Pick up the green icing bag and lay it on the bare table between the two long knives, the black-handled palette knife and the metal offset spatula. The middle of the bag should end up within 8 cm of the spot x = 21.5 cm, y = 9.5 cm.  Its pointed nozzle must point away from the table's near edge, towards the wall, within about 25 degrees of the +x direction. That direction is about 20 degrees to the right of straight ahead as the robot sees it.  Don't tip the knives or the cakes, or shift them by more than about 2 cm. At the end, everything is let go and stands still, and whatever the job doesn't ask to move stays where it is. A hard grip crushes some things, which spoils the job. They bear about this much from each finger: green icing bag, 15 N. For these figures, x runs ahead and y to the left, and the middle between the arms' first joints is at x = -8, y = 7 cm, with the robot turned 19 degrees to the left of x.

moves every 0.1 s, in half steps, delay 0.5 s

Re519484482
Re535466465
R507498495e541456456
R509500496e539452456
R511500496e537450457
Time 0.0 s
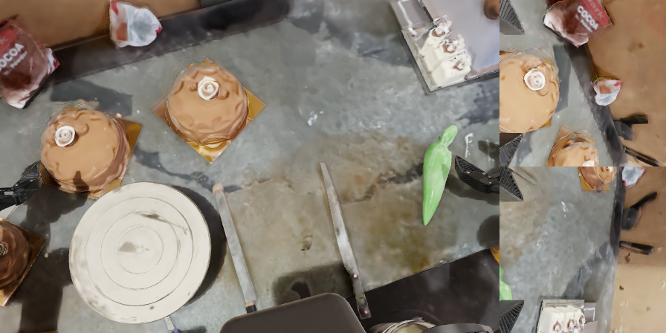C572 R608686326460559570586499550108e619697224 L390687320520559578597500475109e395683205

R511502496e532448458
R519498498e526456467
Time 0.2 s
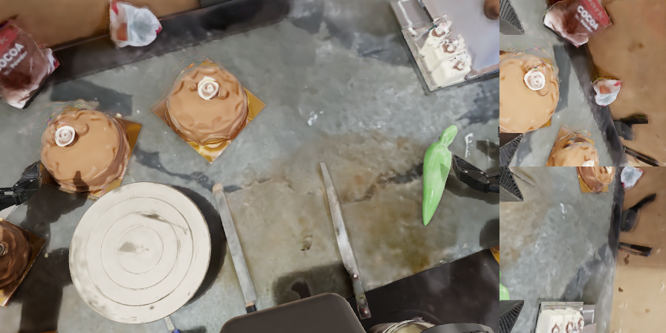C572 R607687326459558570586500551108e621695222 L390687320520559578597500475109e395683205

R523496499501504496500
R519492504503504497500
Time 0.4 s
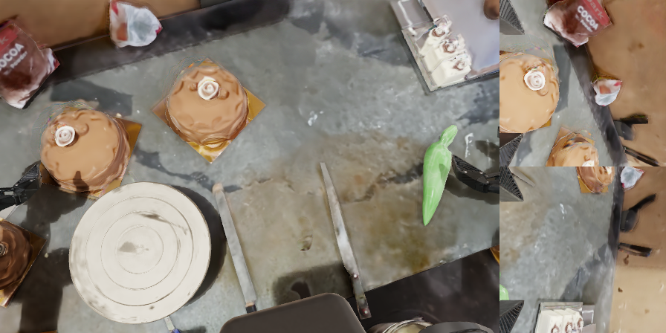C572 R607686326459558570586500551108e625691218 L390687320520559578597500475109e395683205

R512492503
R508494502
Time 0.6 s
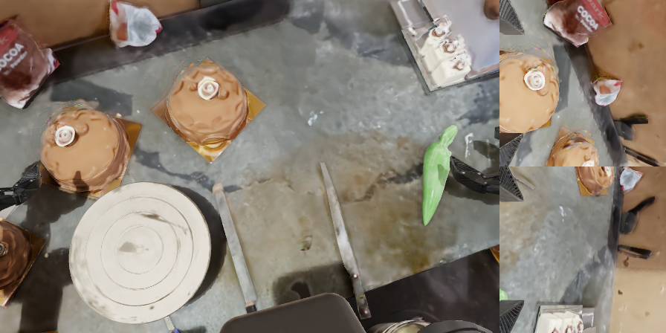C572 R605687326457558569585501552108e628687215 L390687320520559578597500475109e395683205

R502498500
R502498502
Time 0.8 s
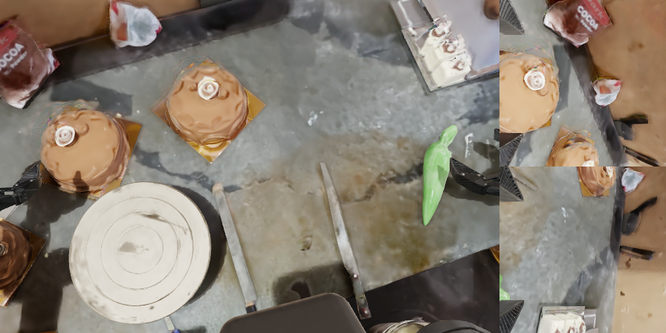C572 R606687325458559569586501552108e629685213 L390687320520559578597500475109e395683205

R500498502
hold
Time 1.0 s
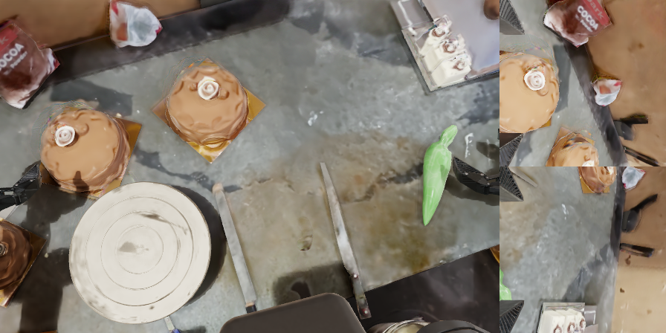C572 R608687325459559570586500551108e630684212 L390687320520559578597500475109e395683205

hold
R501508496498506498500
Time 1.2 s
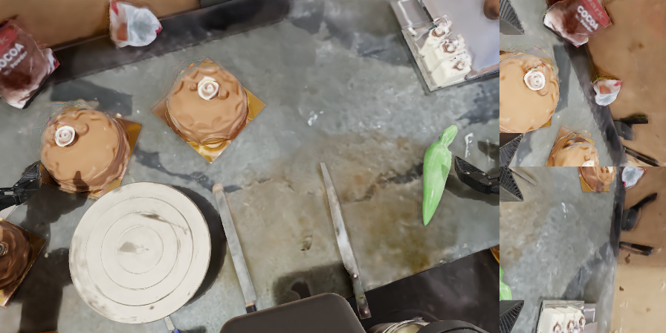C572 R608687325459559570586499551108e630683211 L390687320520559578597500475109e395683205

R502516492497512497500
R498530483494524499492
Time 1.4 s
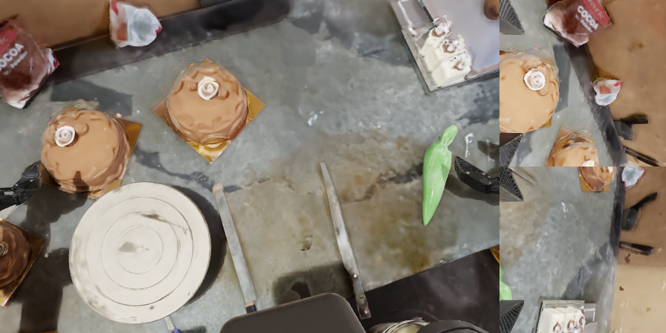C572 R608687326459559570586499551108e631683211 L390687320520559578597500475109e395683205

R499544477490534498492
R494558474488544497490e489512493
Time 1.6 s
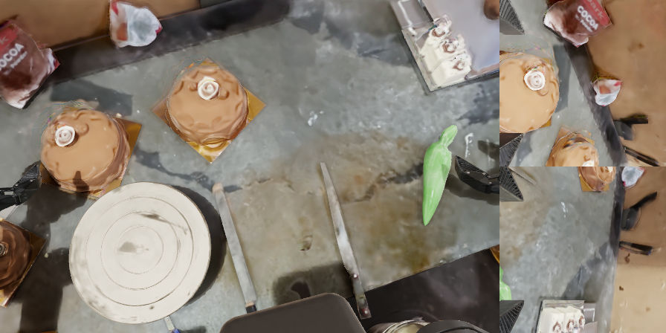C572 R608686326459559570586499551108e631683211 L390687320520559578597500475109e395683205

R508572467485556494493
R512594458478570497493
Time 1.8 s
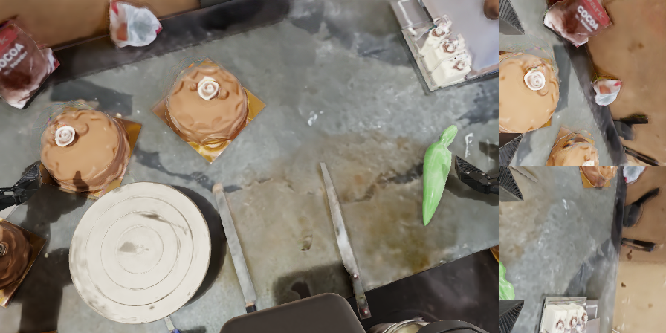C572 R609688325463560571588499547108e630684211 L390687320520559578597500475109e395683205

R510612449473582500495e510464430
R509620443469586503493e510464437
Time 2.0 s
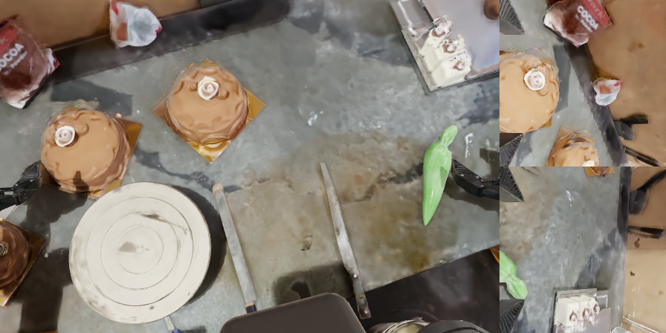C572 R609692323471562572592499538105e628687212 L390687320520559578597500475109e395683205

R514630431464588506495e507472452
R512620431464572506493e505482470
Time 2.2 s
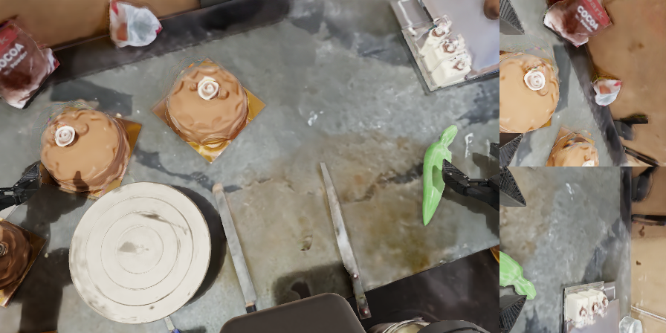C572 R609695323479564574596499529099e627688212 L390687320520559578597500475109e395683205

R504598439470552507495e502490484
R491554467483518504500
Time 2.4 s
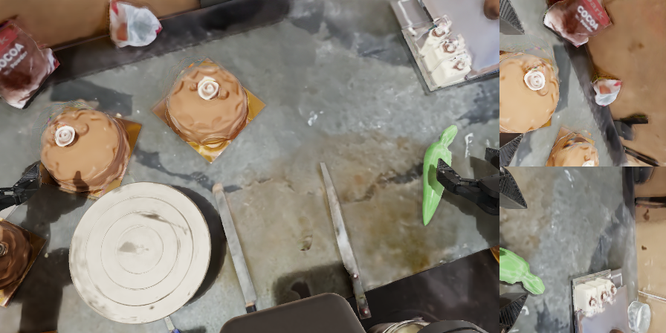C572 R609699323488564576598498517095e626688211 L390687320520559578597500475109e395683205

R492514492
hold
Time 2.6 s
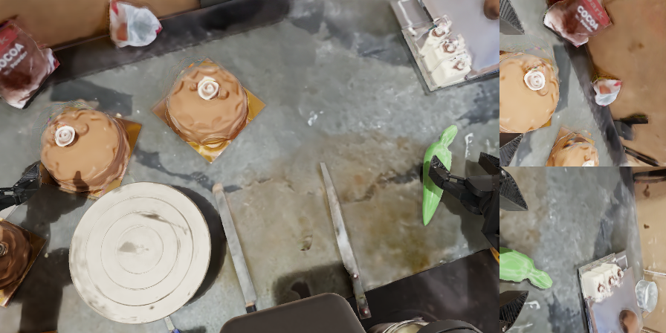C572 R609704322502566575600499499092e627686207 L390687320520559578597500475109e395683205

hold
hold
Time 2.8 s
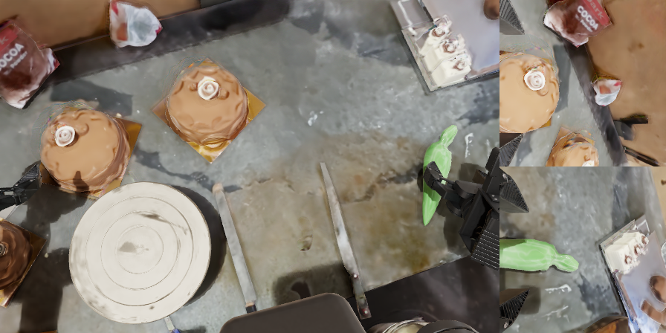C572 R612714317517573566597500475088e627685205 L390687320520559578597500475109e395683205

R501512506
R503524513
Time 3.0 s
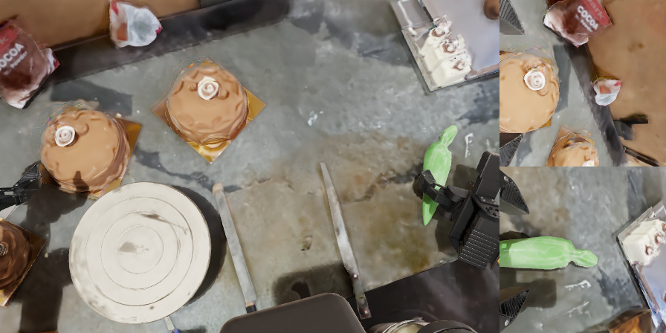C572 R611718314519577562596500471086e628684204 L390687320520559578597500475109e395683205

R507548530500500500495
R509568543500500502495
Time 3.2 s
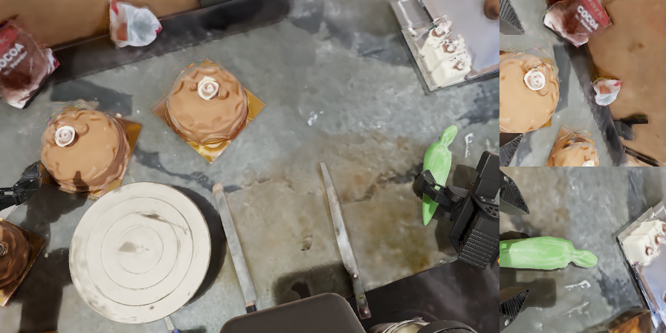C572 R611718314519577561596500471086e628684204 L390687320520559578597500475109e395683205

R507572543500500502494
R508564539500500502494
R504546528500500502494
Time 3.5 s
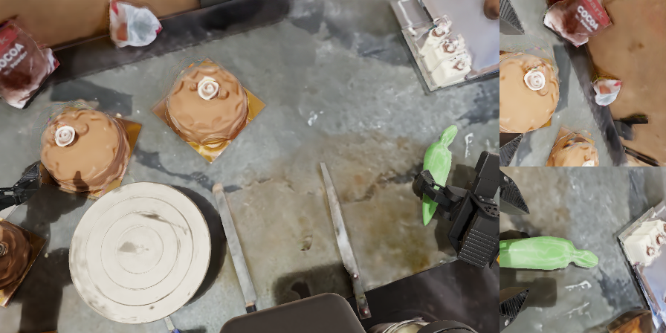C572 R611720315519577561596499471086e628684205 L390687320520559578597500475109e395683205

R504532519500500500494
R501520515500500500494
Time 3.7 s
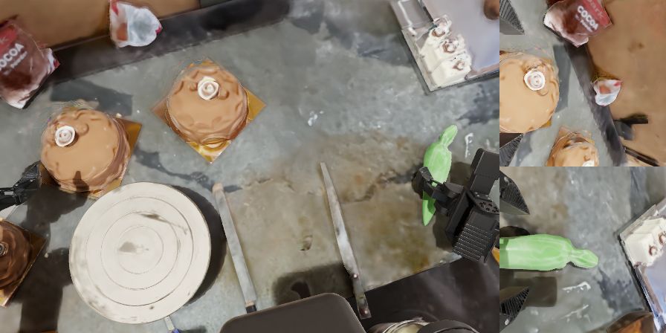C572 R612725319519576562596499471084e627686206 L390687320520559578597500475109e395683205

R500514510500500500494
R501506506500500500494
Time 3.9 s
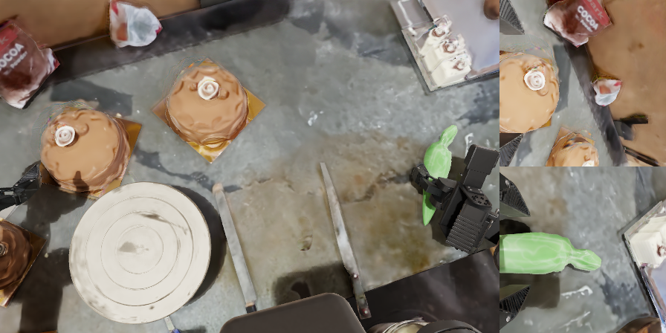C572 R613732323519576562596500471081e626688209 L390687320520559578597500475109e395683205

R500502502500500500494
R500498502500500500494
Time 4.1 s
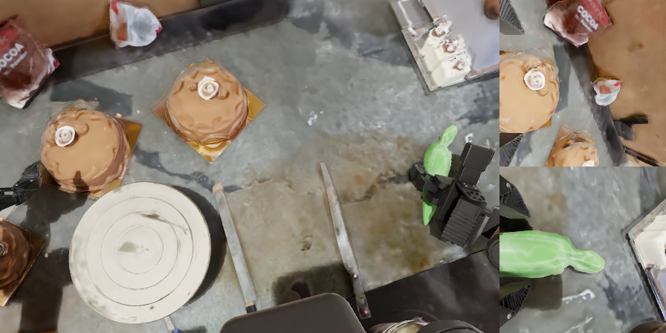C572 R614737325519577561596500471077e626689210 L390687320520559578597500475109e395683205

R500498502500500500494
R500500502500500500494
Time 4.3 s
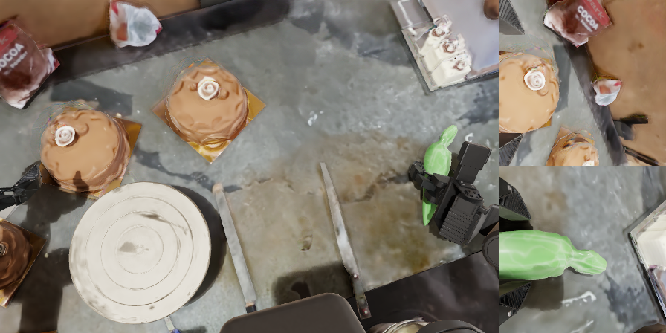C572 R614739326519577561596500471074e625689211 L390687320520559578597500475109e395683205

R500500502500500500494
R500500500500500500494
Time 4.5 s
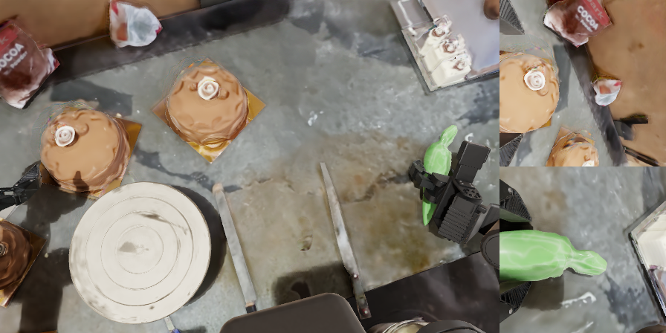C572 R614739327519577561596500471070e625690211 L390687320520559578597500475109e395683205

R500500500500500500494
R500500500500500500494
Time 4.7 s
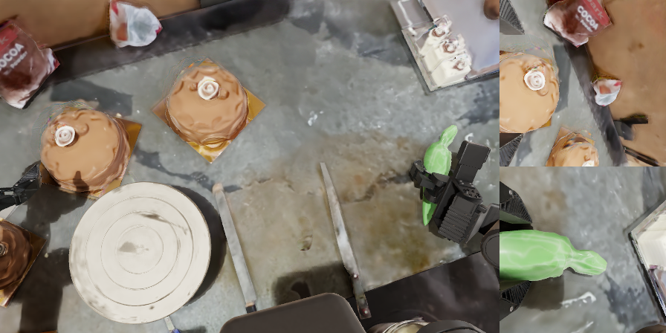C572 R614739327519577561596500471067e625690211 L390687320520559578597500475109e395683205

R500500500500500500494
R500500500500500500494
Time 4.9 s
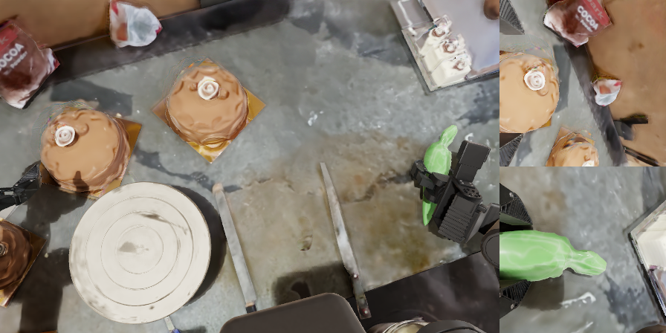C572 R614739327519577561596500471063e625690212 L390687320520559578597500475109e395683205

R500500500500500500494
R500500500500500500495
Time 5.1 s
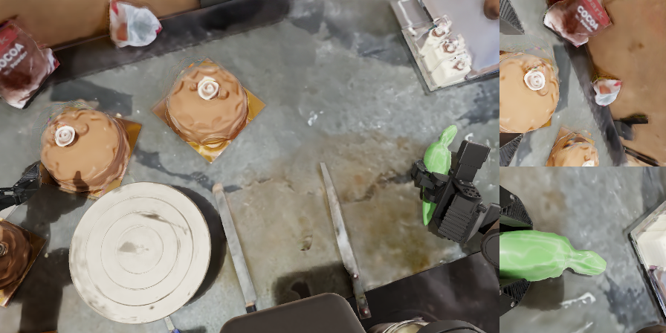C572 R614739327519577561596500471060e625690212 L390687320520559578597500475109e395683205

R500500500500500500507
hold
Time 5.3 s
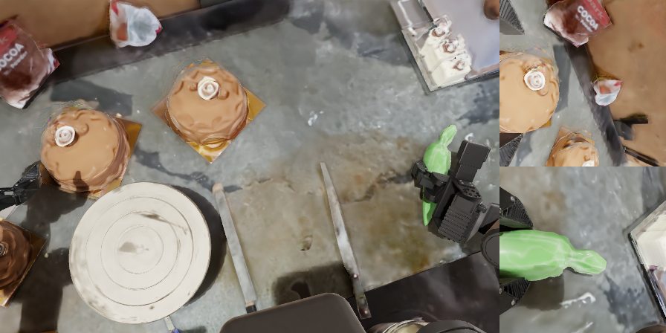C572 R614739327519577561596500471058e625690212 L390687320520559578597500475109e395683205

R500488500
R500474500
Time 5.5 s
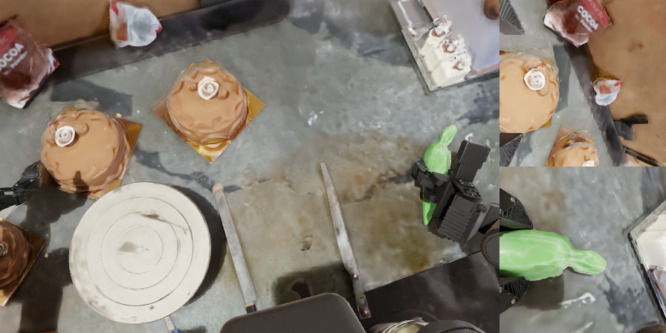C572 R614739327519577561596500471056e625690212 L390687320520559578597500475109e395683205

R484454496502482500500
R469442493504466499500
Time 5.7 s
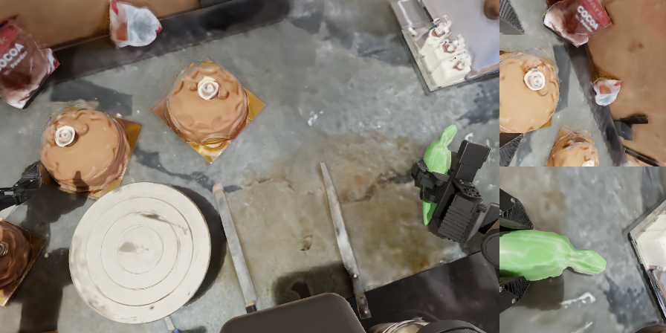C572 R614739327519577561596500471055e625690212 L390687320520559578597500475109e395683205

R455448481502452498500
R440458474500440498500
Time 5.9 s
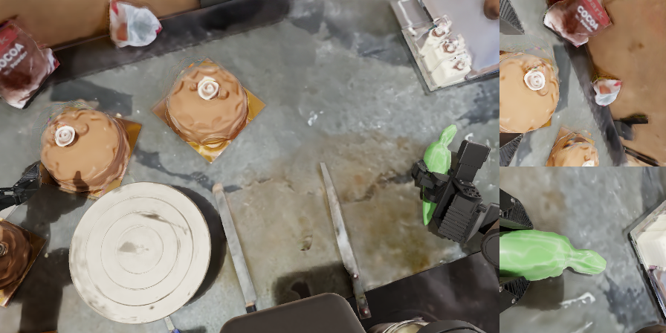C572 R614739327519577561596500471055e625689212 L390687320520559578597500475109e395683205

R439468470501434496500
R438476467500434498506
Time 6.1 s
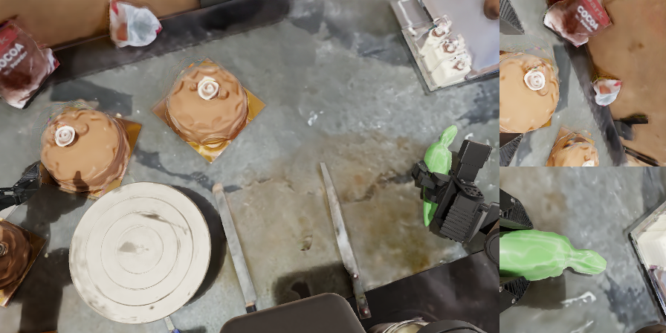C572 R613736326517578561596500473055e626688212 L390687320520559578597500475109e395683205

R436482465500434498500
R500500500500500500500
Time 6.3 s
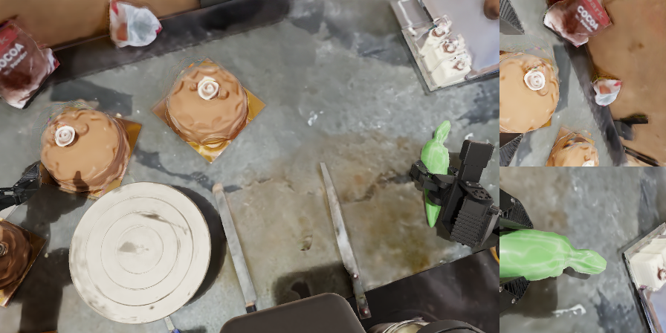C572 R608731325507577564599501488055e629684211 L390687320520559578597500475109e395683205

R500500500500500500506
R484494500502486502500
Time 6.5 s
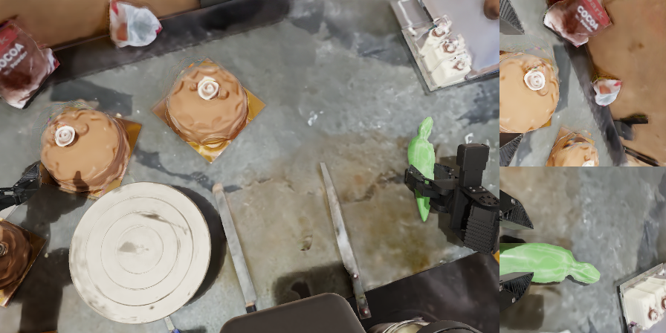C572 R601727323491577564599501512053e632680209 L390687320520559578597500475109e395683205

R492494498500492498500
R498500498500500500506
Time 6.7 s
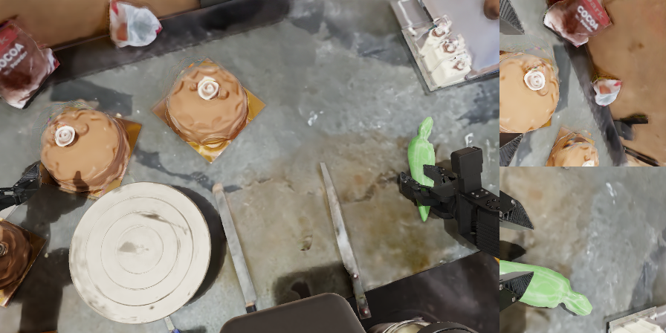C572 R594725320476576560593501536052e634676207 L390687320520559578597500475109e395683205

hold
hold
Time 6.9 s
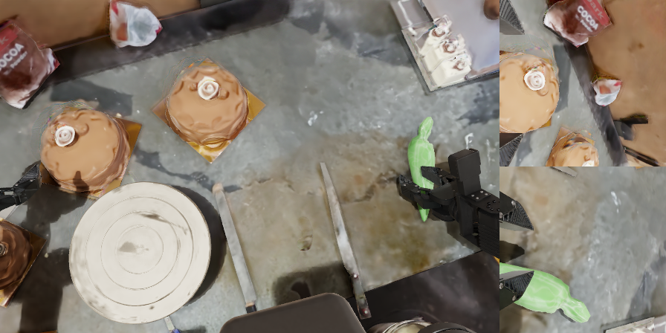C572 R594725319475576560593501537050e635674207 L390687320520559578597500475109e395683205

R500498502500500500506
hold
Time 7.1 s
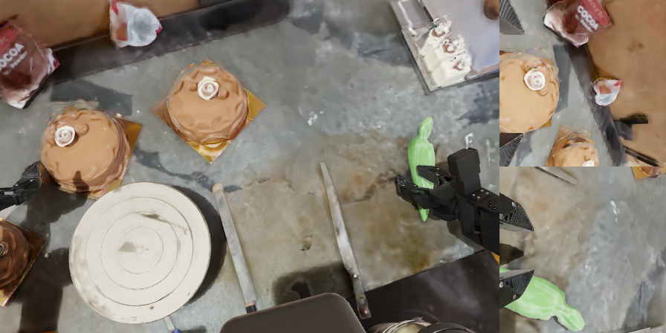C572 R592724319472576559591501542048e635674207 L390687320520559578597500475109e395683205

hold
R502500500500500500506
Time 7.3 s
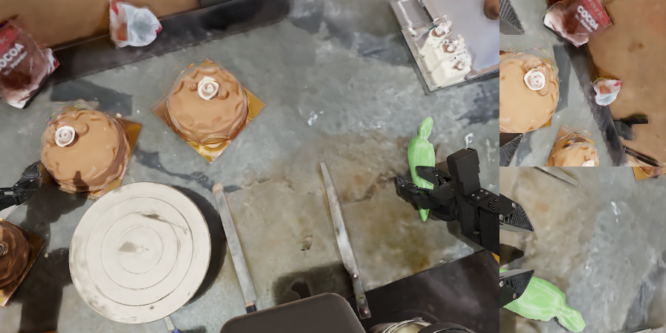C572 R592725319472576559591501542046e635673207 L390687320520559578597500475109e395683205

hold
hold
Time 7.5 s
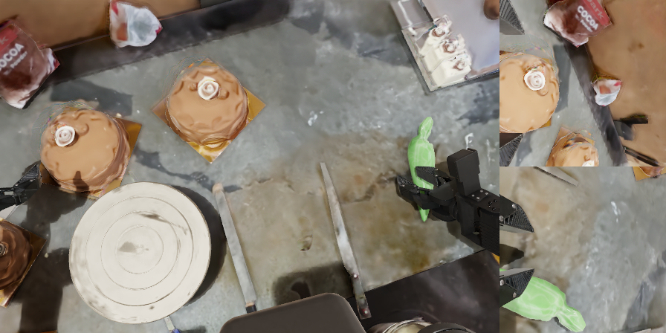C572 R592725319472576559591501542045e635673207 L390687320520559578597500475109e395683205

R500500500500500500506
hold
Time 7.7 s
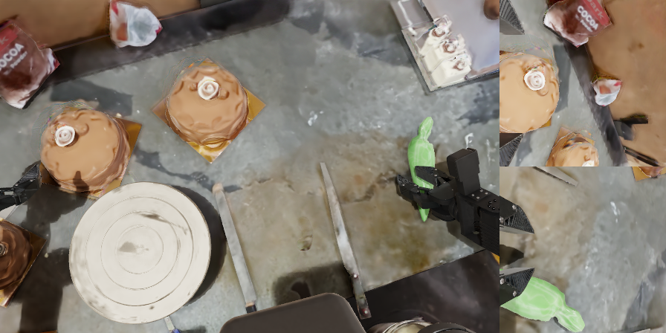C572 R592724319472576559591501542043e635673207 L390687320520559578597500475109e395683205

hold
R500500500500500500506
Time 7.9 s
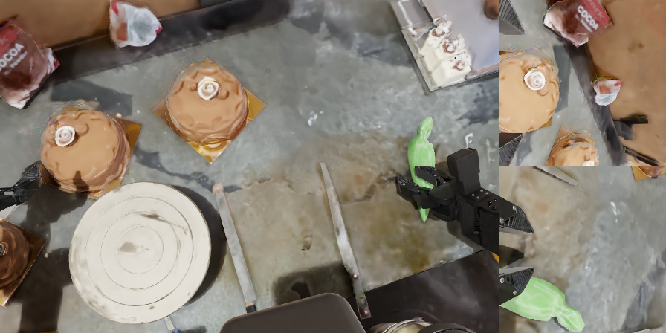C572 R592724319472576559591501542041e635673207 L390687320520559578597500475109e395683205

hold
hold
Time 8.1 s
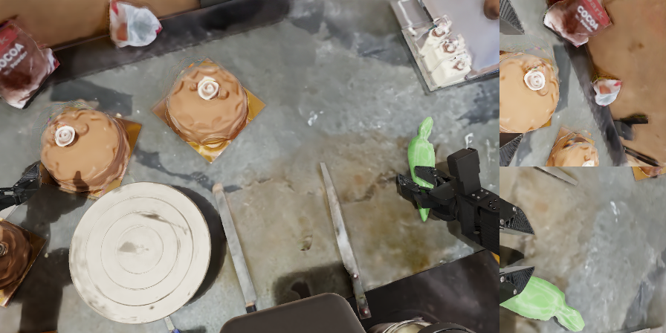C572 R592724319472576559591501542039e635673207 L390687320520559578597500475109e395683205

R500500500500500500506
hold
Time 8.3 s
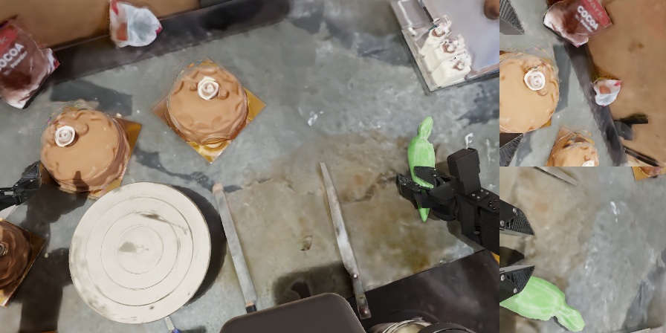C572 R592724319472576559591501542037e635673207 L390687320520559578597500475109e395683205

hold
R500500500500500500506
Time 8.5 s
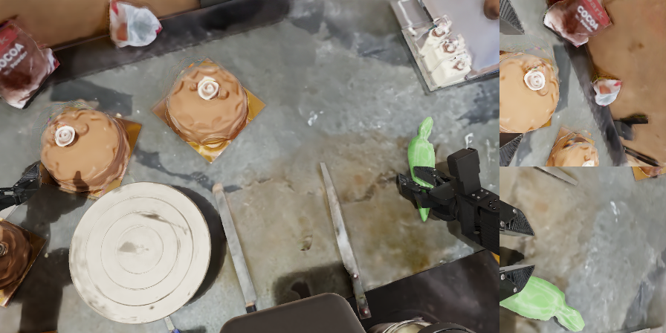C572 R592724319472576559591501542036e635673207 L390687320520559578597500475109e395683205

hold
hold
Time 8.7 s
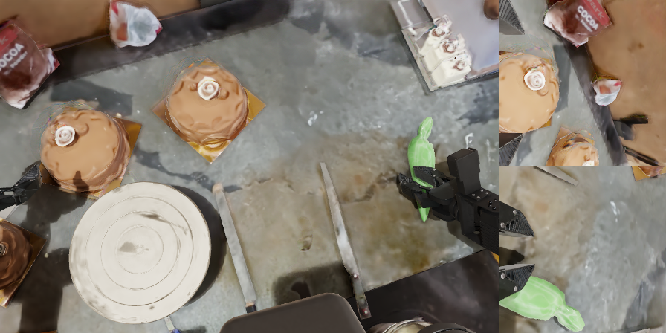C572 R592724319472576559591501542034e635673207 L390687320520559578597500475109e395683205

R500500500500500500506
hold
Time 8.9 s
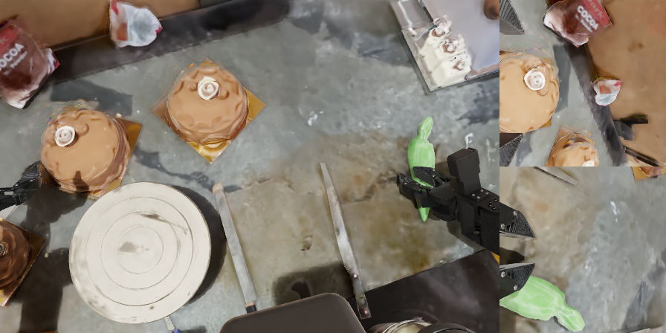C572 R592724319472576559591501542032e635673207 L390687320520559578597500475109e395683205

hold
R500500500500500500506
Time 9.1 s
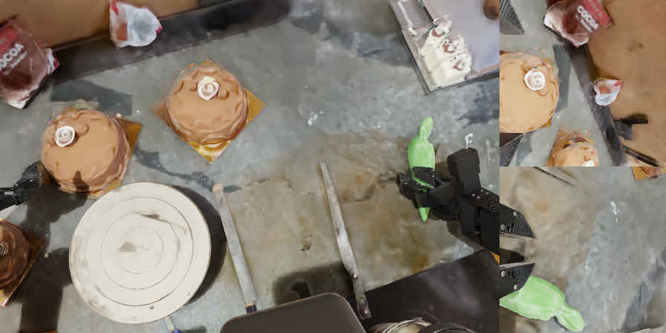C572 R592724319472576559591501542030e635673207 L390687320520559578597500475109e395683205

hold
hold
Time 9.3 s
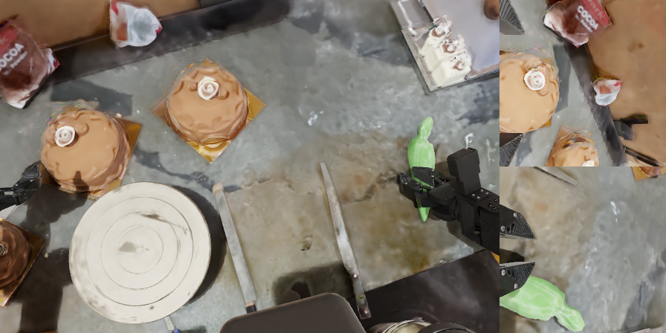C572 R592724319472576559591501542029e635673207 L390687320520559578597500475109e395683205

R500500500500500500506
hold
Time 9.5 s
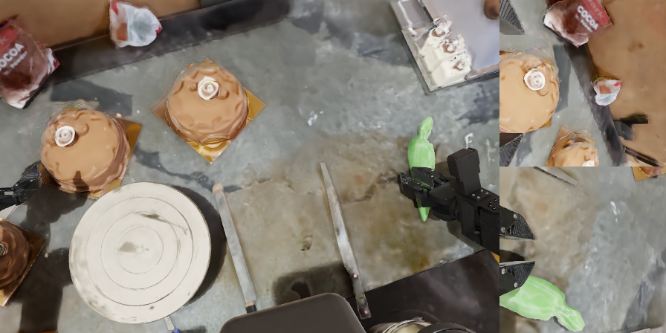C572 R592724319472576559591501542027e635673207 L390687320520559578597500475109e395683205

hold
R500500500500500500506
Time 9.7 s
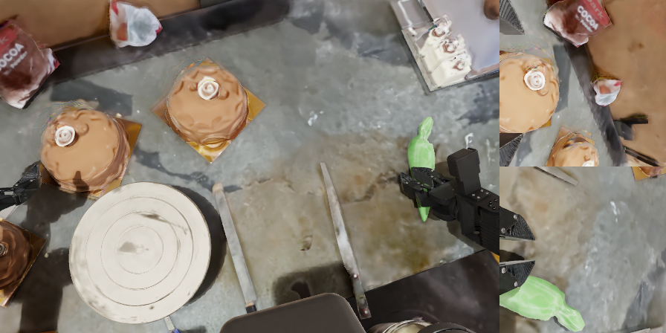C572 R592724319472576559591501542025e635673207 L390687320520559578597500475109e395683205

hold
hold
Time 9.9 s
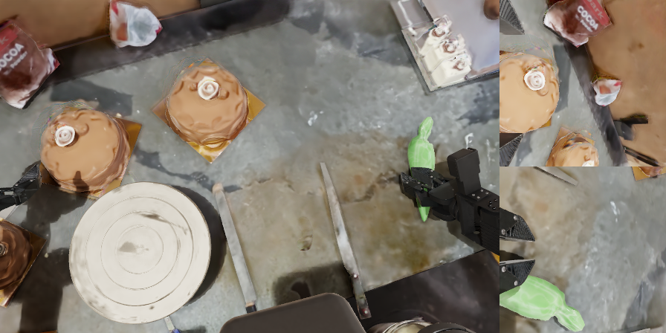C572 R592724319472576559591501542023e635673207 L390687320520559578597500475109e395683205

R500500500500500500506
hold
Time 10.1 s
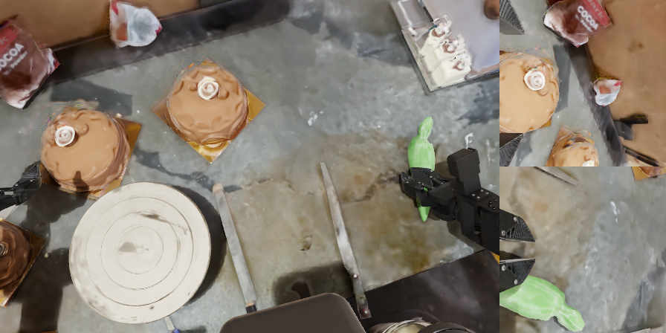C572 R592724319472576559591501542021e635673207 L390687320520559578597500475109e395683205

hold
R500500500500500500506
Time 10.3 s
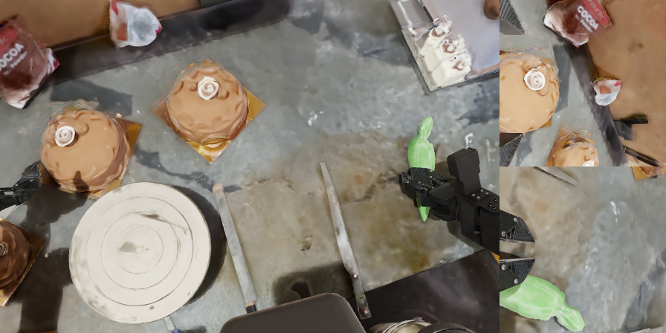C572 R592724319472576559591501542020e635673207 L390687320520559578597500475109e395683205

hold
hold
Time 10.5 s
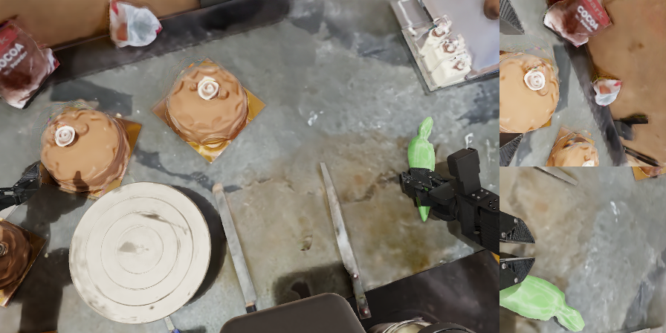C572 R592724319472576559591501542018e635673207 L390687320520559578597500475109e395683205

R500500500500500500506
hold
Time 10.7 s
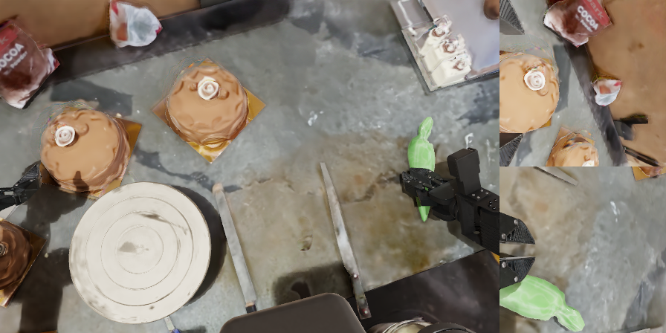C572 R592724319472576559591501542016e635673207 L390687320520559578597500475109e395683205

hold
R500500500500500500506
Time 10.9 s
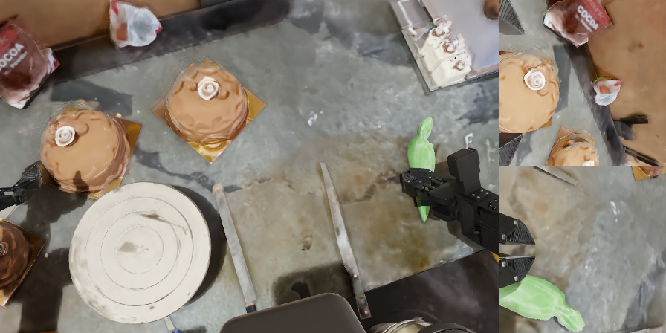C572 R592724319472576559591501542014e635673207 L390687320520559578597500475109e395683205

hold
hold
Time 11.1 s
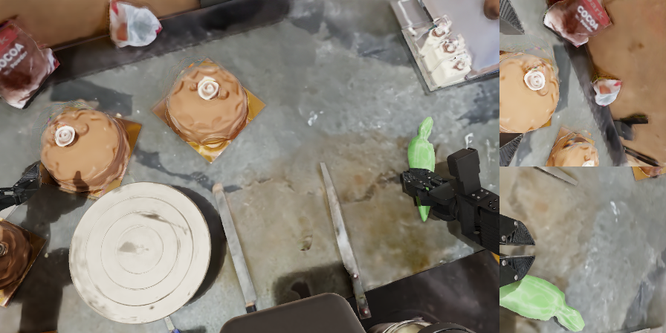C572 R592724319472576559591501542013e635673207 L390687320520559578597500475109e395683205

R500500500500500500506
hold
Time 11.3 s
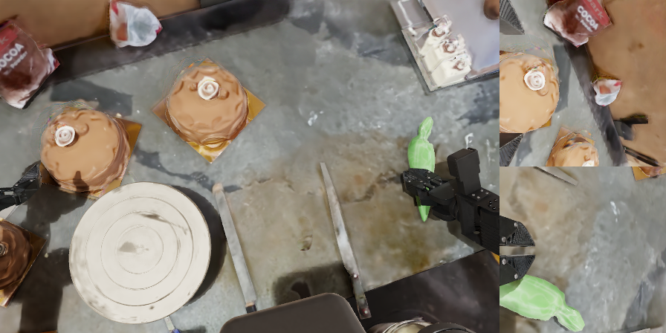C572 R592724319472576559591501542011e635673207 L390687320520559578597500475109e395683205

hold
R500500500500500500506
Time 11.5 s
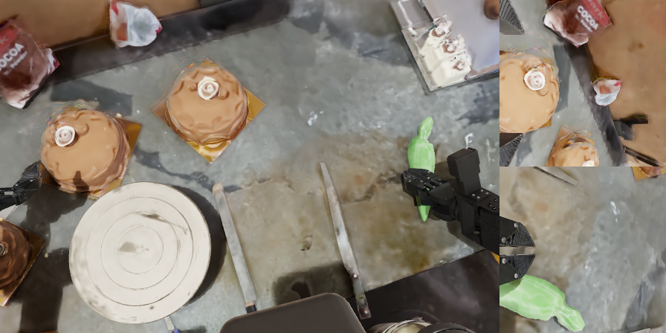C572 R592724319472576559591501542009e635673207 L390687320520559578597500475109e395683205

hold
hold
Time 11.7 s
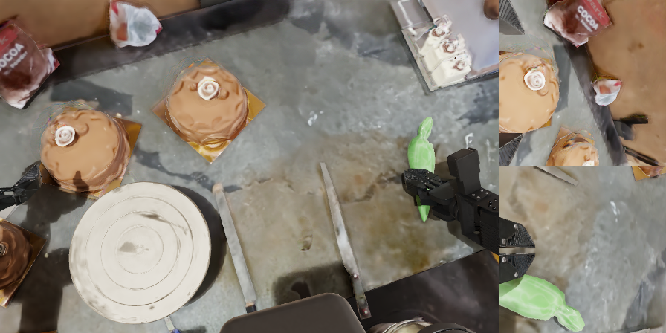C572 R592724319472576559591501542007e635673207 L390687320520559578597500475109e395683205

R500500500500500500506
hold
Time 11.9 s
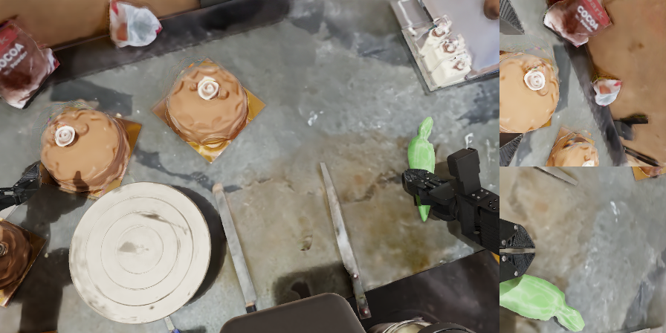C572 R592724319472576559591501542005e635673207 L390687320520559578597500475109e395683205

hold
R500500500500500500506
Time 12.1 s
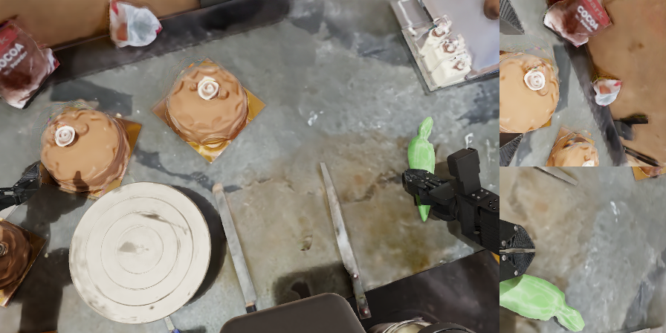C572 R592724319472576559591501542004e635673207 L390687320520559578597500475109e395683205

hold
R509500498500506500540
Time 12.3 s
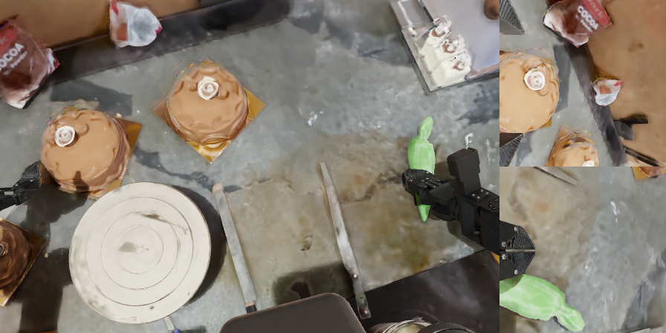C572 R592724319472576559591501542002e635673207 L390687320520559578597500475109e395683205

R517500498500514500540
R533498499500530500540
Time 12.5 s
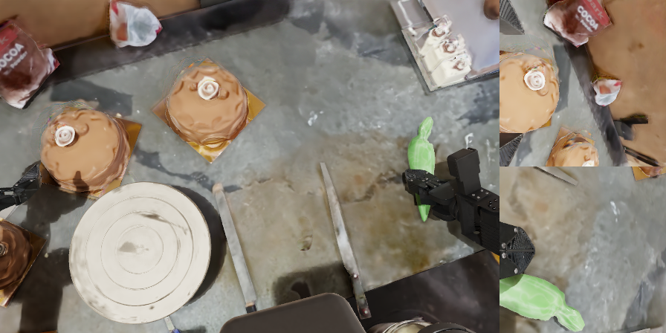C572 R592724319472576559591501542000e635673207 L390687320520559578597500475109e395683205

R545496500500544500540
R543496502500548500540
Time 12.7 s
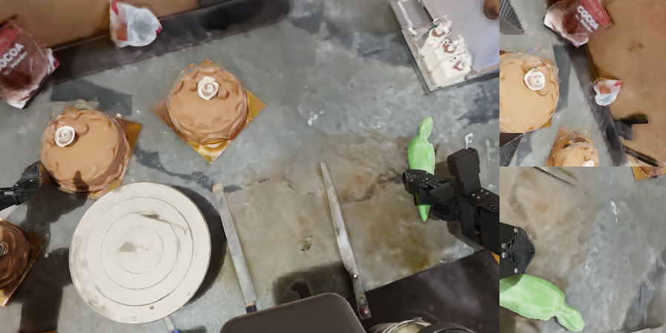C572 R592724319472576559591501542000e635673207 L390687320520559578597500475109e395683205

R534498502500548500536
R520498503502534500521
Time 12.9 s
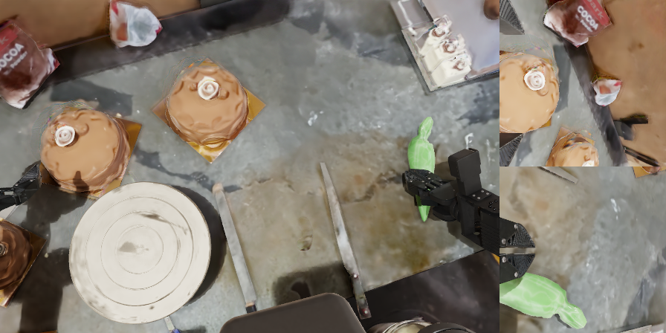C572 R594725319475576559592501539017e634674207 L390687320520559578597500475109e395683205

R506502499502520502510
R500500500500510502500e500498498
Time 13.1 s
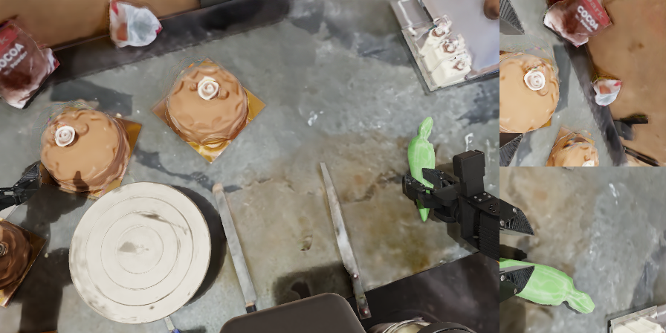C572 R598724318483577562597500526044e632678206 L390687320520559578597500475109e395683205

R496500501e506494501
hold
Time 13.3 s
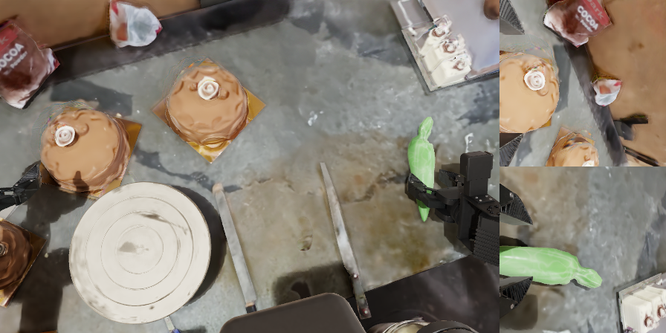C572 R603724318496577564600499508070e630682206 L390687320520559578597500475109e395683205

hold
hold
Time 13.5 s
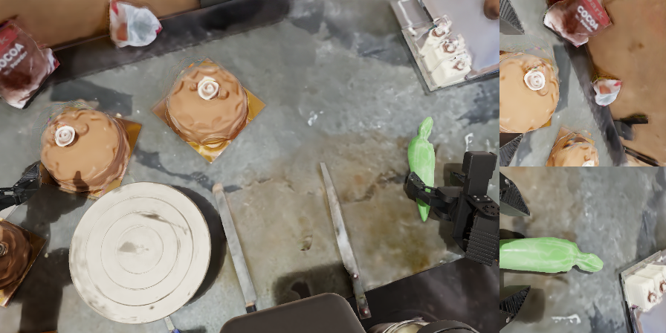C572 R605724318503576564600499497084e628684206 L390687320520559578597500475109e395683205

hold
R501510506
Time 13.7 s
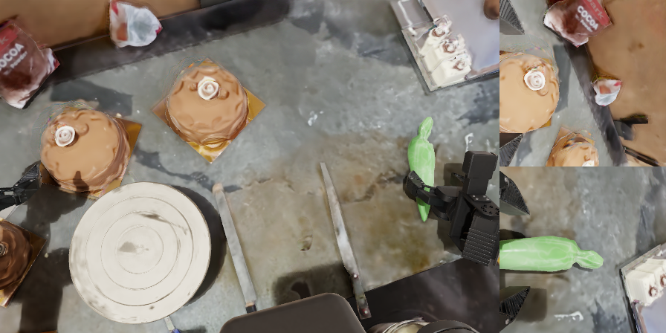C572 R605724318504576564600500494085e628684206 L390687320520559578597500475109e395683205

R501518515
R499534531500498500495
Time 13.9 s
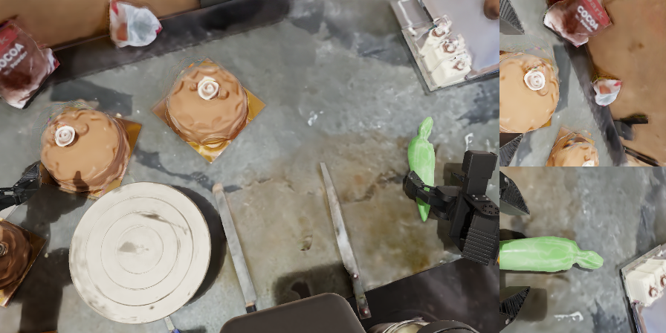C572 R605724318504577564600500494085e628684206 L390687320520559578597500475109e395683205

R500548543500498500495
R499550541500500502494
R496544536500500502494
R498532528500498500494
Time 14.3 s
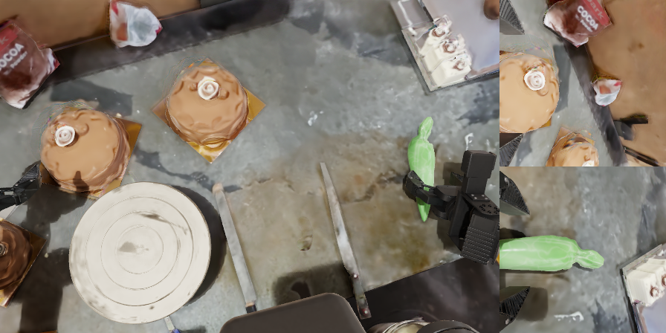C572 R605725319504577564600500494085e628684207 L390687320520559578597500475109e395683205

R497522522500498500494
R499514514500500500494
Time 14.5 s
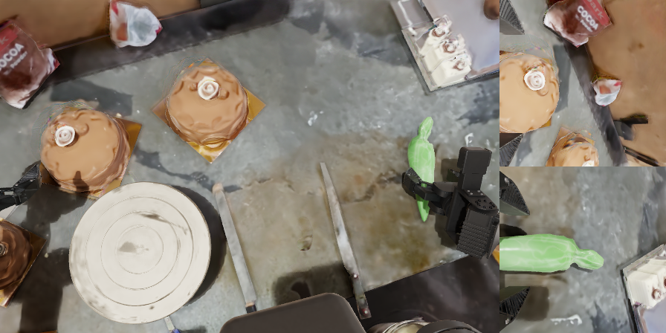C572 R606729323504577564600499494083e628685209 L390687320520559578597500475109e395683205

R498510510500500500494
R499504506502500500494
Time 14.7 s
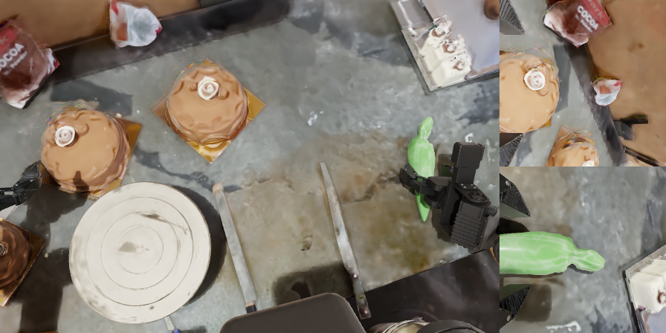C572 R606734327504577564600500494080e628686212 L390687320520559578597500475109e395683205

R499500504502500500494
R500500502500500502494
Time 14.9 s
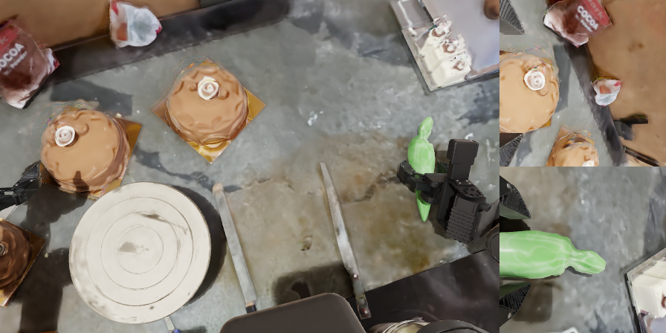C572 R606737329504577564600500495076e628687214 L390687320520559578597500475109e395683205

R498498502500500502494
R500498500500500500494
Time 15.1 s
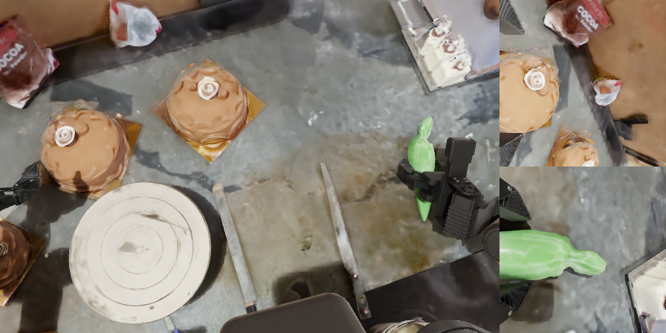C572 R606739330504577564600499495073e628687215 L390687320520559578597500475109e395683205

R500498500500500500494
R500498500500500500494
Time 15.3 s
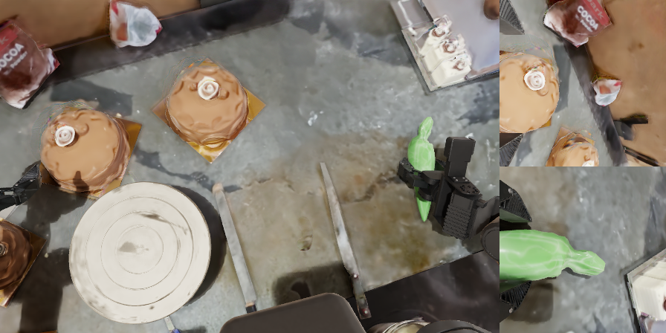C572 R606739331504576564600499495069e628687215 L390687320520559578597500475109e395683205

R500500500500500500494
R500500500500500500494
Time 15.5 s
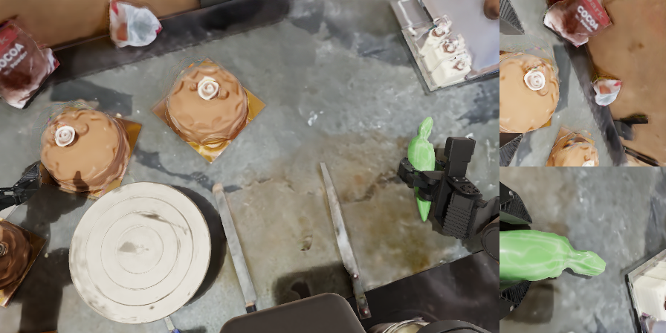C572 R606739331503577564600500495066e628687215 L390687320520559578597500475109e395683205

R500500500500500500494
R500500500500500500494
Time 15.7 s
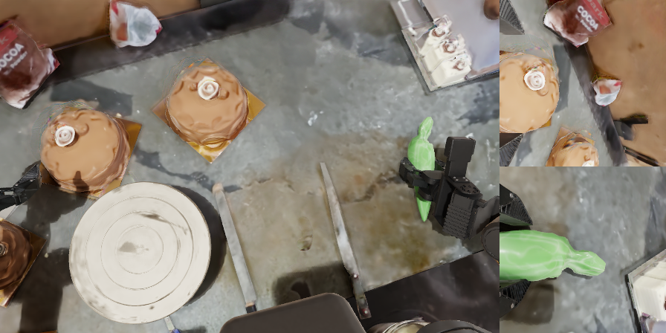C572 R606739331503577564600500495062e628687215 L390687320520559578597500475109e395683205

R498500500500500500495
R498500500500500500507
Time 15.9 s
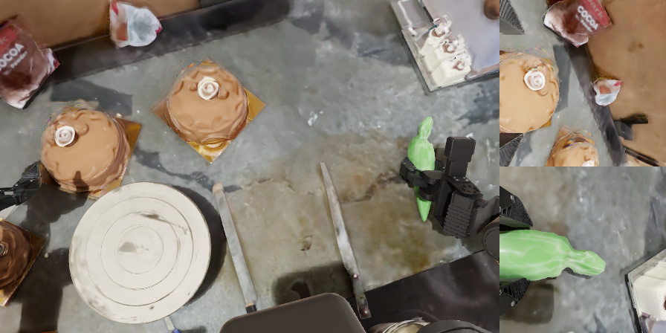C572 R606739331503577564600500495059e628687215 L390687320520559578597500475109e395683205

hold
R500488500500500500506
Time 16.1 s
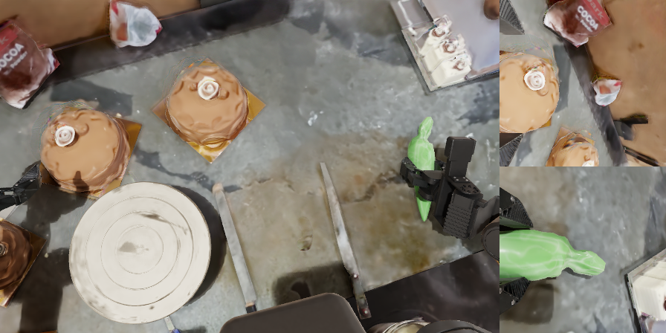C572 R606739331503577564600500495057e628687215 L390687320520559578597500475109e395683205

R500474500
R484454496502484500500
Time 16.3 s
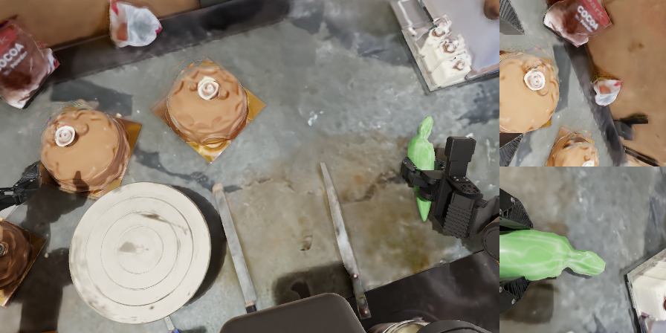C572 R606739331503577564600500495056e628687215 L390687320520559578597500475109e395683205

R469440491502468498500
R454448477503450497500
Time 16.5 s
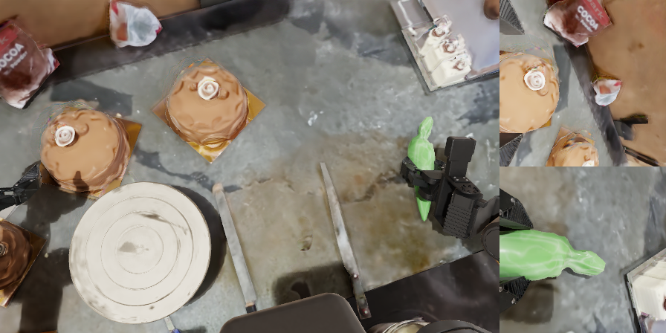C572 R606739331504576564600500495055e628687215 L390687320520559578597500475109e395683205

R443456470502438498500
R439468461500434498500
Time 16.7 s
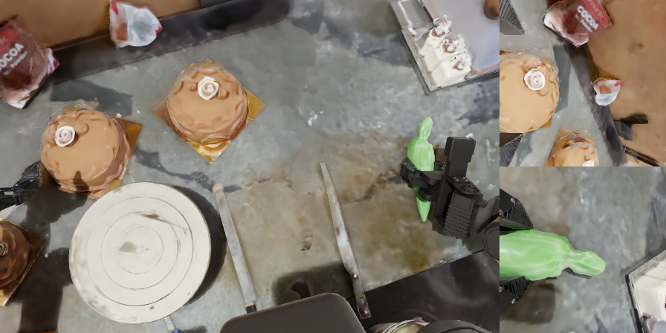C572 R605738330503577563600500495055e628687215 L390687320520559578597500475109e395683205

R439476463501434496500
R435484460501434496500
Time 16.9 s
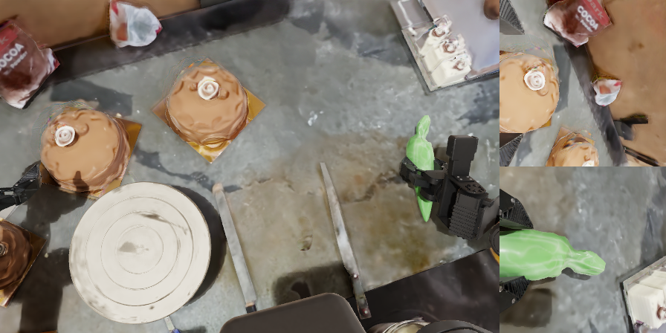C572 R602734330497577564600501503055e630684215 L390687320520559578597500475109e395683205

R434488458500432498500
R434492458498432498500
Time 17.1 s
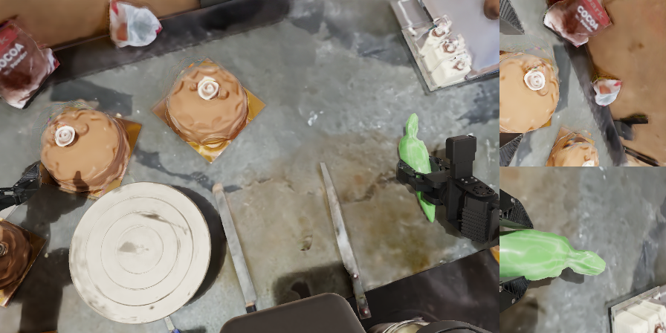C572 R596729327484576563597501524055e633679214 L390687320520559578597500475109e395683205

R433496460498432498500
R435498462500432498500
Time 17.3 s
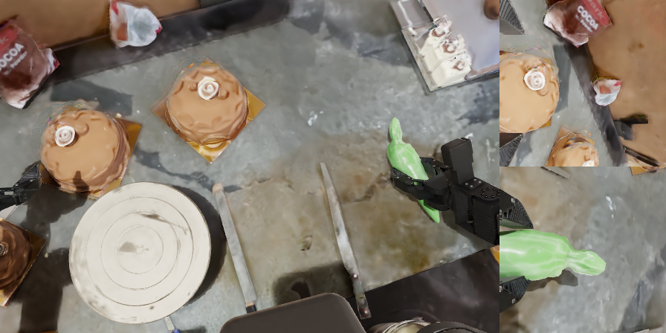C572 R590726324469576557589501546055e636673213 L390687320520559578597500475109e395683205

R435500460500434498500
R435502460498434500500
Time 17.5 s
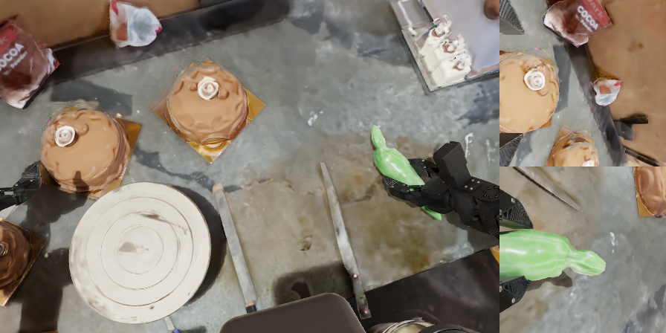C572 R582724320456576548574500567055e639666213 L390687320520559578597500475109e395683205

R433502462498432500500
R435506462500432498500
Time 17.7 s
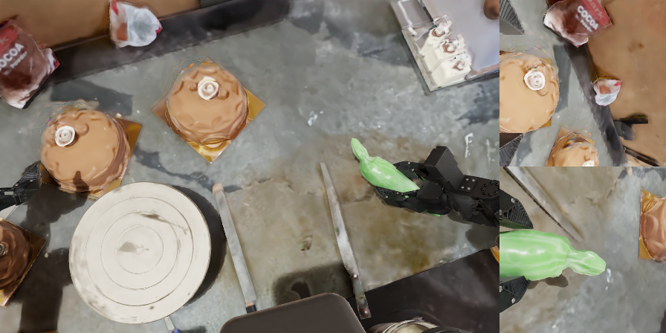C572 R575723315446576536555500583055e641660216 L390687320520559578597500475109e395683205

R435506462500430498500
R437508463500430498500
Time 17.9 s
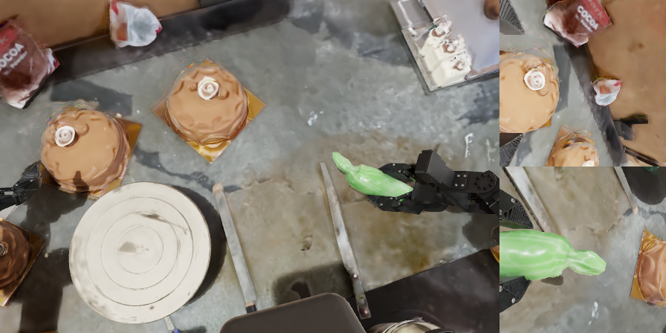C572 R568722311439576522533499594055e643656221 L390687320520559578597500475109e395683205

R437510463500430498500
R436516459498432498500
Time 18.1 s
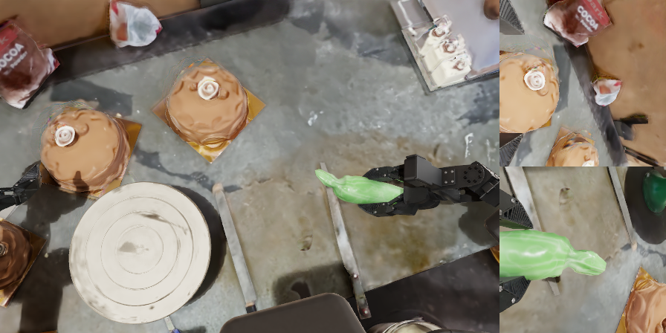C572 R561722307435576506509500600055e643652229 L390687320520559578597500475109e395683205

R435518460498432498500
R435520460498430500500
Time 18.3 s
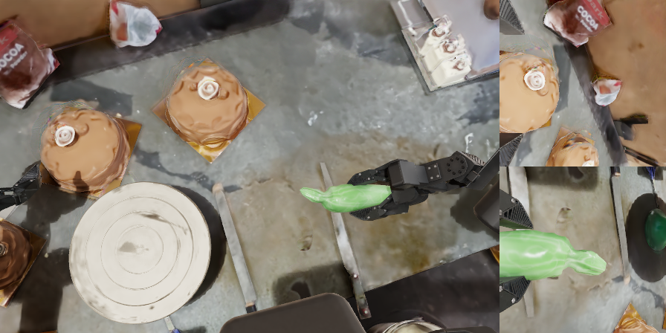C572 R554722303436576490483500599055e642646240 L390687320520559578597500475109e395683205

R433522462500430500500
R433528462500432500500
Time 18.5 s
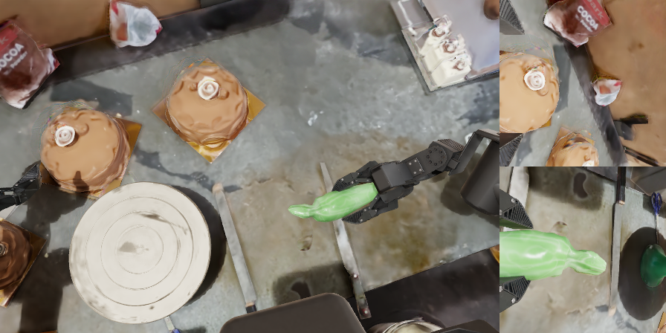C572 R547722299441576475459499591055e638639254 L390687320520559578597500475109e395683205

R431532462500432500500
R444540469498444500500
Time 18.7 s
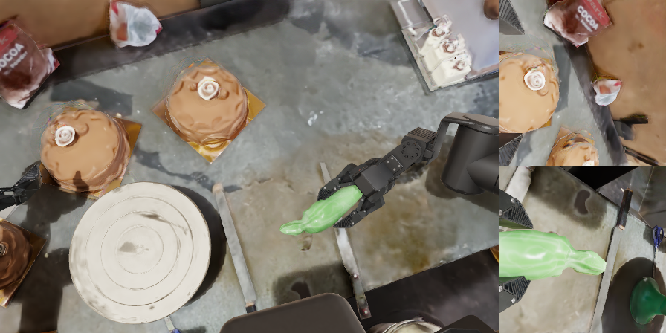C572 R541724295449577461438499579055e630635267 L390687320520559578597500475109e395683205

R454544477498458500500
R476540488500478500500
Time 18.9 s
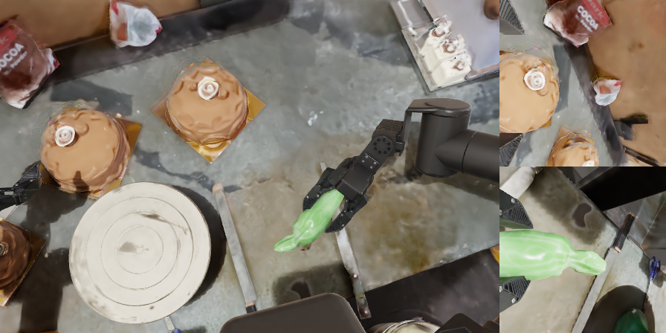C572 R534726291461577449420500560055e619633279 L390687320520559578597500475109e395683205

R487532493500492502500
R496522499
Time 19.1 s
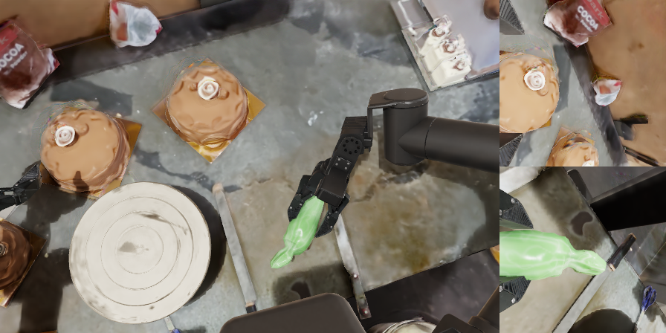C572 R528728287475577441408500539055e607635289 L390687320520559578597500475109e395683205

R497516497
R496506499
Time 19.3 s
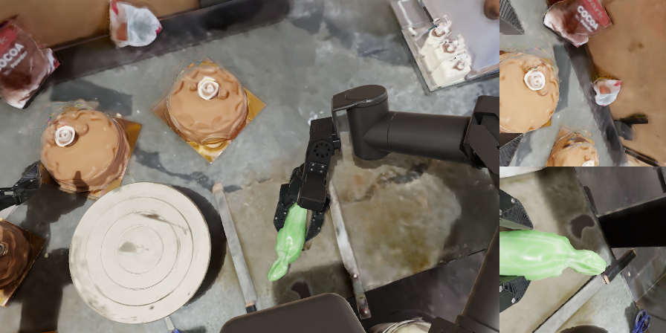C572 R523732285487577437402500521055e596639294 L390687320520559578597500475109e395683205

hold
hold
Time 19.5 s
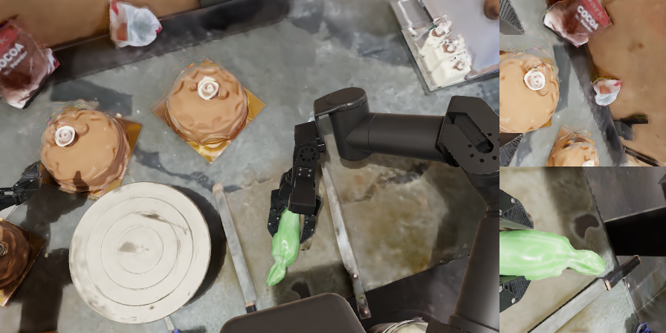C572 R521736284491577437401500515055e590642296 L390687320520559578597500475109e395683205

hold
R500502498500500500531
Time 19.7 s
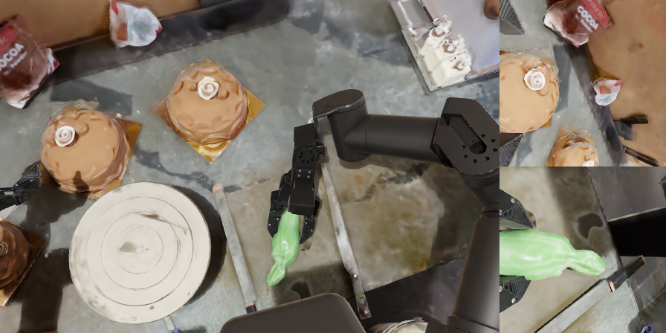C572 R521738284491577436401500515055e590644296 L390687320520559578597500475109e395683205

R500502498500500498531
R500500500500500500524
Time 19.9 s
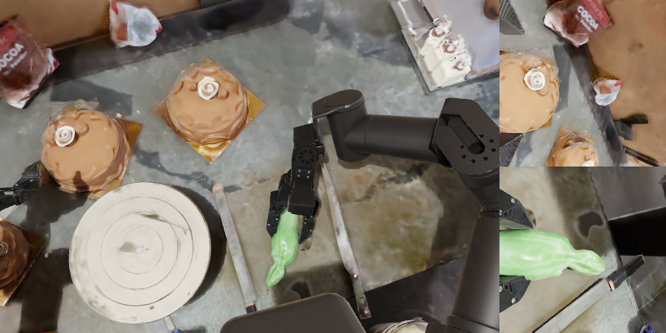C572 R520739283490577436401499515055e589644296 L390687320520559578597500475109e395683205

R498498498500500500509
R500484500
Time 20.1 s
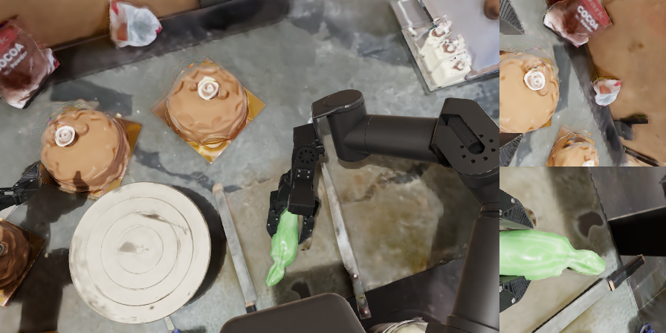C572 R520739284490577436401499515055e589644296 L390687320520559578597500475109e395683205

R500472500
R500442508
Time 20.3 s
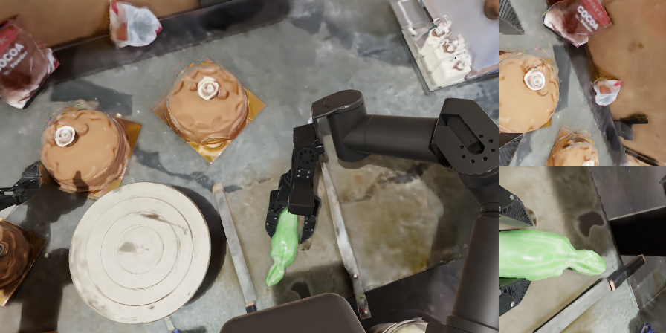C572 R520739284490577437401500515069e589644296 L390687320520559578597500475109e395683205

R501418513
R501406523
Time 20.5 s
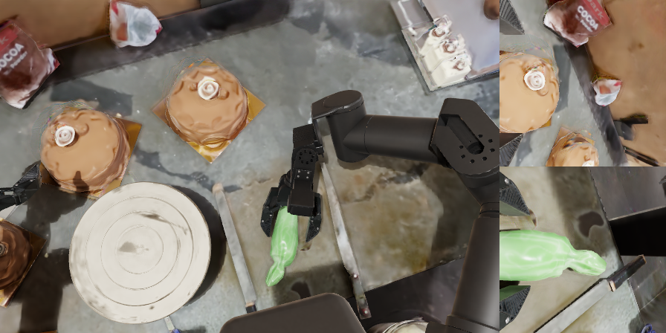C572 R520739283490577437401500515084e589644296 L390687320520559578597500475109e395683205

R502408527
R501434523
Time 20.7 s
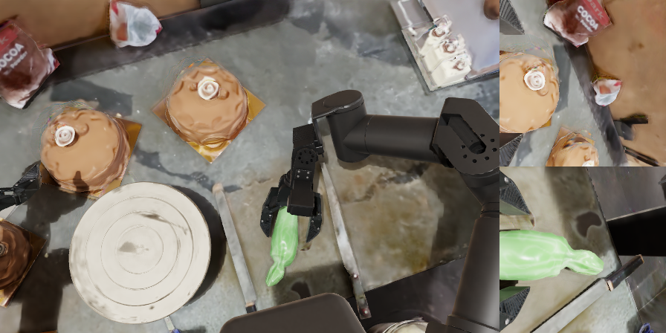C572 R520737283491577436401500515085e590643296 L390687320520559578597500475109e395683205

R500458516
R501480506
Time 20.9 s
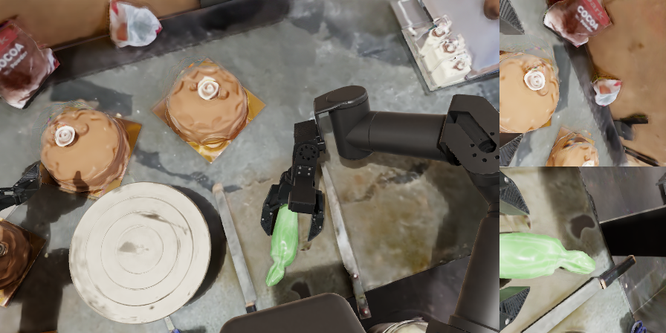C572 R521731283491576436401501515085e591639296 L390687320520559578597500475109e395683205

R499492504
hold
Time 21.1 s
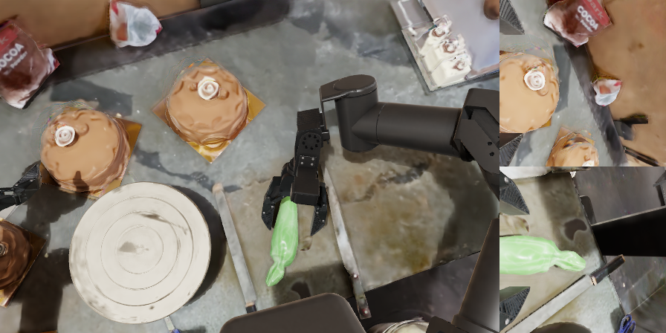C572 R521722285491576436401501515085e593634295 L390687320520559578597500475109e395683205

hold
hold
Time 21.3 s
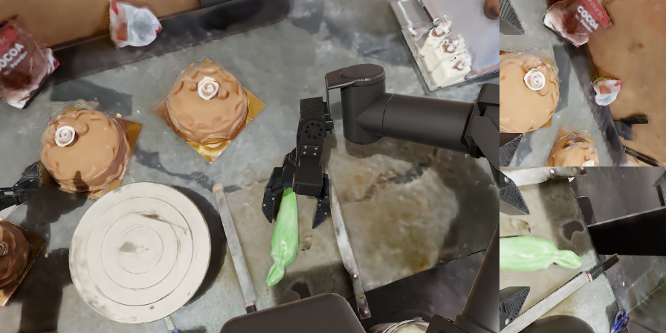C572 R521716288491577436401500515085e594631294 L390687320520559578597500475109e395683205

hold
hold
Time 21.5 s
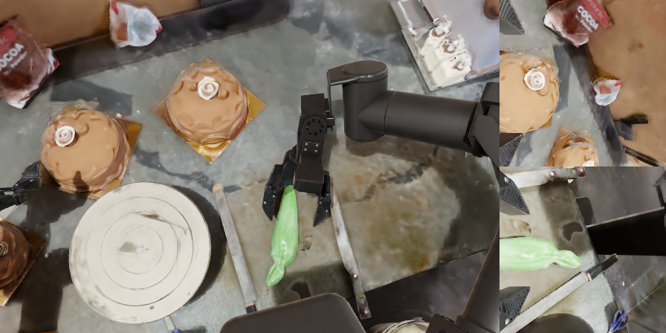C572 R521714288491577437401500515085e594630294 L390687320520559578597500475109e395683205

hold
hold
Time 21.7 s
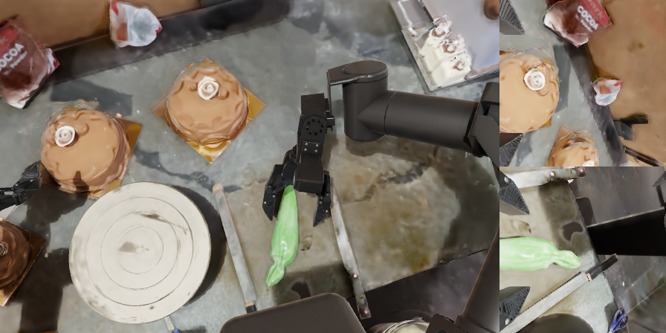C572 R521714288491577437401500515085e594630294 L390687320520559578597500475109e395683205

hold
hold
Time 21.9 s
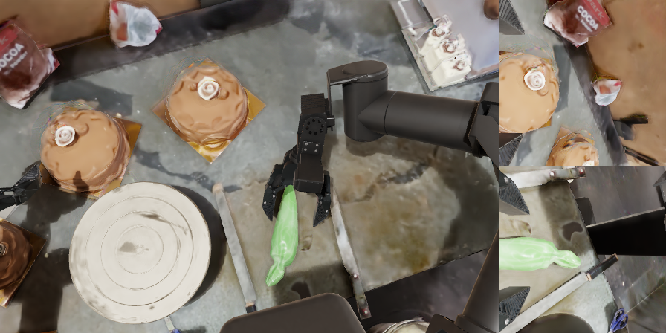C572 R521714288491577437401500515085e594630294 L390687320520559578597500475109e395683205

hold
hold
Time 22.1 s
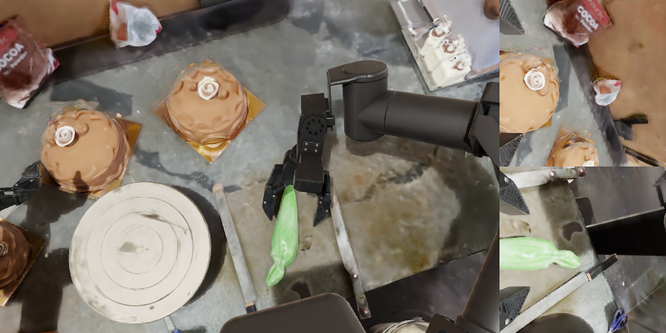C572 R521714288491577437401500515085e594630294 L390687320520559578597500475109e395683205

hold
hold
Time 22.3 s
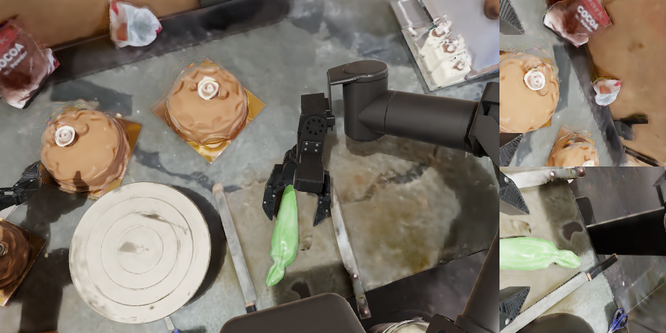C572 R521714288490577437401500515085e594630294 L390687320520559578597500475109e395683205

done
